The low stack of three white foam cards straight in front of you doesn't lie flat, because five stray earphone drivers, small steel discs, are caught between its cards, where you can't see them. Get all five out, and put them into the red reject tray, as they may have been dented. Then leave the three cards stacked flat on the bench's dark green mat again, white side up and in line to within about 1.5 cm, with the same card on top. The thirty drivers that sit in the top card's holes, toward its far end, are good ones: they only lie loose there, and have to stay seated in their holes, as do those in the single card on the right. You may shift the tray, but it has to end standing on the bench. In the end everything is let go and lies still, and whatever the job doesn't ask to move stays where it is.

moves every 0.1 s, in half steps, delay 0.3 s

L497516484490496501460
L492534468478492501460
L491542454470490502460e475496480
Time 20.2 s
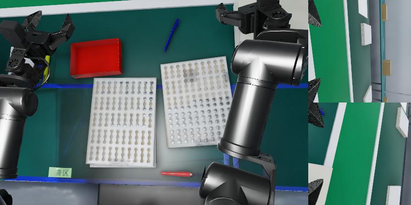C576 R538669365483559579598499521095e519626236 L398668369517526595598500482095e383631222

L489544449468490502475e465496484
L493546446468492504491
L495548446466490502500
L493546448466488500500e489498509
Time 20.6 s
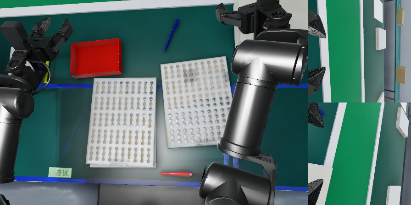C576 R538669365483559579598499521095e519626236 L396675362511542590599498489056e382631220

L489542453468488500500e485496515
L485544455468490504500
L489544455468490502500
L497522478482494499500
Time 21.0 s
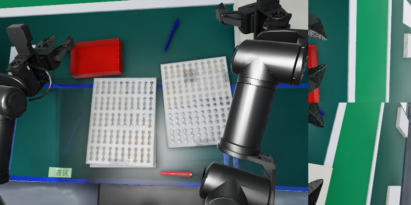C576 R538669365483559579598499521095e519626236 L394687351504564577600498497051e380631220

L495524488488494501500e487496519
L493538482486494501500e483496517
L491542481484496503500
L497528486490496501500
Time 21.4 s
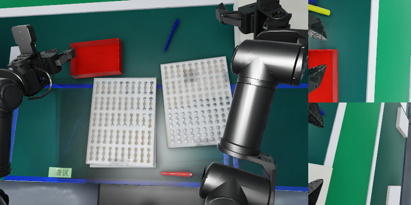C576 R538669365483559579598499521095e519626236 L393694343499577564600499503051e381631223

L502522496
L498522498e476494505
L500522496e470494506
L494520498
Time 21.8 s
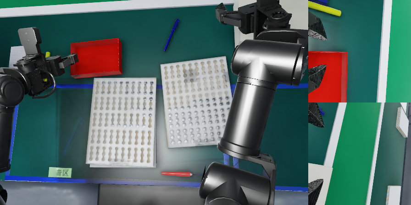C576 R538669365483559579598499521095e519626236 L392701340496581558600500506051e380630226

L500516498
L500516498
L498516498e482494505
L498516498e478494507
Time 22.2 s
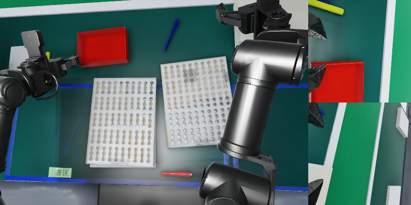C576 R538669365483559579598499521095e519626236 L392705340496582558600500507051e377629226

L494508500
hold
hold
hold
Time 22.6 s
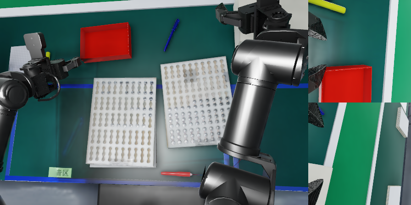C576 R538669365483559579598499521095e519626236 L391707339496582558600500507051e374629227

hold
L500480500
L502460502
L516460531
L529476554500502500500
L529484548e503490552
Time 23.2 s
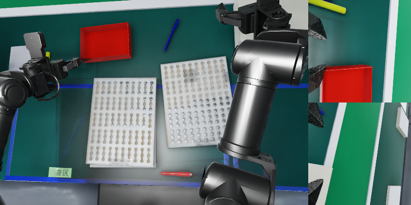C576 R538669365483559579598499521095e519626236 L392705339496582557600500507051e374629228

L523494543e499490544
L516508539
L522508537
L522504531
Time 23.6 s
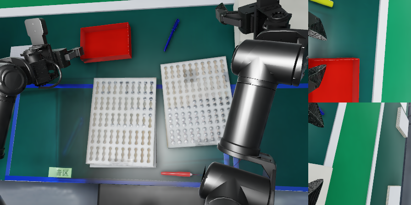C576 R538669365483559579598499521095e519626236 L396701347497582557600500506051e376628235

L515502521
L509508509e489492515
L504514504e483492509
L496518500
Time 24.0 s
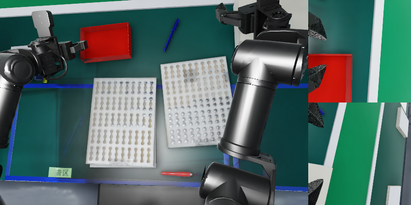C576 R538669365483559579598499521095e519626236 L399702353496582557600500506051e378626242

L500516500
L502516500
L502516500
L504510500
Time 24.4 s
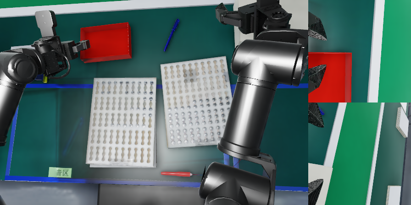C576 R538669365483559579598499521095e519626236 L400705354497582557600500506051e377625244

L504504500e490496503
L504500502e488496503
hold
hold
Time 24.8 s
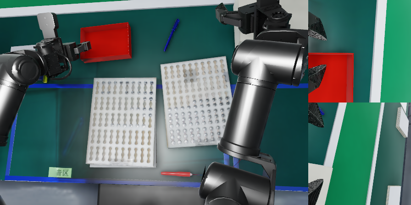C576 R538669365483559579598499521095e519626236 L400707354497582557600500506051e377625244

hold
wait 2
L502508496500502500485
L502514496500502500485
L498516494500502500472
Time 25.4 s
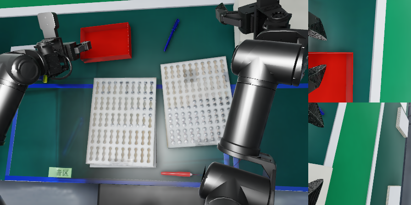C576 R538669365483559579598499521095e519626236 L400707355497582557600500506051e376625245

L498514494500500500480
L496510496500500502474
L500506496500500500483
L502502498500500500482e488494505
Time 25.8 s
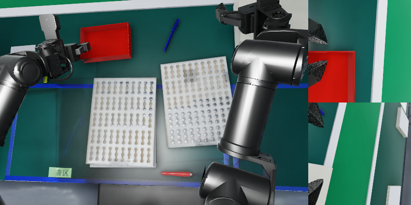C576 R538669365483559579598499521095e519626236 L401709354498582557600500505029e376625245

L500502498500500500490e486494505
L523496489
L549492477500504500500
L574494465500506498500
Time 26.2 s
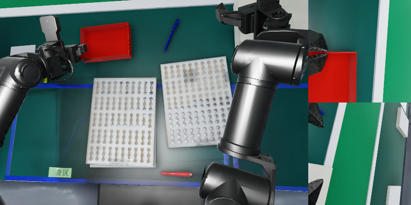C576 R538669365483559579598499521095e519626236 L400710354497582557600500505003e375625244

L572496465500506500500
L564498470500506498498
L564500472500506498498
L564500470500506500498e506504494
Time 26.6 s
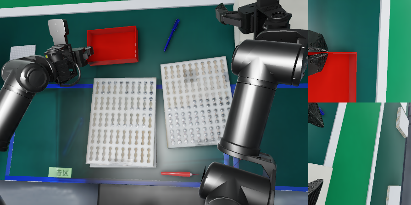C576 R538669365483559579598499521095e519626236 L409709349498582557600501503002e377626242

L559498474e500500498
L541502481
L531504488
L523506489500502498514
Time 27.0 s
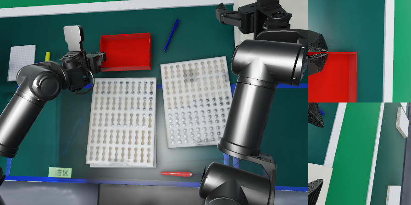C576 R538669365483559579598499521095e519626236 L422710343500582557600500499002e380627240

L508506494500502500506
L500502498500500500520
L500502496500500500515e483494511
L500486498500500500530e475492512
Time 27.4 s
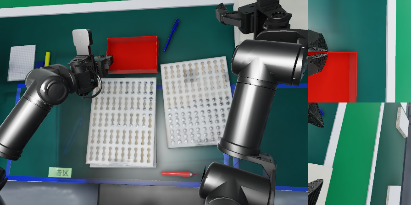C576 R538669365483559579598499521095e519626236 L427710341501582557600500498006e381628239

L494470500500500502523
L504442504500500498516
L504428502500500498506
L500452504
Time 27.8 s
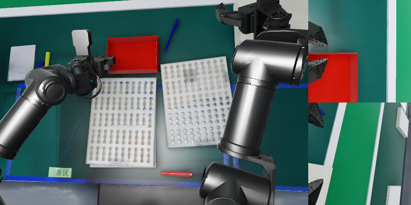C576 R538669365483559579598499521095e519626236 L426709340501582557600501498031e379627240

L502484502
L502502496
L502502496
L502502496
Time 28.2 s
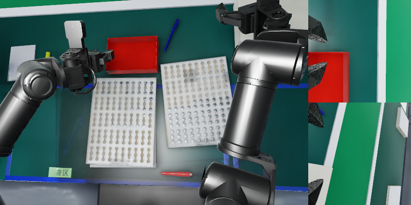C576 R538669365483559579598499521095e519626236 L427699341501582557600500498041e377626240

L502502496
hold
hold
hold
hold
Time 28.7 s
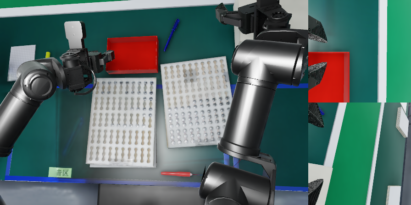C576 R538669365483559579598499521095e519626236 L427699341501582557600500498041e377626240

R489504485498492496460 L491498483495504490500
R476510469494486492460 L482496463489506481500
R465518452489480489460 L467498456485506479500
R458520444489474487460e555496454 L471498454485508477500
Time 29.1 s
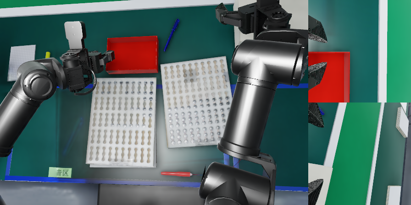C576 R537669365482559579597499522093e520626235 L427699340503582556600498497041e375626240

R469516456491480489466e558492462 L476498467489504485500
R477520451491480487476 L474498466487504485500
R463520446489476487487 L481496455485508477500
R469518454491480489500 L470498468489504485500
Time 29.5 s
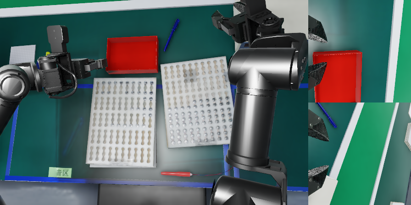C576 R529671357476565572593495536045e525626229 L423698332519586547598482493041e366624236

R467516456491480489500 L474500466489504485500
R461518448489476487500e539486478 L481498455485508477500
R467514456491480491500e535488484 L472500466487506485500
R471516454491480489500 L470502466487504485500
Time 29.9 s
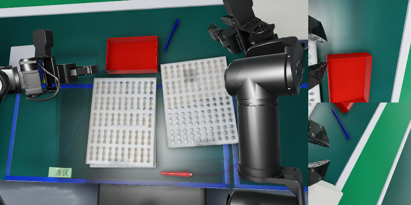C576 R523674348471571564586490549027e532625224 L419698325532587539595469491041e358621234

R463520446489476487500 L477498455485506477500
R465516456491480491500 L470504464487504485500
R469516456491480489500 L472504466487504485500
R463518446489476487500 L479498455485508477500
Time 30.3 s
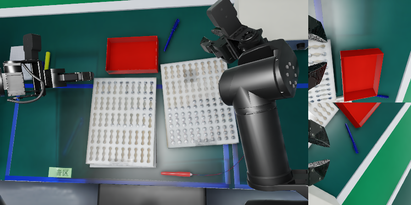C576 R516677339468577555577488562027e538623221 L416696317547584528588454490041e352617233

R467514456491480491500 L472502466487506485500
R469514456491480491500 L474502468489504485500
R463518448491476487500 L479498457485506479500
R467514456493480488500 L474504464487506485500
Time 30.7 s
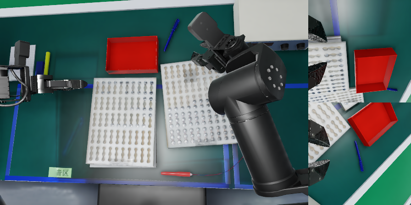C576 R509681329467583545566487574027e542621220 L411696309559578518580441491041e346613232

R467512456491478491500 L480506469487506485500
R463514450489476489500 L488506463485508479500
R467512460493480488500 L486508471487506485500
R465512458493480488500 L494518468491504489500
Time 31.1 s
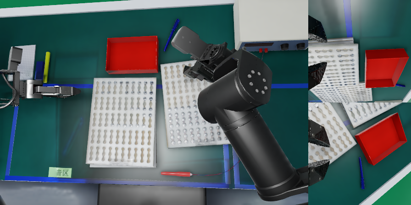C576 R502684320467588535554487583027e546619220 L408696302570571508571430494041e343610234

R463514450489476489500 L505528456491504487500
R467512460491480491500 L505528458491502491500
R470510462493480490500 L514530469
R461514450491476489500 L522534475
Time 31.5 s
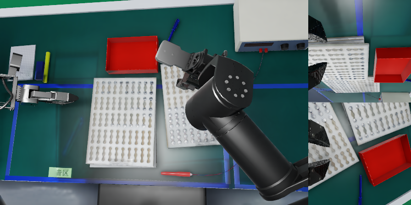C576 R495687310470592524539489591027e548617222 L407698295578562500562422496041e343609237

R467512460491480491500 L522532473
R468512462493478490500 L509516483
R465516454491476487500 L502506494
R469516458491480489500
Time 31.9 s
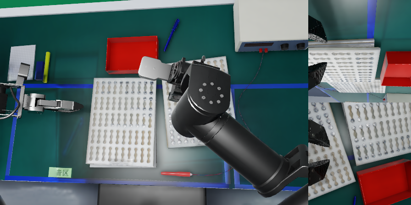C576 R488690301473595514525493597027e548616226 L409704289580560499560420498041e344611236

R470520472496484492500
R474526474496488494500
R472530470494488494500
R479522479496490496500
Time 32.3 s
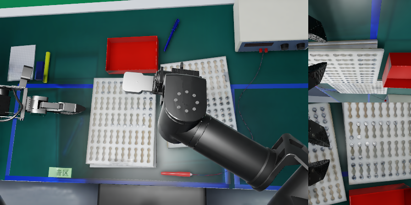C576 R482693293480598505510497599027e546617231 L410705288580560498560420498041e345611235

R485520487
R492520493
R491520491
R491518491
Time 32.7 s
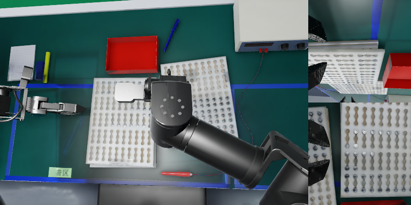C576 R478698288483598501503500600027e544618233 L410705288580560498560420498041e345612235

R491516491
R494514492
R494514492
R494512492
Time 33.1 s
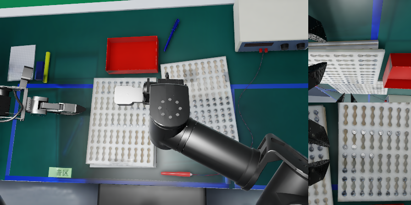C576 R477701288483598501503499600027e542619232 L410705288580560498560420498041e345612235

R496508494
R496504496
hold
hold
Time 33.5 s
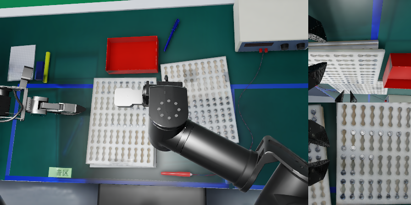C576 R476703287483598501503499600027e541620231 L410705288580560498560420498041e345612235

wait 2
R502518496 L510506501
R505534492 L522514501
R501536492 L526514500
R492530497 L522510501
R480516501 L518506501
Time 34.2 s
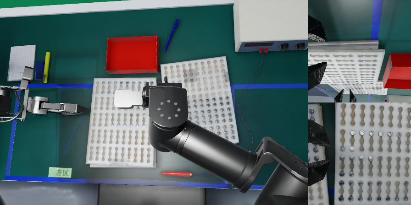C576 R476706286482598501502499600027e541620231 L411706288580560498560420499041e346612235

R476506501 L518504501
R476500503 L512502501
R480500503 L506500502
R482500501
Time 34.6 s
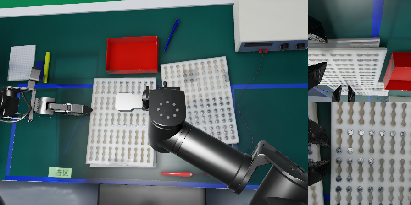C576 R474711285483598501502500600027e538622230 L416708288580560498560420499041e348614235

R482500501
R484498501
R482498501
R484498501
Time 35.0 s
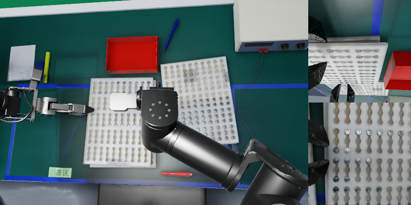C576 R470711285483598501503500600027e535623231 L417708288580560498560420499041e349614235

R490498501
R496498502
hold
hold
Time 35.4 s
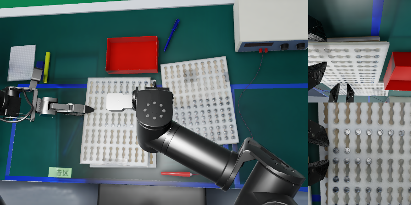C576 R468711285483598501503500600027e533623232 L416708288580560498560420498041e349614235

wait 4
R514496499 L502490500
R530492498 L502482500500500496500
R536468498 L500478498499500490500
R534444496 L496478496499500488500
R520458503 L494492498500500494500
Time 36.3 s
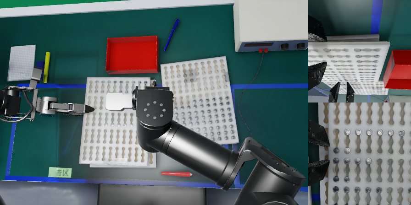C576 R468710286482598501502500600027e534623232 L417707288581559498559419498041e348614235

R516466497503504510500 L492492500499500486500
R515460485503510522500 L494486500498500474500
R523456481504514526500 L488494499498500470487
R522458473502514528500 L484502499498500470487
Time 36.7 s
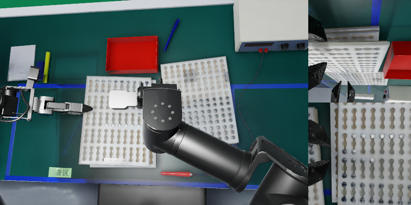C576 R472702285480598501503500600027e540620230 L418702288586551498551414498041e348614236

R522458473502514528500 L484508499499500476483
R524460472502514528500 L488508503499500482489
R522462473502514526500 L492506502497498490486
R522466473501514524500 L494508502498498494490
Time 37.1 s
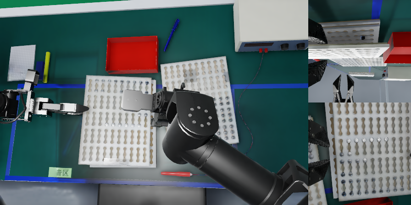C576 R473692282461592506511499599027e549617217 L416699287595530497530405499030e352615241

R517484481501508512500 L494506500500500498488
R515500489 L496506500500500504492
R506502498 L496502500500500506493
R506502502 L496500498
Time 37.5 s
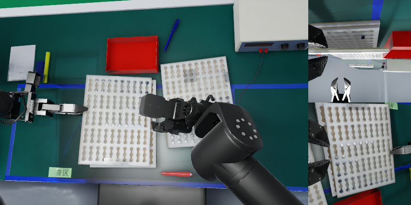C576 R475684278445583511519500598027e555611203 L415700288598522498522402500016e358616246

R506502502 L498500498500500502491
R506502500 L498498498500500504493
R506502500 L500496498500500506495
L500494498500500506495
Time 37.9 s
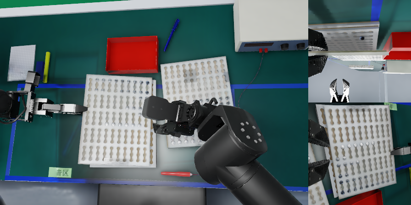C576 R475684277445582511520500598027e555610201 L415700288597524498524403499006e357616246

L498496498500500504495
L498496500
L498480500
L498464500
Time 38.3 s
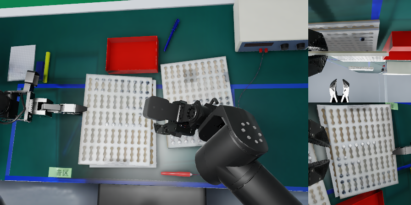C576 R476684277445583511520500598027e556610201 L416699288597526498526403499005e354615243

L486458499500502504495
L480458499
L456466501500500506496
L438478500500500508495
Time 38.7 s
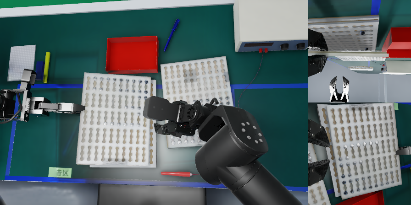C576 R476684277445583511520500598027e556610201 L415695288596527498527404500005e350613241

L452490499500500506495
L454490501500500506495
L440486502500502506495
L438486504500502508495
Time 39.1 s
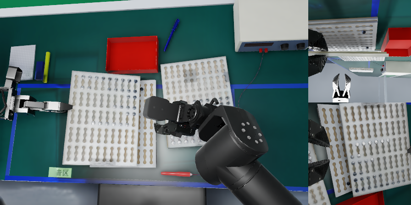C576 R476684277445583511520500598027e556610201 L406689288595531498531405500005e343608239

L442488506500500508496
L436486502500500508495
L440488504500500508495
L440488504500500506495
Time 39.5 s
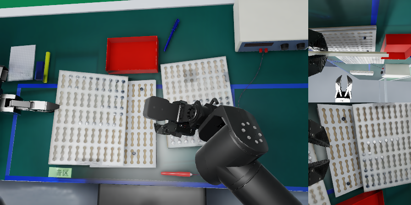C576 R476684277445583511520500598027e556610201 L395687288594534497534406499005e340605239

L436486504500500506496
L440490504500500508496
L446490505502500508495
L450490503500500506495
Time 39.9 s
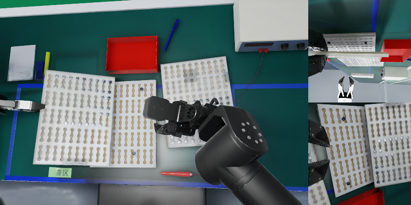C576 R476684277445583511520500598027e556610201 L383685288593538497538407499005e337601240

L450490503500500506495
L468492506
L476500505500500506495
L478506503500500508495
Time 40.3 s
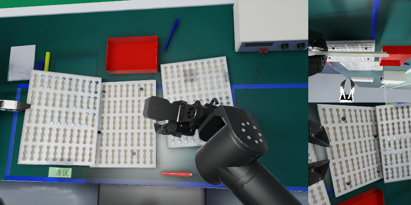C576 R476684277445583511520500598027e556610201 L371684288591542497542409499005e335598241

L480506503500500508495
L484504501500500508495
L490506503500500508495
L494508502500500508495
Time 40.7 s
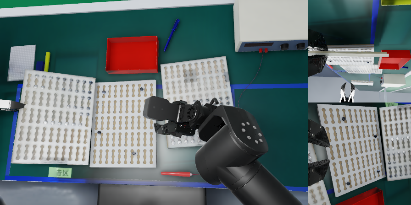C576 R476684277445583511520500598027e556610201 L366684289589545497545411499005e335597242

L494510500500500508495
L494510500500500508495
L496506500
hold
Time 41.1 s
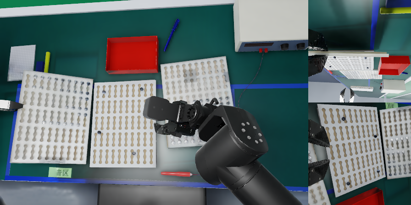C576 R476684277445583512520500598027e556610201 L364686289587550498550413499005e334596242

hold
hold
hold
hold
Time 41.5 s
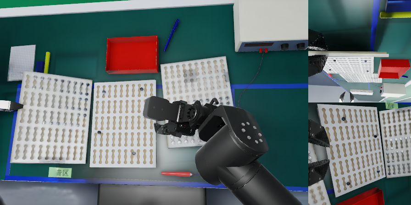C576 R476684277445583512520500598027e556610201 L363687289585552498552415499005e334596242

hold
hold
hold
R485512483
R468524466500500504500
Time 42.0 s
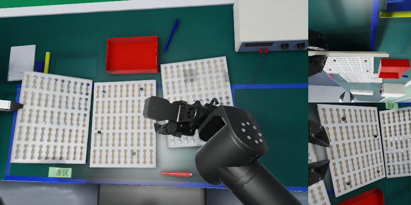C576 R476684277445583512520500598027e556610201 L363687289585552498552415499005e334596241

R453534447499500508500
R454540443498502506500
R454540441498502506500
R467526458
R469528458496500504500
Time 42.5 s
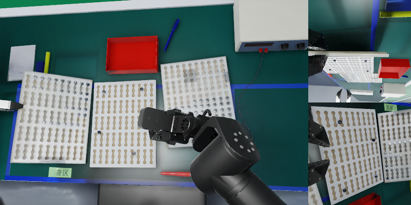C576 R471689272443581513521498598027e554611197 L363687289585552498552415499005e334596241

R461532456
R452540441498500506500
R465526458
R476530463
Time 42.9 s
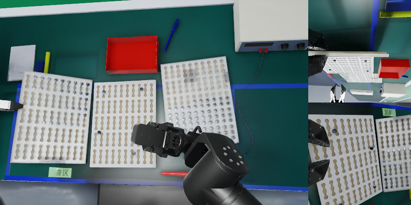C576 R464695264441580514521498598027e551612192 L363687289585552498552415499005e334596241

R474528472500502504500
R470528466
R478526469
R483518479498500502500
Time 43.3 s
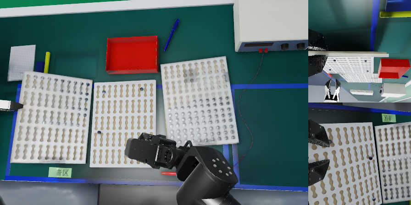C576 R457700257439578515521498598027e547612189 L363687289585552498552415499005e334596241

R489518487
R494520492
R494518494
R494516498
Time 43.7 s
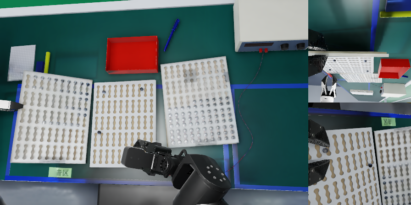C576 R454704252438577515522499598027e545613187 L363687289585552498552415499005e334596241

R496516496
R496516496
R496512496
R494506498
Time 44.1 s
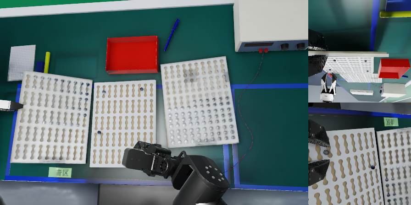C576 R453708251438577514522499598027e544614187 L363687289585552498552415499005e334596241

R494502498
R496502498
hold
hold
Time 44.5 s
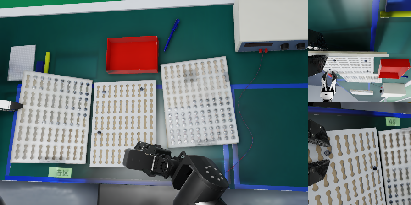C576 R453710251438577514522499598027e543615188 L363687289585552498552415499005e334596241

hold
hold
hold
hold
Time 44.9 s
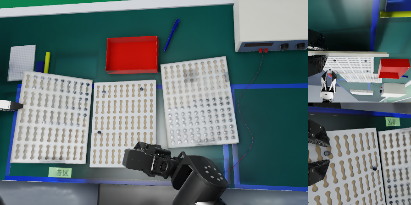C576 R453710251438577514522499598027e543615188 L363687289585552498552415499005e334596241

R498502502500500500493
R496502502500500500493
R496502500500500500482
R500502500500500500484
R502502500500500500489
hold
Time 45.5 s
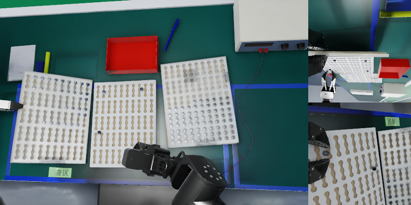C576 R452710251437577514522500598020e543615188 L363687289585552498552415499005e334596241

R504490502
R504480502
R502462500
R502450498
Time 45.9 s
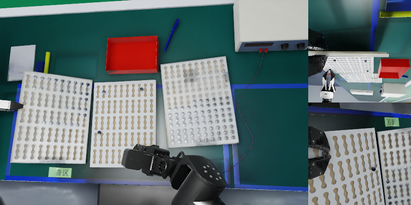C576 R452710251437577514522500598010e543615188 L363687289585552498552415499005e334596241

R502464498
R502488498
R504500498
hold
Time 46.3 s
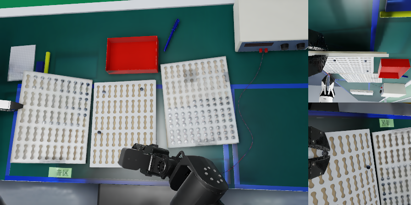C576 R452703251437577514522500598010e544613186 L363687289585552498552415499005e334596241

hold
R503500520
R504500540500504500490
R504498566502510500490
R501496574500510500504
R501496574500508500500
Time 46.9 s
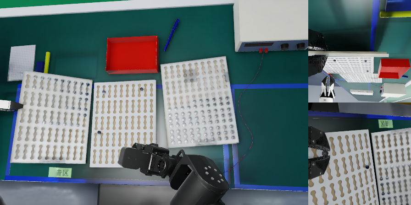C576 R453702253437577514522500598010e544614187 L363687289585552498552415499005e334596241

R501496578502510502490
R501496578502510502490
R501496580500510500504
R500496558500506500500
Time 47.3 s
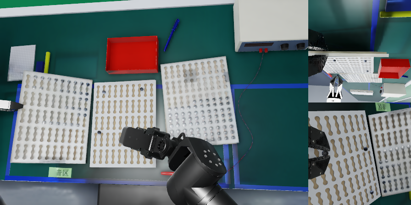C576 R453702266439577518528500596010e541618192 L363687289585552498552415499005e334596241

R500494558502506502490
R502498566500508500490
R503496580502510500504
R498494558502506502500
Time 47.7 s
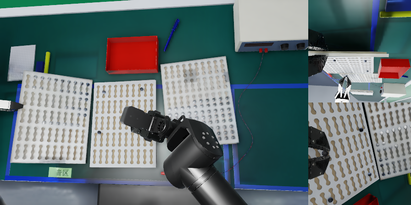C576 R454702279440577521533500594010e537622199 L363687289585552498552415499005e334596241

R499496554500506502490
R500498566500508500490
R501494582502510500504
R497492556502506502500
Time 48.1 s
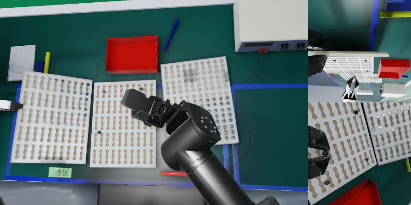C576 R455701291441577524538500593010e533625206 L363687289585552498552415499005e334596241

R499494554500506502490
R500498564500508500490
R501494582500510500504
R500494558500508502500
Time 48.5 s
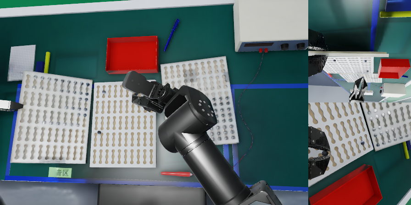C576 R455701303442577528543500590010e529627213 L363687289585552498552415499005e334596241

R500494558502508502490
R500498564500508500490e491496553
R499492580502508500504e490492567
R502492558
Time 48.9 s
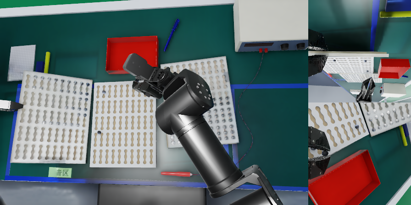C576 R456701315444577531548500588010e525627221 L363687289585552498552415499005e334596241

R499496556502506500490
R496502564500510502490
R497498578500510502504
R498518568500508502500e484484561
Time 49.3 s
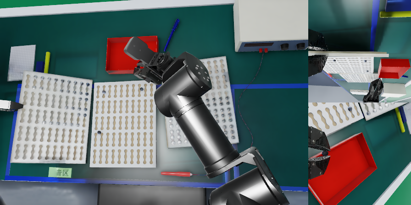C576 R457701327446577534552499585010e523626231 L363687289585552498552415499005e334596241

R497540556502506502490e486480559
R502556530
R499554514500500498504
R494532504500498500514
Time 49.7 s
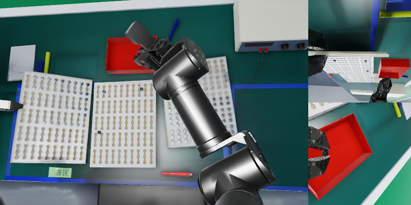C576 R457704340447576537558500582010e519625241 L363687289585552498552415499005e334596241

R494510502
R496498502500500500507e513492513
R494498500e517492513
R504490502
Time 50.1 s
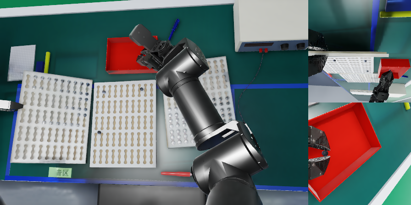C576 R458713342448577537558499582015e516623246 L363687289585552498552415499005e334596241

R502478502
R498446500
R500422498
R498444502
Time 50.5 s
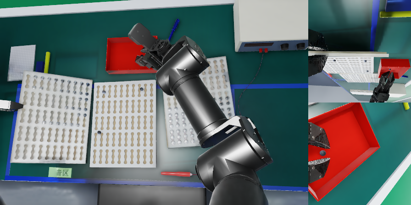C576 R457711343448577537558499582020e518622247 L363687289585552498552415499005e334596241

R498482498e518494503
R497504490e512494505
R500502496
R498500496
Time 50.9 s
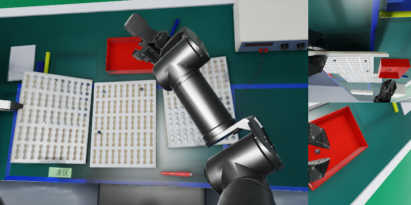C576 R457701343448576538558499581020e522622246 L363687289585552498552415499005e334596241

R496502496
R498502496
hold
hold
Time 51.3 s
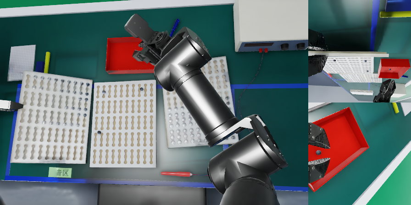C576 R457701343448577538558499582020e523621246 L363687289585552498552415499005e334596241

hold
hold
R489500481500496500506
R480500463500494500506
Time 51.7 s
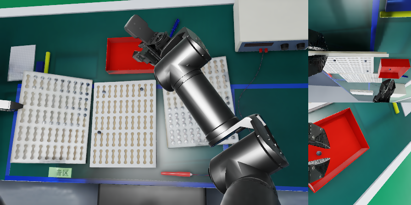C576 R457701342448577537558500582020e524621246 L363687289585552498552415499005e334596241

R472504442500490500505
R470506432500488500500
R467508428498488500500
R467508428498490500500
R467506428500490500500
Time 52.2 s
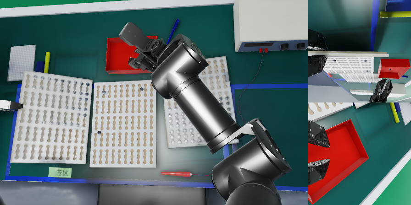C576 R453700335446576535554499584025e525622242 L363687289585552498552415499005e334596241

R467506426500488500500
R479506453498492500500
R479504455498494500500
R474502443500492500500
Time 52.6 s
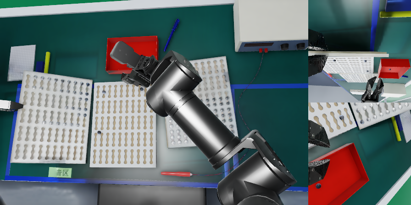C576 R446701322443576531547499588025e527624236 L363687289585552498552415499005e334596241

R465504426500488500500e513502477
R481506451498492500500e509500489
R479504453498492500500
R472502444500490500500
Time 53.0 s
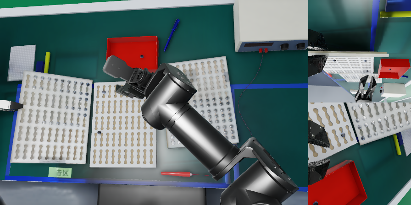C576 R441701311442576528542499591025e529625232 L363687289585552498552415499005e334596241

R463504428500488500500
R481504453500494500500
R479502453498494500500
R474502443500490498500
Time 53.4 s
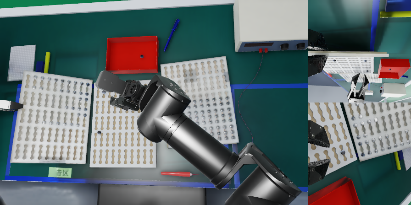C576 R436702301440576524536499593025e530625229 L363687289585552498552415499005e334596241

R463502428500488500500
R479502453498492500500
R479504453498492500500
R473502446500492500500
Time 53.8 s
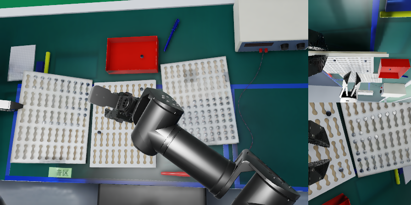C576 R431702291439577520530499595025e530626226 L363687289585552498552415499005e334596241

R466502430500490500500
R477502453500492500500
R478506463498494502500
R480512467500494502500
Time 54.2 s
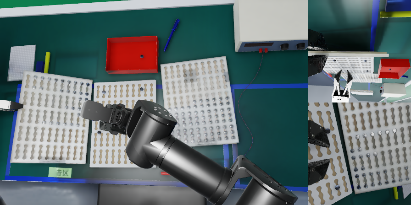C576 R426702281438577517525499597025e530626223 L363687289585552498552415499005e334596241

R480514463500494500500
R484512469500494500500
R487506481
R493512490
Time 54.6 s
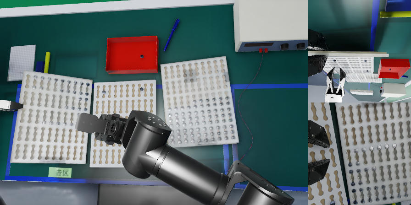C576 R422704273437577514520499598025e529626221 L363687289585552498552415499005e334596241

R496514496
R498518496
R496516496
R496516496
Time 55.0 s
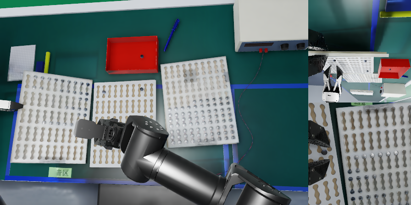C576 R421706270437577512518499598025e528627220 L363687289585552498552415499005e334596241

R496514496
R496510496
R496504496
R494500498
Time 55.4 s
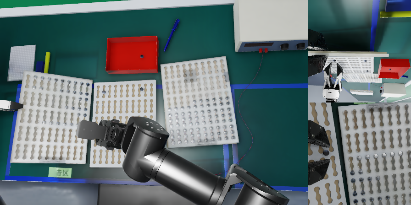C576 R421709270437577512518499598025e528627220 L363687289585552498552415499005e334596241

R496500498
R496500498
hold
hold
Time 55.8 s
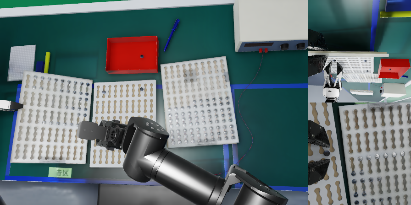C576 R421710269437577512518499598025e527627220 L363687289585552498552415499005e334596241

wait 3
R500502502500500500494
R500506502500500500494
R500504502500500500482
R500502502500500500485
R500500502500500500490
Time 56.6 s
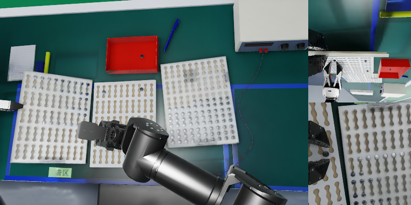C576 R420710269437577512518499598023e527627220 L363687289585552498552415499005e334596241

hold
R500490502
R500480502
R500460502
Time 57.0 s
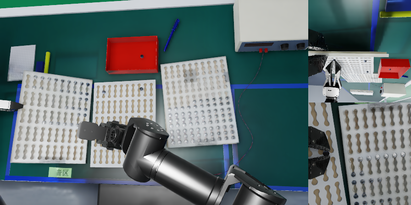C576 R420711269437577512518499598011e527627220 L363687289585552498552415499005e334596241

R504448502
R502464504
R502488506
R506500504
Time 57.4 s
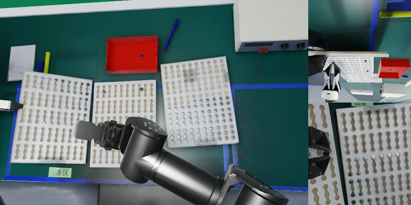C576 R420706269437577512518500598011e528627220 L363687289585552498552415499005e334596241

R506500504
R506500504
R504500504
hold
hold
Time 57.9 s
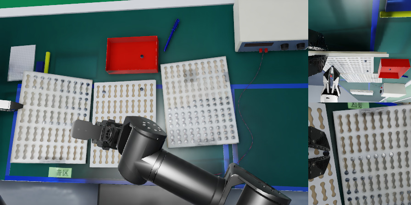C576 R420703269437576512518500598011e528627220 L363687289585552498552415499005e334596241

hold
R509500519500504500490
R518500537500506500490
R528500556500510500490
R530498566500512500490
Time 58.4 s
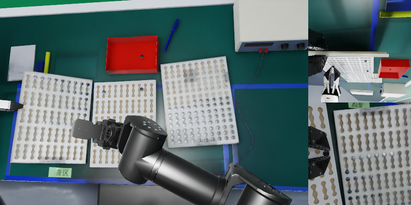C576 R420702270437577512519500598011e529627221 L363687289585552498552415499005e334596241

R528498566500512500490
R528498566500510500490
R526498568500510500490
R529496572500512500490
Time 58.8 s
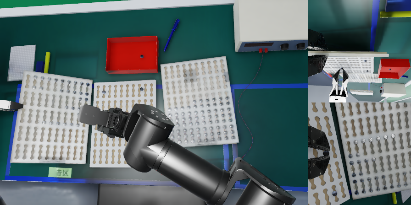C576 R426702281438577517525500597011e529626223 L363687289585552498552415499005e334596241

R517496547500508502490
R517496547500508500490
R521498555500510500490
R527496572502512500490
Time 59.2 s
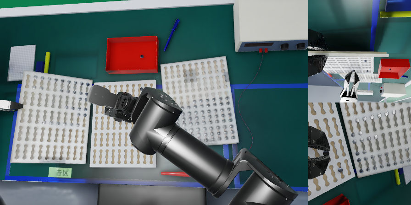C576 R431702294439577521532500595011e529626227 L363687289585552498552415499005e334596241

R517498547500508502490
R515496547500508502490
R520496557500510500490
R527494572500510500490
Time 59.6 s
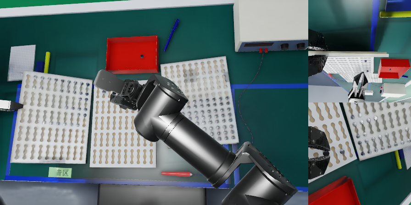C576 R436701304441577525538499592011e528625230 L363687289585552498552415499005e334596241

R517496549500506502490
R517496549500508502490
R519500555500510500490
R527496572500512500490
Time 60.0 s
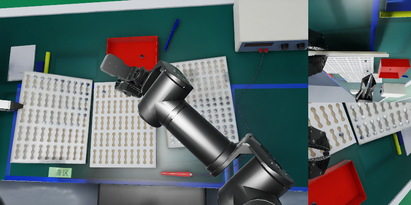C576 R441701315443577528544500590011e527625235 L363687289585552498552415499005e334596241

R515496549500508502490
R515498549502510502490
R519504555500512500490
R526502568500512500490
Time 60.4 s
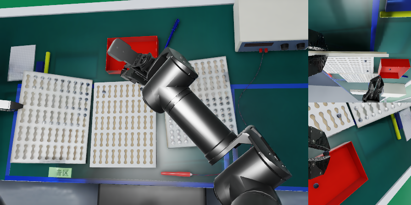C576 R446701326445577532550500587011e525624239 L363687289585552498552415499005e334596241

R520520561500508502490
R515544549500506502490
R507558524
R503556512e480490527
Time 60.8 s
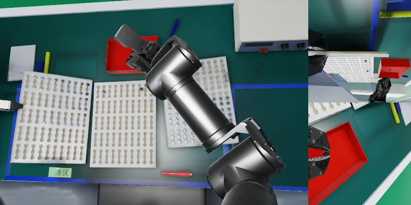C576 R451702338447577536556499583011e522622244 L363687289585552498552415499005e334596241

R498534502500500500509e493490520
R500514500
R498500502500500498514
R500502500500500498509
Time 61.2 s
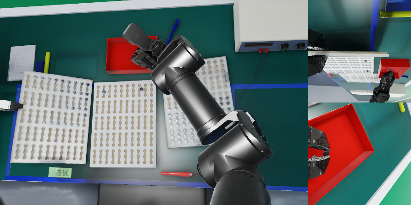C576 R453712342447576537558500582011e518621250 L363687289585552498552415499005e334596241

R498490498500500500506
R496480498
R500450498e536492500
R502424500e548490499
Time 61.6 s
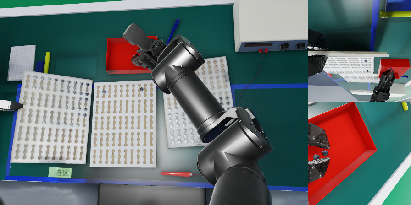C576 R453712343448577537558500582019e519620251 L363687289585552498552415499005e334596241

R504444506
R502480504
R504502498
hold
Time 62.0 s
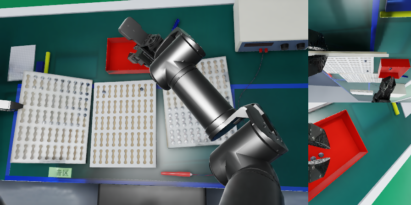C576 R452702342448577537558500582019e524619250 L363687289585552498552415499005e334596241

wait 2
R485502479500498500507
R467500458500496500507
R452502441500492500506
R450502439500492500500
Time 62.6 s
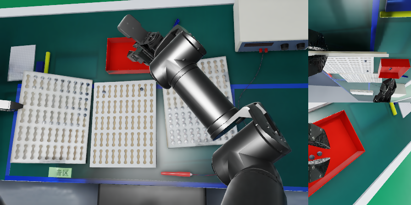C576 R452701342448577537558499582020e525619250 L363687289585552498552415499005e334596241

R450504437498492500500
R465502456498494500500
R461500458500494500500
R457498453502494500500
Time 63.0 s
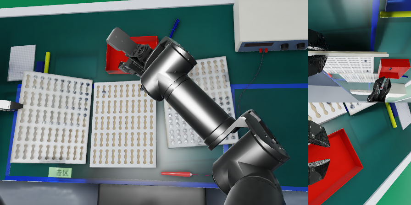C576 R444701332446577535554499584026e525621246 L363687289585552498552415499005e334596241

R444500435500492502500
R459500454498494502500
R461500456498494500500e498502496
R455500451500492500500e496504494
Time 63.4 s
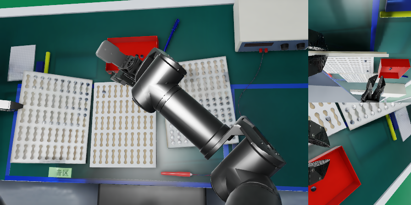C576 R437700323445577533551499586026e524623242 L363687289585552498552415499005e334596241

R450500443500490500500
R467500460
R472512472
R481526481500498502500
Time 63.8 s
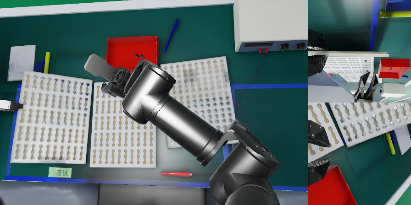C576 R429701314444577530547499588026e523624240 L363687289585552498552415499005e334596241

R483530479
R489522487
R492518493e499498510
R494518498e501496512
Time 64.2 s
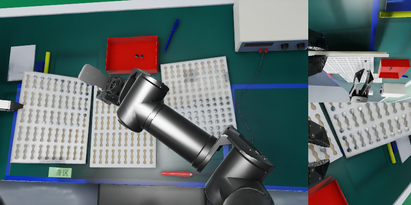C576 R424704309443576529545500589026e521625239 L363687289585552498552415499005e334596241

R502518502
R502516502
R498514500
R496514500
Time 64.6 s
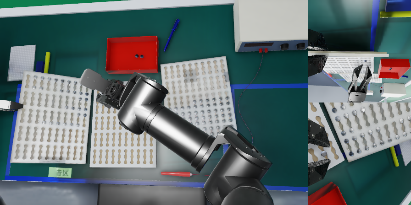C576 R423707307442576529545500589026e520625239 L363687289585552498552415499005e334596241

R496512500
R496506500
R496502500e501496510
R494498500
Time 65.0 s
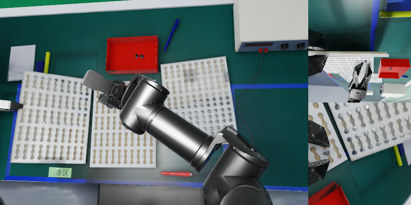C576 R424710307443577529545500589026e520625239 L363687289585552498552415499005e334596241

hold
hold
hold
hold
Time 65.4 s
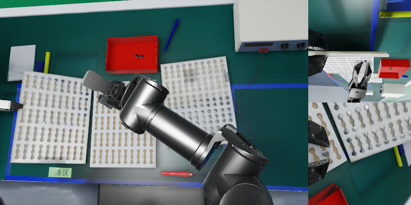C576 R423711307442576529545500589026e519625240 L363687289585552498552415499005e334596241

R502504498500498498494
R502508498500498500493
R500508498500500500482
R500504500500500500485
R502504498500500498490
R504504498
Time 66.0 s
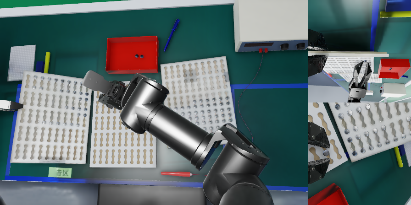C576 R423711307442576529544500590020e519625241 L363687289585552498552415499005e334596241

R502492498
R502482498e515494511
R500462500e523490513
R500446506
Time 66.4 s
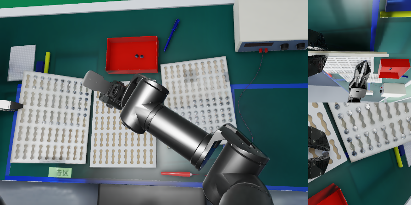C576 R423711307442577529544500590010e520624241 L363687289585552498552415499005e334596241

R498460506
R498482506
hold
R498496500
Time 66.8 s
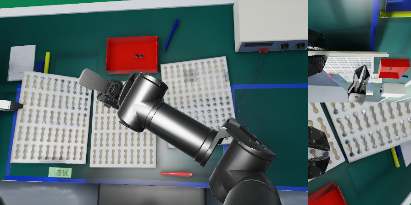C576 R423705307443577528544500590010e522623242 L363687289585552498552415499005e334596241

R498496500
hold
hold
hold
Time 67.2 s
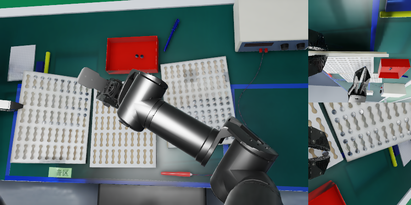C576 R423704307443577529544500590010e523623242 L363687289585552498552415499005e334596241

R513496519500502500490
R524494537500504500490
R540492556502508500504
R542490562502508500500
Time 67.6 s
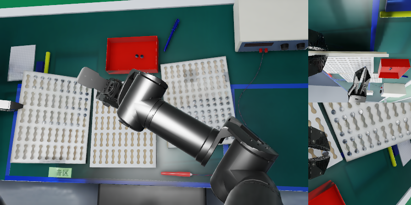C576 R423703307443577528544500590011e523623243 L363687289585552498552415499005e334596241

R542490560500506500490
R542490562500508500490
R544492565500508500504
R544494565500508500500
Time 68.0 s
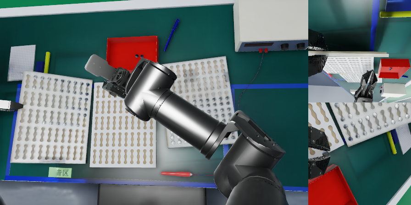C576 R430702317444577531548500588010e525621245 L363687289585552498552415499005e334596241

R529494544502506500490
R529498542502506500490
R535504552500506500504
R542504564500508500500
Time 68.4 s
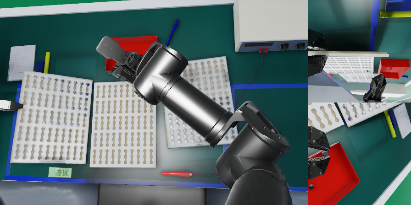C576 R438701329446577534553500585010e526619250 L363687289585552498552415499005e334596241

R529522552502506500490
R520544539
R511558517498502500504
R502556508
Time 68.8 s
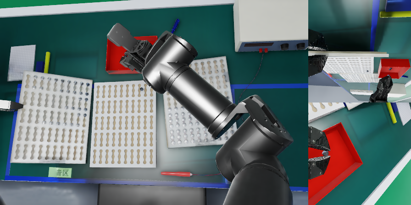C576 R446702339447577537557499582010e525617253 L363687289585552498552415499005e334596241

R494532500500498500509
R494512498
R494500500500500500514
R494500498500500500509
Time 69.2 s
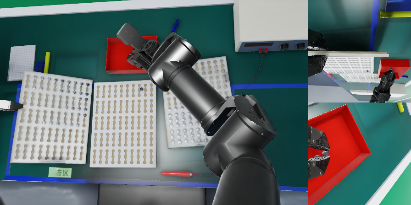C576 R449712343448577538558500581011e520617255 L363687289585552498552415499005e334596241

R494488498500500502506
R494478498e518492507
R502448500e538486506
R508424503
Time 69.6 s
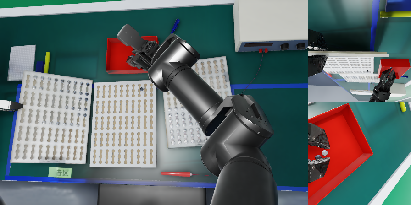C576 R448712343448577537558499582019e520617255 L363687289585552498552415499005e334596241

R500440508
R502478506
R504502498
hold
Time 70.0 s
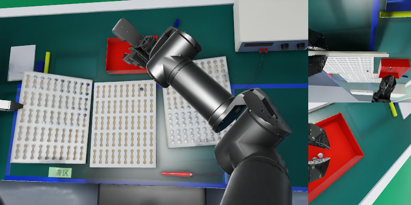C576 R448702342447576537558500582019e525615256 L363687289585552498552415499005e334596241

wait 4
R507500480500500498507
R513500459500500498507
R520500441500498500506
R526502432
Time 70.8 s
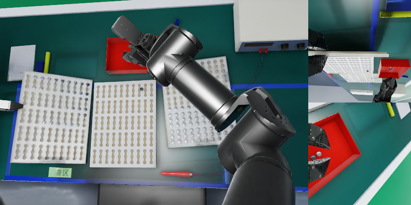C576 R448701342448576538558500581020e528615255 L363687289585552498552415499005e334596241

R524504436
R524504434
R524500430
R524502434
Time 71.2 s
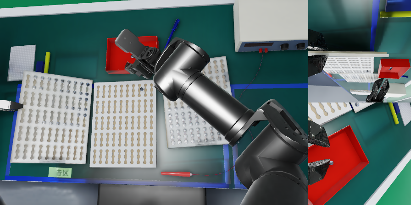C576 R452700331448576538557499582026e535616248 L363687289585552498552415499005e334596241

R524508434
R522510438e527502448
R519510447e519502455
R508520467
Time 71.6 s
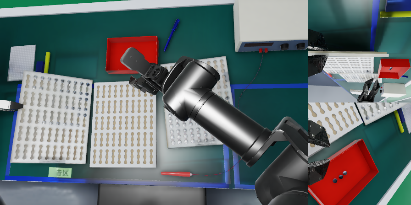C576 R456700318448576538557499582026e543616239 L363687289585552498552415499005e334596241

R505528486
R503530492
R498520492
R496514496
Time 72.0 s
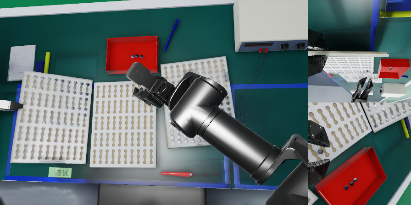C576 R459703310448577538557499582026e546616232 L363687289585552498552415499005e334596241

R496514498
R496516498
R496516498
R496516500
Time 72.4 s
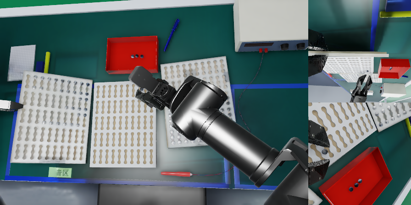C576 R460707309448577538558499582026e546617231 L363687289585552498552415499005e334596241

R496514500
R496508500
R494502500
R494500500
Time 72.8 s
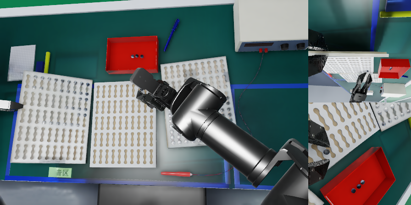C576 R460710309448577537558499582026e544618231 L363687289585552498552415499005e334596241

R496500500
hold
hold
hold
hold
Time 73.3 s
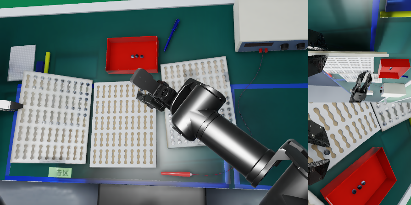C576 R459711309448577537558499582026e544618231 L363687289585552498552415499005e334596241

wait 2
R496502500500502500494
R494504498500502500494
R496504498498500500482
R502504498498500500485
R504502500500500500490
R504502500
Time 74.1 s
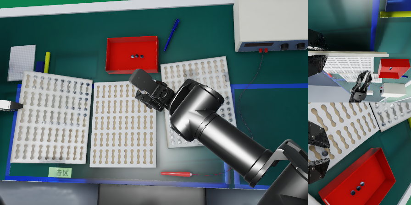C576 R458711309447576538558500582020e543619231 L363687289585552498552415499005e334596241

R504492500
R506482500
R504460502
R504446504
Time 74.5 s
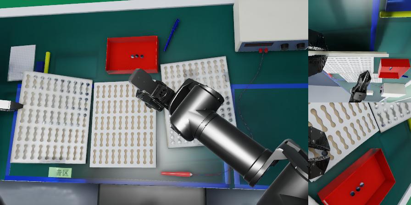C576 R458711309447576537557500582011e543618231 L363687289585552498552415499005e334596241

R502462504
R502486504
R504500502
hold
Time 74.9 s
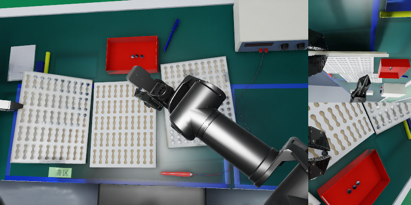C576 R458704308447577537557500582011e546617231 L363687289585552498552415499005e334596241

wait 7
R499496518
R498492538
R494486563
R493484575
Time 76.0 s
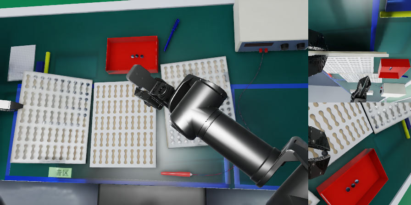C576 R459704309447577537558500582011e546617232 L363687289585552498552415499005e334596241

R492484569
R494488570
R493492573
R493490577
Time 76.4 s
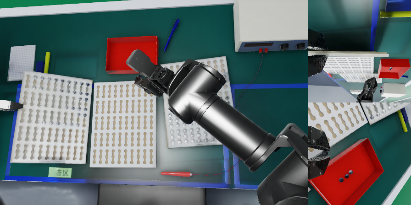C576 R458702320448577537558500582011e543616238 L363687289585552498552415499005e334596241

R489494575
R491502577
R490504563
R491522547
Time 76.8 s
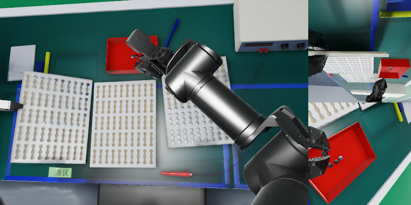C576 R459701333448577537558500582011e537616247 L363687289585552498552415499005e334596241

R490544535
R493556518
R491550509
R492530500
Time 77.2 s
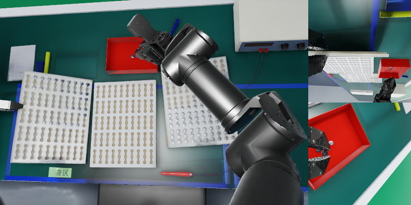C576 R458705345447576538558500581011e529615255 L363687289585552498552415499005e334596241

R492510499
R492498500500498500509
R494498500500498500509
R494488498500498500507
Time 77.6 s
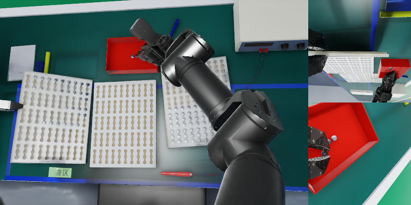C576 R458713347448577537558500581011e522615257 L363687289585552498552415499005e334596241

R494480498
R498446500
R502422500
R500440506
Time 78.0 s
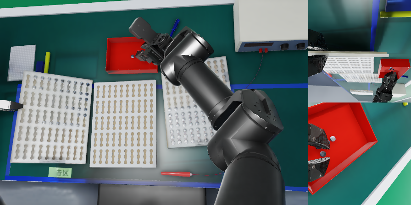C576 R457711347448577537558500582018e523615257 L363687289585552498552415499005e334596241

R502478504
hold
hold
hold
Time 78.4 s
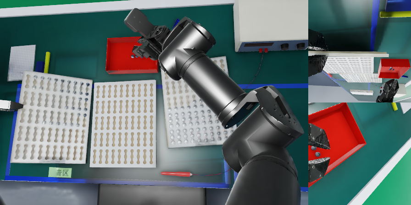C576 R457701347447577537557500582018e529614257 L363687289585552498552415499005e334596241

hold
R507498480498494494508 L504486500500500494495
R514498461497488490508 L508470500499500486495
R521496445497482486507 L518480499501500488495
R528496432495480482500 L530496500502500494495
R524496440495482484500 L534500496500500496495
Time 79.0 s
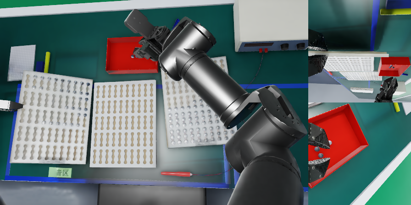C576 R458701344448578535555499583021e531613256 L364685289587549497549413499005e334596241

R523494444497482486500 L546504495500500494495
R526492438497480484500 L558510492500500492495
R522494442495482484500 L558512492500500492495
R522494442495482484500 L560512492500500494495
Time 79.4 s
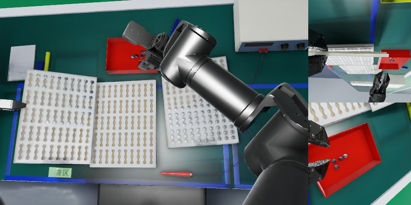C576 R462700332453584526544497590026e538611254 L370684289589545498545411499005e334596240

R524492438497480484500 L564512492500498494495
R523494444497482486500 L562508492500500492495
R522494442495482486500 L562510490500500492495
R524492436495480484500e520488495 L566512494500500492495
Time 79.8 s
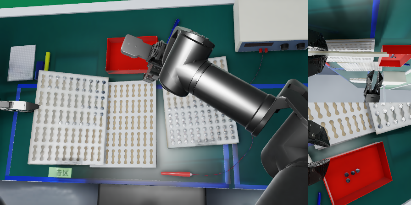C576 R467699319460590517532496595026e544607254 L381686288591541499541409499005e335599238

R523494444497482484500e516490495 L562510492500500492495
R520496441495482486500 L562510494500500492495
R524496434495480484500 L566510494500500492495
R523494446497482486500 L564510494500500492495
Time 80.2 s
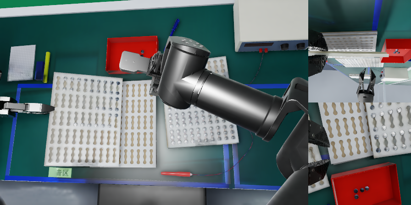C576 R472698307469594510519496598026e549604253 L393688287593537499537407500005e338603237

R515506445497484488500 L560510494501498492495
R512520439497484486500 L560510496501498492495
R507522447495488490500 L548506493
R492528462498494496500 L540510496500500496495
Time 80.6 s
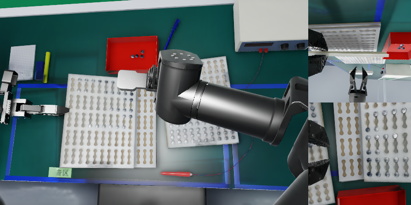C576 R476698295477597503507498600026e551602253 L405691286595532499532405500005e341608236

R488540471 L536516498500500494495
R490532473 L534518498500500494495
R495514484 L526518500500500496495
R496500500 L520518501500500496495
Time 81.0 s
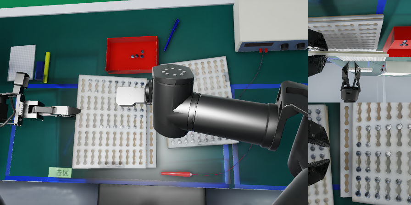C576 R477703287483598501501499600026e551603253 L414693285596529500529404500005e345611236

R496500502 L518522501500500494495
R496500502 L510518501
R496500502 L502514502
L498510502500500502514
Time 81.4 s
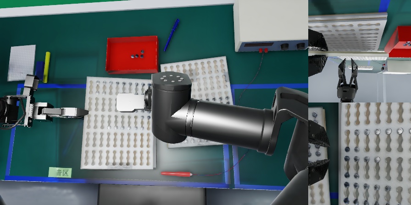C576 R477705284483599500501500600026e550605252 L419697284597525500525403500005e350615237

L498510502
L500508502500500504507
L502506500500500506500
L504502500501500516510
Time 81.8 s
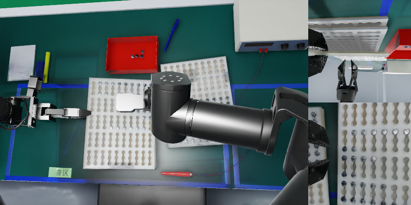C576 R477705284483599501500500600026e549605252 L419699284597525500525403500010e352616239

L506504498500500526511
L510500497500500530525e477496457
L514500497500502532520e487502459
L512504499502500532513
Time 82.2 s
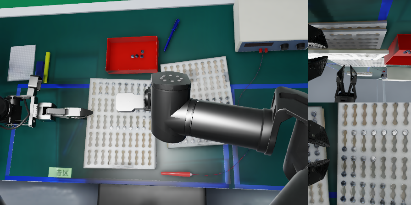C576 R477705284483599501500499600026e549605252 L419701285594534500534406501019e351615237

L508512500502500532505
L504516496500500528500
L506514498501500524500
L500510500501500512500
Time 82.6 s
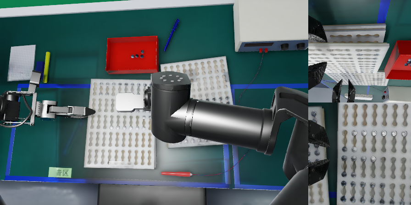C576 R476705284483599501500499600026e549605252 L420703285582557500557418500040e348615230

L494504498
L486506499
L486508501
L488510501
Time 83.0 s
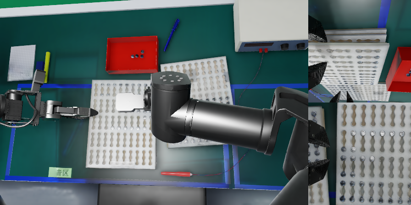C576 R476705284483599501500499600026e549605252 L420706284574567500567426500041e349616228

L488512501
L484508501
L480504501
L482504501
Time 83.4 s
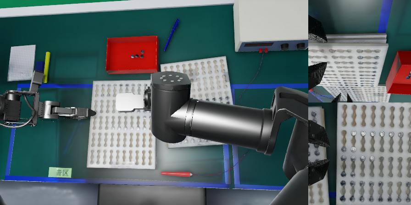C576 R476705284483599501500499600026e549605252 L418707284574567500567426500041e348616228

L488500501
L490496501
L488492501
L488490501
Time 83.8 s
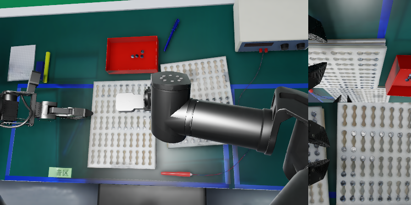C576 R477705284483599501500499600026e549605252 L415708284574567500567426500041e347615228

L490492499
L494496498
hold
hold
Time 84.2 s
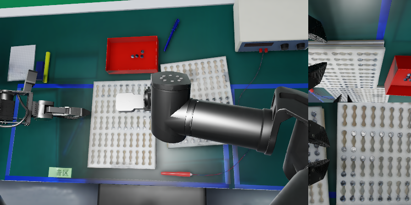C576 R477705284483599501500499600026e549605252 L413706285574567500567426500041e346614228

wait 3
R502516500 L504512498500500494500
R504532500 L506524496501500486500
R504540496 L508528496499500488500
R502536494 L510522497500500494500
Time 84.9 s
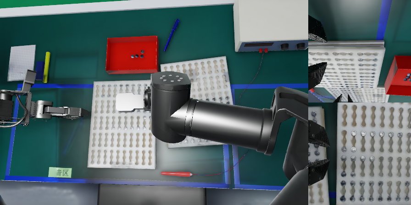C576 R476706285483598501500499600026e549605252 L413706285575566500566425500041e345614228

R500522496 L510512503
R494514496 L510508501
R484510499 L514506501
R480506497 L510504501
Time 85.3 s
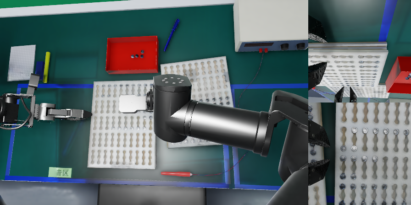C576 R477712284483598501500499600026e547607251 L415710284579561500561421500041e348615230

R484504499 L504502502
R490502499
R490502499
R486502499
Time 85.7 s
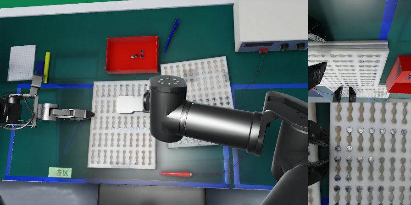C576 R474714284483598500500500600026e545608251 L416711284580560501560420500041e349616230

R484502499
R490500499
R496500498
hold
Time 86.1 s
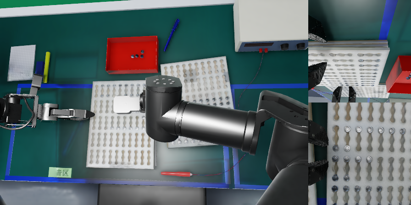C576 R472714285483599501500500600026e543609252 L416711284580560501560420500041e349616230

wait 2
R492500499
R486500499
R484500499
R482498499
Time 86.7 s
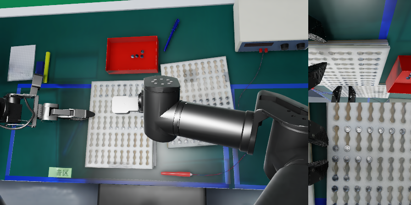C576 R471714285483599501501499600026e542610252 L417711284580561501561420500041e349616230

R476498498
R472498498
R472498498
R474496498500496506500
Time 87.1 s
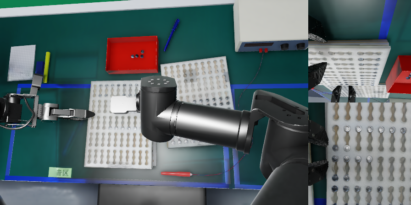C576 R471714285484599501501500600027e541610253 L417711284580561501561420500041e349616230

R476496498500496506500
R476498498500496506500
R478498497500496504500
R478496497500496504500
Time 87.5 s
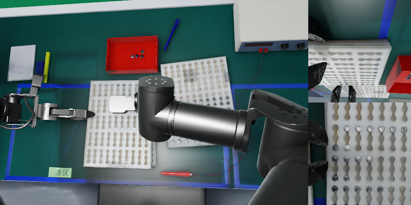C576 R470714285485599501502500600027e540611253 L417711284580561501561420500041e349616230

R478496497500496506500
R478496495500498506500
R478496495
R478496495
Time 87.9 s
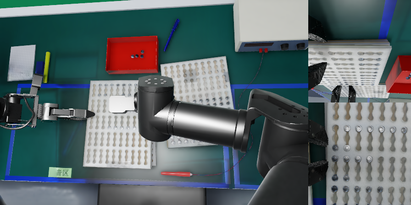C576 R470714285485599501501500600027e540610253 L417711284580561501561420500041e349616230

R480498495
R480498495
R480498495
R480496495
R490496497
R498496496
R502496496
R502496496
R502494498
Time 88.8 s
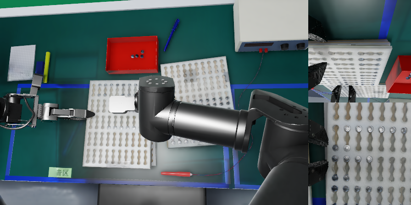C576 R470714285484599501501499600027e541610253 L417711284580561501561420500041e349616230

R496496500
R490498501
R488498501
R484496501
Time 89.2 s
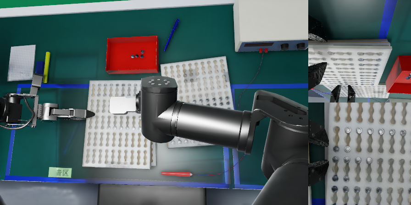C576 R470714284483598501500499600027e542610252 L417711284580561501561420500041e349616230

R482496501
R484498501
R490498503
R494498502
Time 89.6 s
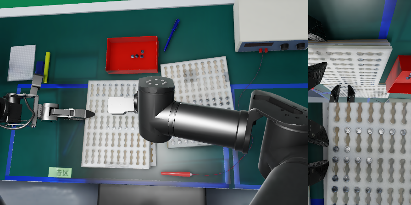C576 R468714284483599501500500600027e541610253 L417711284580561501561420500041e349616230

R494498502
R494498502
R494496502
R496498502
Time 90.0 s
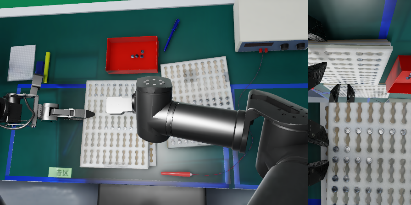C576 R467714284483599500500500600027e540611253 L417711284580561501561420500041e349616230

R496498502
R496498500
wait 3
R514496499 L500496498500500496500
R530492500 L500488500
R540468500 L502478500499500490500
R542446499 L504470502499500484500
R526460502 L500482500499500490500
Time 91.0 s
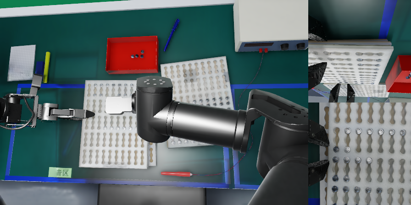C576 R467712284482598501500499600027e541610253 L416710284580560501560420500041e349616231

R522468497500506508500 L498482502501500482500
R523462485501510520500 L500476502500500470500
R533458482502514526500 L496482500500500468495
R536462474500514526500 L496486502500500468495
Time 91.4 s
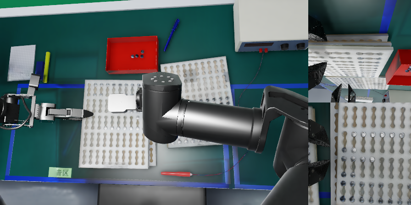C576 R470704284480598501500499600027e548606252 L417706284585552500552415500041e348615232

R536464472499516524500 L494492502498500474489
R534466472499516524500 L494496504499500480491
R532468472501514524500 L494496506501500486486
R536472474501512522500 L496498504500498492490
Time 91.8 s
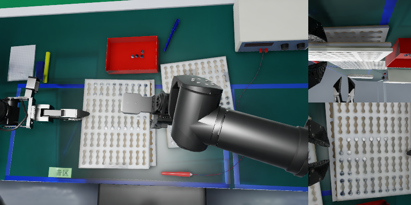C576 R472694281460591505508498600027e561600240 L416703283595532500532405500037e352616237

R531490480499508510500 L498498504500498496488
R527506488 L498498504500500500492
R512506495 L500496504500500500490
R512506497 L500492504500500500493
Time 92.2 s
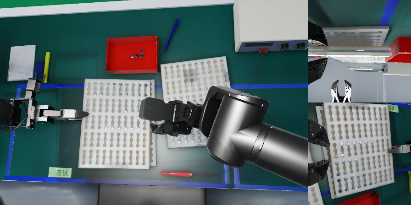C576 R474686277444582510516499599027e571591229 L415703284597524500524403500023e356617241

R512508497 L502490502500500502492
R512508497 L502488502502500502494
R510506497 L502490500502500502486
R508504498 L502490500500500502486
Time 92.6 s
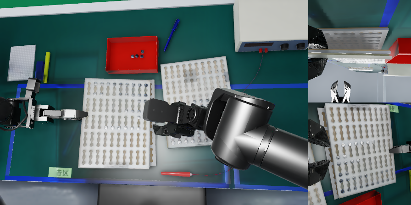C576 R475686276444582510517499599027e572590228 L415703284597525500525403501014e356617241

R504504500 L502492500500500500487
L502492500
L500476500
L498460500500500502490
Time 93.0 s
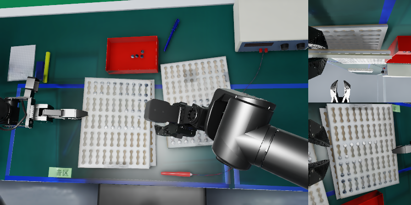C576 R476686276445583510518499598027e572590227 L416701284596527500527404500013e353616239

L488454501
L480452499
L458464501500500502490
L438476500500500506490
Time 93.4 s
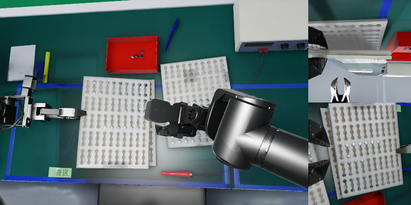C576 R477687276445583510518499598027e572590227 L415697284596528500528404500012e349614236

L454484501
L456484501500500502490
L446482499500500502490
L442484504500500506490
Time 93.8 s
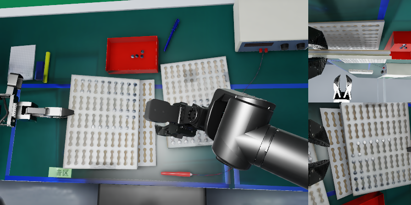C576 R476687276445583510518499598027e572590228 L406692284595532500532405500012e343610234

L442484504500498506490
L438480504500500504490
L444484503
L442484506500500504490
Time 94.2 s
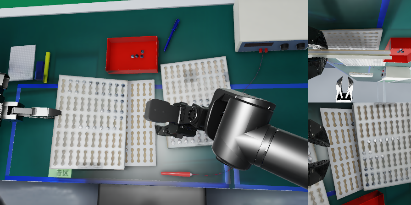C576 R476687276445583510518499598027e572590228 L395690284593536500536407500012e339606234

L436482504500498506490
L440484506502498506490
L452486503502500504490
L458486503
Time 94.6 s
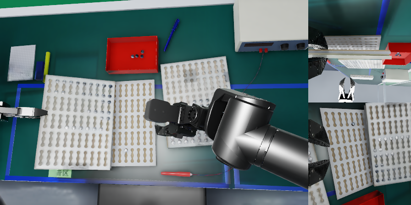C576 R476687276445583510518499598027e572590228 L384688283592539499539408500012e336602235

L460486504500498502490
L468488506500498502490
L482490505
L486494505500500502490
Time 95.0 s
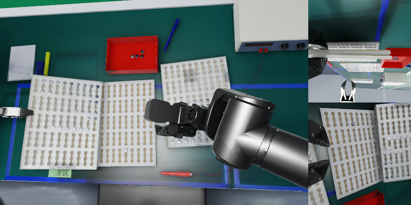C576 R476687276445583510518499598027e572590228 L373686283591542500542409500012e333598235

L486496503500500504490
L482496503500500506490
L486496503
L494494502502500502490
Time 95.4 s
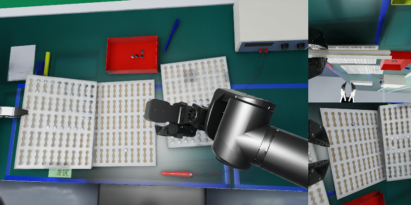C576 R476687276445583510518499598027e572590228 L369686284590545500545410500012e333597236

L494498504500498506490
L492500502500500508490
L494500502500500508490
L498496502
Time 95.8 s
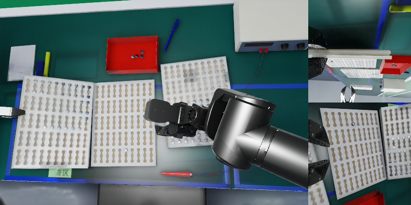C576 R476687276445583510518499598027e572590228 L366687284587549500549413500012e332596235

hold
hold
hold
R485508489
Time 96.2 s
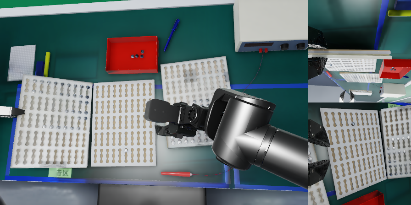C576 R476687276445583510518499598027e572590228 L365687284585552500552415500012e331595234

R469518478500500502500
R450526463498500506500
R445532457498500506500
R447530459500500506500
R445530459500500506500
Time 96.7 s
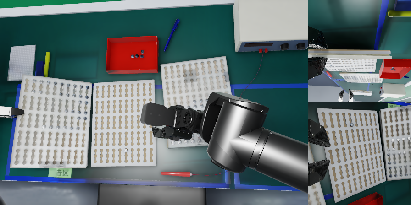C576 R473689274445582511518499598027e570593227 L365687284585553500553415500012e330594234

R443532459498500506500
R443530459498500506500
R445530459500500506500
R443532457500500506500
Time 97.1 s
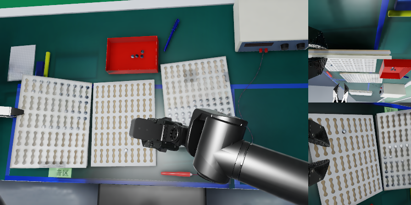C576 R463695267442581512518499598027e566600226 L365687284585553500553415500012e330594234

R445532457498502506500
R454530465498502506500
R466528474
R475524480
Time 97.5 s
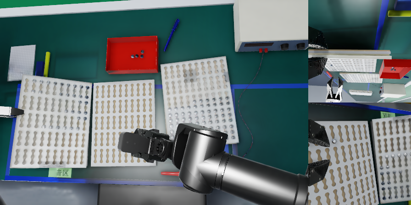C576 R453702260439579512518499598027e560607224 L365687284585553500553415500012e330594234

R479518485500500504500e483516483
R485510489e489510485
R496512492
R496512498
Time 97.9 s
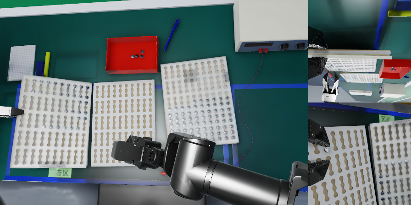C576 R446707255438577512519499598027e555612222 L365687284585553500553415500012e330594234

R498514500
R496514498
R496514496
R496514496
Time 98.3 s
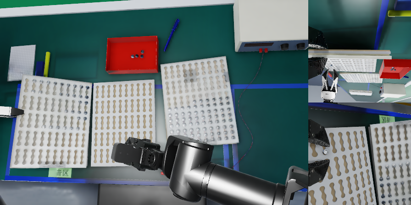C576 R445710254437577512519500598027e553613221 L365687284585553500553415500012e330594234

R498508496
R498502498
hold
hold
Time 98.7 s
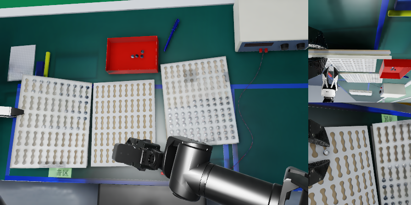C576 R445713254437577512519500598027e552614221 L365687284585553500553415500012e330594234

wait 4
R498504500500500500492
R498508498500500500492
R498506498500500500481
R500502500500500500485
R502502500500500498490
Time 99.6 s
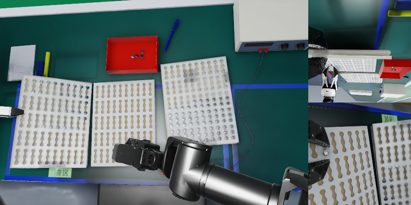C576 R445713254437577512519500598024e552615220 L365687284585553500553415500012e330594234

R504502500
R504492500
R504482500
R502462502
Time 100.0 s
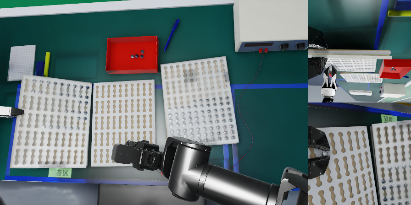C576 R444713254437576512519500598011e552615220 L365687284585553500553415500012e330594234

R502446506
R500462508
R502486508
R504500504
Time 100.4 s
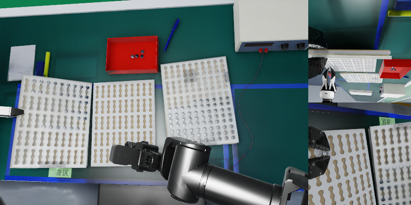C576 R444709253437577511519500598011e553614220 L365687284585553500553415500012e330594234

R504498504
R502498504
R502498504
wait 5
R499500520500502500490
R500498538500506500490
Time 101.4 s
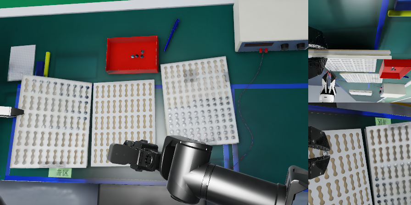C576 R444705254437577512519500598011e554613221 L365687284585553500553415500012e330594234

R498496562502508500490
R496494570500510502490
R496494570500510502490
R496494570502508500490
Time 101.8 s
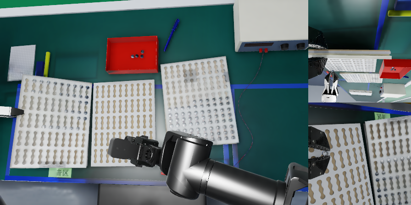C576 R445705259438577514521500598011e554613222 L365687284585553500553415500012e330594234

R494494570500508500490
R495492578500510500490
R495496552502508500490
R493494551502506502490e480512507
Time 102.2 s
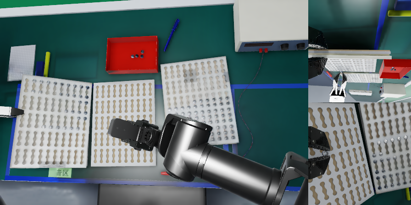C576 R445704272439577518528500596011e551615226 L365687284585553500553415500012e330594234

R496496558498508502490
R497494576500510500490
R495496550500506500490
R493494551500506502490
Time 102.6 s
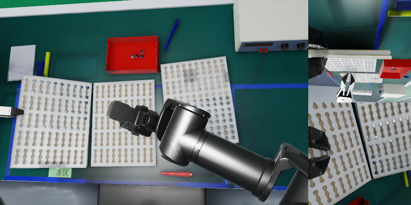C576 R444703284439577521533500594011e548616229 L365687284585553500553415500012e330594234

R496496560500508500490
R497492578502510500490
R493494551500506502490
R495496548500506500490
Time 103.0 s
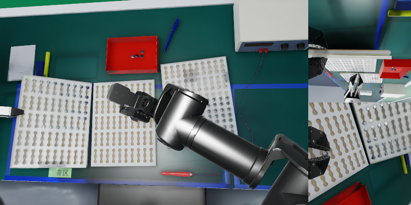C576 R444703296441577524538500592011e544618233 L365687284585553500553415500012e330594234

R496496560500508500490
R493490579500510502490
R495494550500508502490
R495496550500508500490e471508516
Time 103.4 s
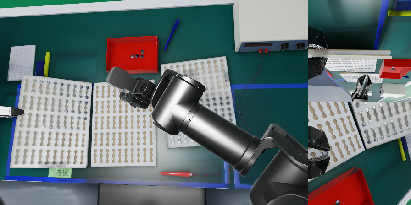C576 R445702307443577528543500590011e540619238 L365687284585553500553415500012e330594234

R496500558500508500490
R491494577500510502490
R493494551500506502490
R493496551500506502490
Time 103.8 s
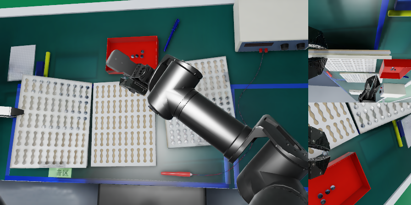C576 R445701319444577531548500587011e534619242 L365687284585553500553415500012e330594234

R494504561500510500490
R493502573500512500490
R490520559502506502490
R493542547502504502490
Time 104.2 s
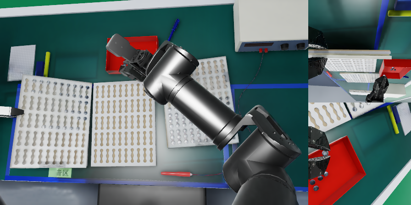C576 R445701331446577534554500584011e528619248 L365687284585553500553415500012e330594234

R497560522
R493556508
R492534499498498500509
R494512496
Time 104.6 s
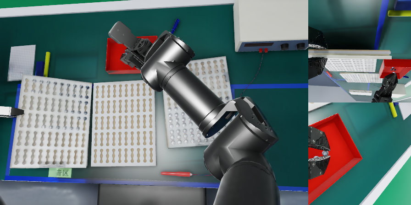C576 R445707342448576538558499581011e520618254 L365687284585553500553415500012e330594234

R494500498500498500514
R494500498500498500509
R494490496500500500506e513492509
R496480498e521492509
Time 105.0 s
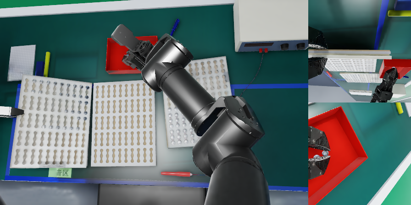C576 R444712343448577537558500581012e516618255 L365687284585553500553415500012e330594234

R506450502
R506422502
R502442506
R504478506
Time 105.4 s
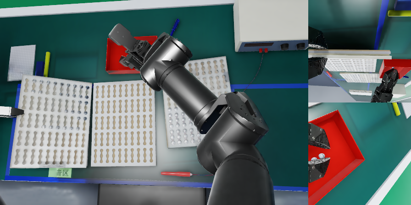C576 R443709342448577537558500581019e518617256 L365687284585553500553415500012e330594234

R506502500
hold
hold
R511498481500496498507 L504492500500500492490
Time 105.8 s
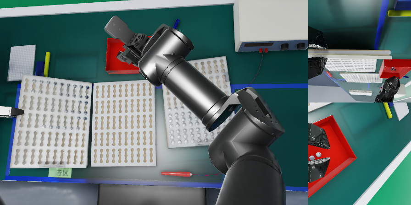C576 R443701343448576538558500582019e523616256 L365687284585553500553415500012e330594234

R520494463498492498507 L508484500501500486490
R531492444498490498506 L522492503501500488490
R536492436498488496500 L532502504500500492490
R534492434498488496500 L536504504500500494490
R534490434498488496500 L544504503502498494490
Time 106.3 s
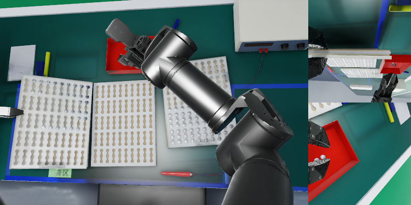C576 R445699338447577536555500583024e527616254 L366685284588548500548412500012e331595235

R534490430498488498500 L552506501501498492490
R536492432498488498500 L558508498500500492490
R536492432498488496500 L560510500500500492490
R536490432500488496500 L562508502501498492490
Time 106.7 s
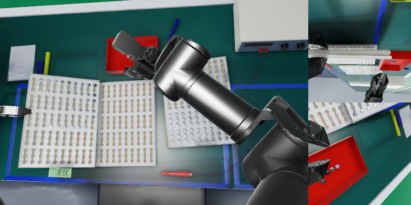C576 R452696326446578530548499588026e539614248 L374687284590544501544410500012e333598234

R534490432498488496500 L562508500500498492490
R536492430498486496500 L560506500500500492490
R536488430498486496500e544478461 L562508502501500492490
R536490432498488496500e542478459 L562508502501498492490
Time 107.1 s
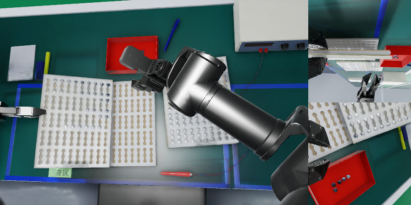C576 R458694313445579526541499591026e549611242 L385689284592540501540408501012e335602233

R534490432498490498500 L560508500500498492490
R536488432498488498500 L562506502500500492490
R536488434498488496500 L562506502501500492490
R536490434500488496500 L556506503501498492490
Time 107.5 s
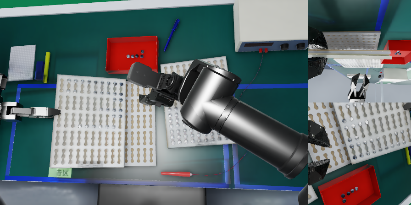C576 R464691300444581520532499595026e558606236 L397691284593536502536407501012e339606233

R534488430500486496500 L552506503500498492490
R536492432498488496500 L546506501500500492490
R528490442498490498500 L542510503502500494490
R527494448498490498500 L538514504502498494490
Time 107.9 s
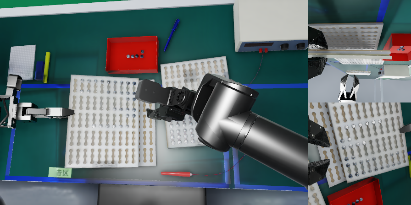C576 R471688287444582515524499597026e566599230 L408693284595532503532405501012e343611233

R516496467498494498500 L530516504500498494490
R507500486 L524516502500500494490
R500500496 L518516505
L518518505500500494490
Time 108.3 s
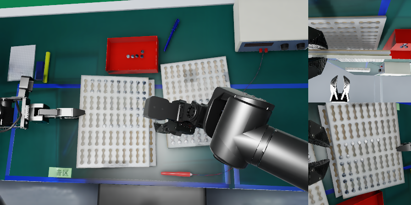C576 R476687277445583511518499598026e571592226 L416696284596528503528404501012e348614234

L508514503500500496506
L504512504
L496512502500500502514
L496514502
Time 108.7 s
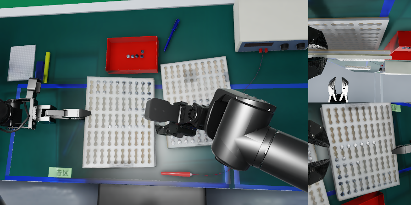C576 R477687276445583510517500598026e572591226 L420700284597525503525403501012e353617236

L498508502500500504507
L502504502500500506500
L506500502501500516510
L506504500499500524511
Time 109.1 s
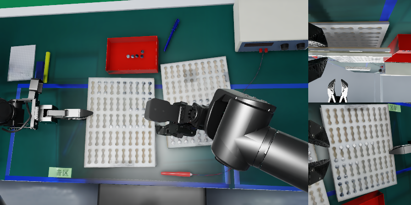C576 R477687276445583510517500598026e572591226 L419702284597526503526403501022e354618237

L508502500500500528517
L508508500500500532512e489502459
L506512498500500534507e500508462
L504514500500500532500
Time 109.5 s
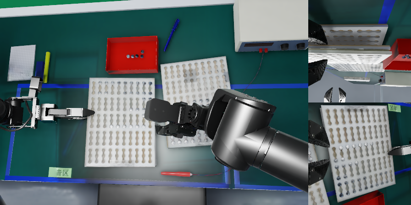C576 R477687276445583510517500598026e572591226 L420704285592539503539408502032e351617233

L504514500500500526500
L504514502499500522500
L494504500501500512500
L486498499
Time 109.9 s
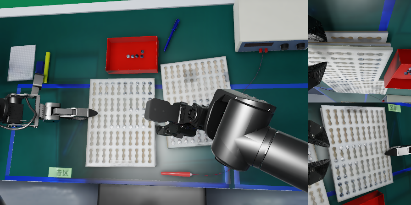C576 R477687276445583510517500598026e572591226 L420708284579561502561421502041e350617227

L482502499
L486506501
L488508501
L488510501
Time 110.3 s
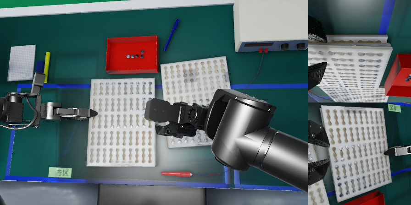C576 R477687276445583510517500598026e572591226 L419709284574567502567426502041e350618226

L482508501
L478506501
L482504501
L488498501
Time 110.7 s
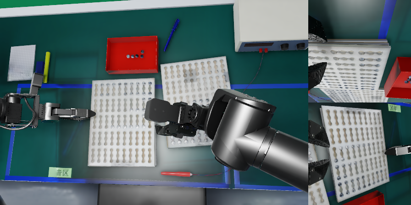C576 R477687276445583510517500598026e572591226 L417710284575567502567425502041e350617226

L488494501
L488490501
L488490501
L490492499
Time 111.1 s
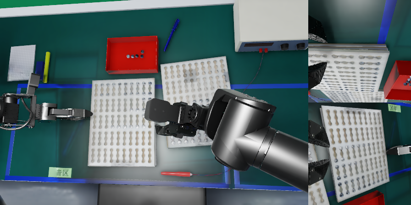C576 R477687276445583510517500598026e572591226 L414710284574567502567426502041e348616227

L494496498
hold
hold
hold
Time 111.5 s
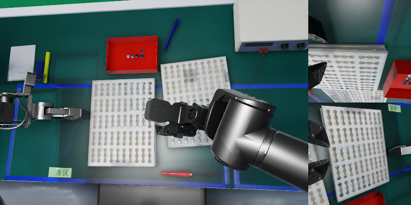C576 R477687276445583510517500598026e572591226 L412708285574567503567426502041e347615226

L492482500500500500528
L484464501500500500528
L470442504500500500522
L466426500500500500509
L466434502
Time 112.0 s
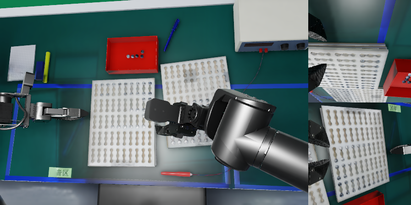C576 R477687276445583510517500598026e572591226 L411706284574567502567426502054e346614225

L474450502
L486476499
L494494500e490488501
hold
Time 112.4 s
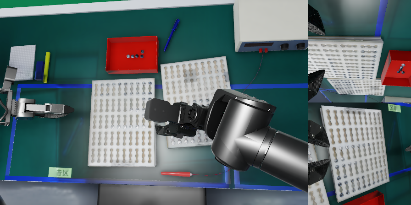C576 R477687276445583510517500598026e572591226 L405693285575567502566425502069e340609223

hold
hold
hold
hold
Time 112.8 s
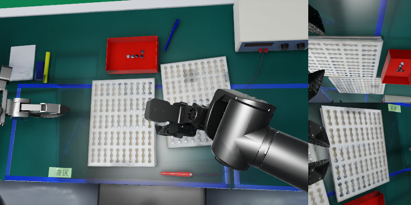C576 R477687276445583510517500598026e572591226 L404691284575567502567425502069e338607223

hold
hold
hold
hold
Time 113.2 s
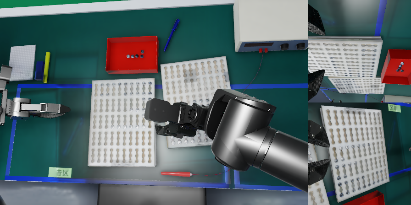C576 R477687276445583510517500598026e572591226 L404691284574567502567426502069e338607223

hold
hold
hold
hold
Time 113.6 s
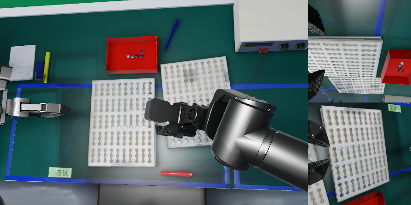C576 R477687276445583510517500598026e572591226 L404691284574567502567426502069e338607223

hold
hold
hold
hold
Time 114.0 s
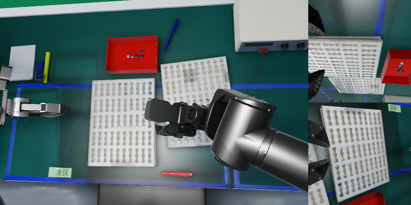C576 R477687276445583510517500598026e572591226 L404691284574567502567426502069e338607223

done
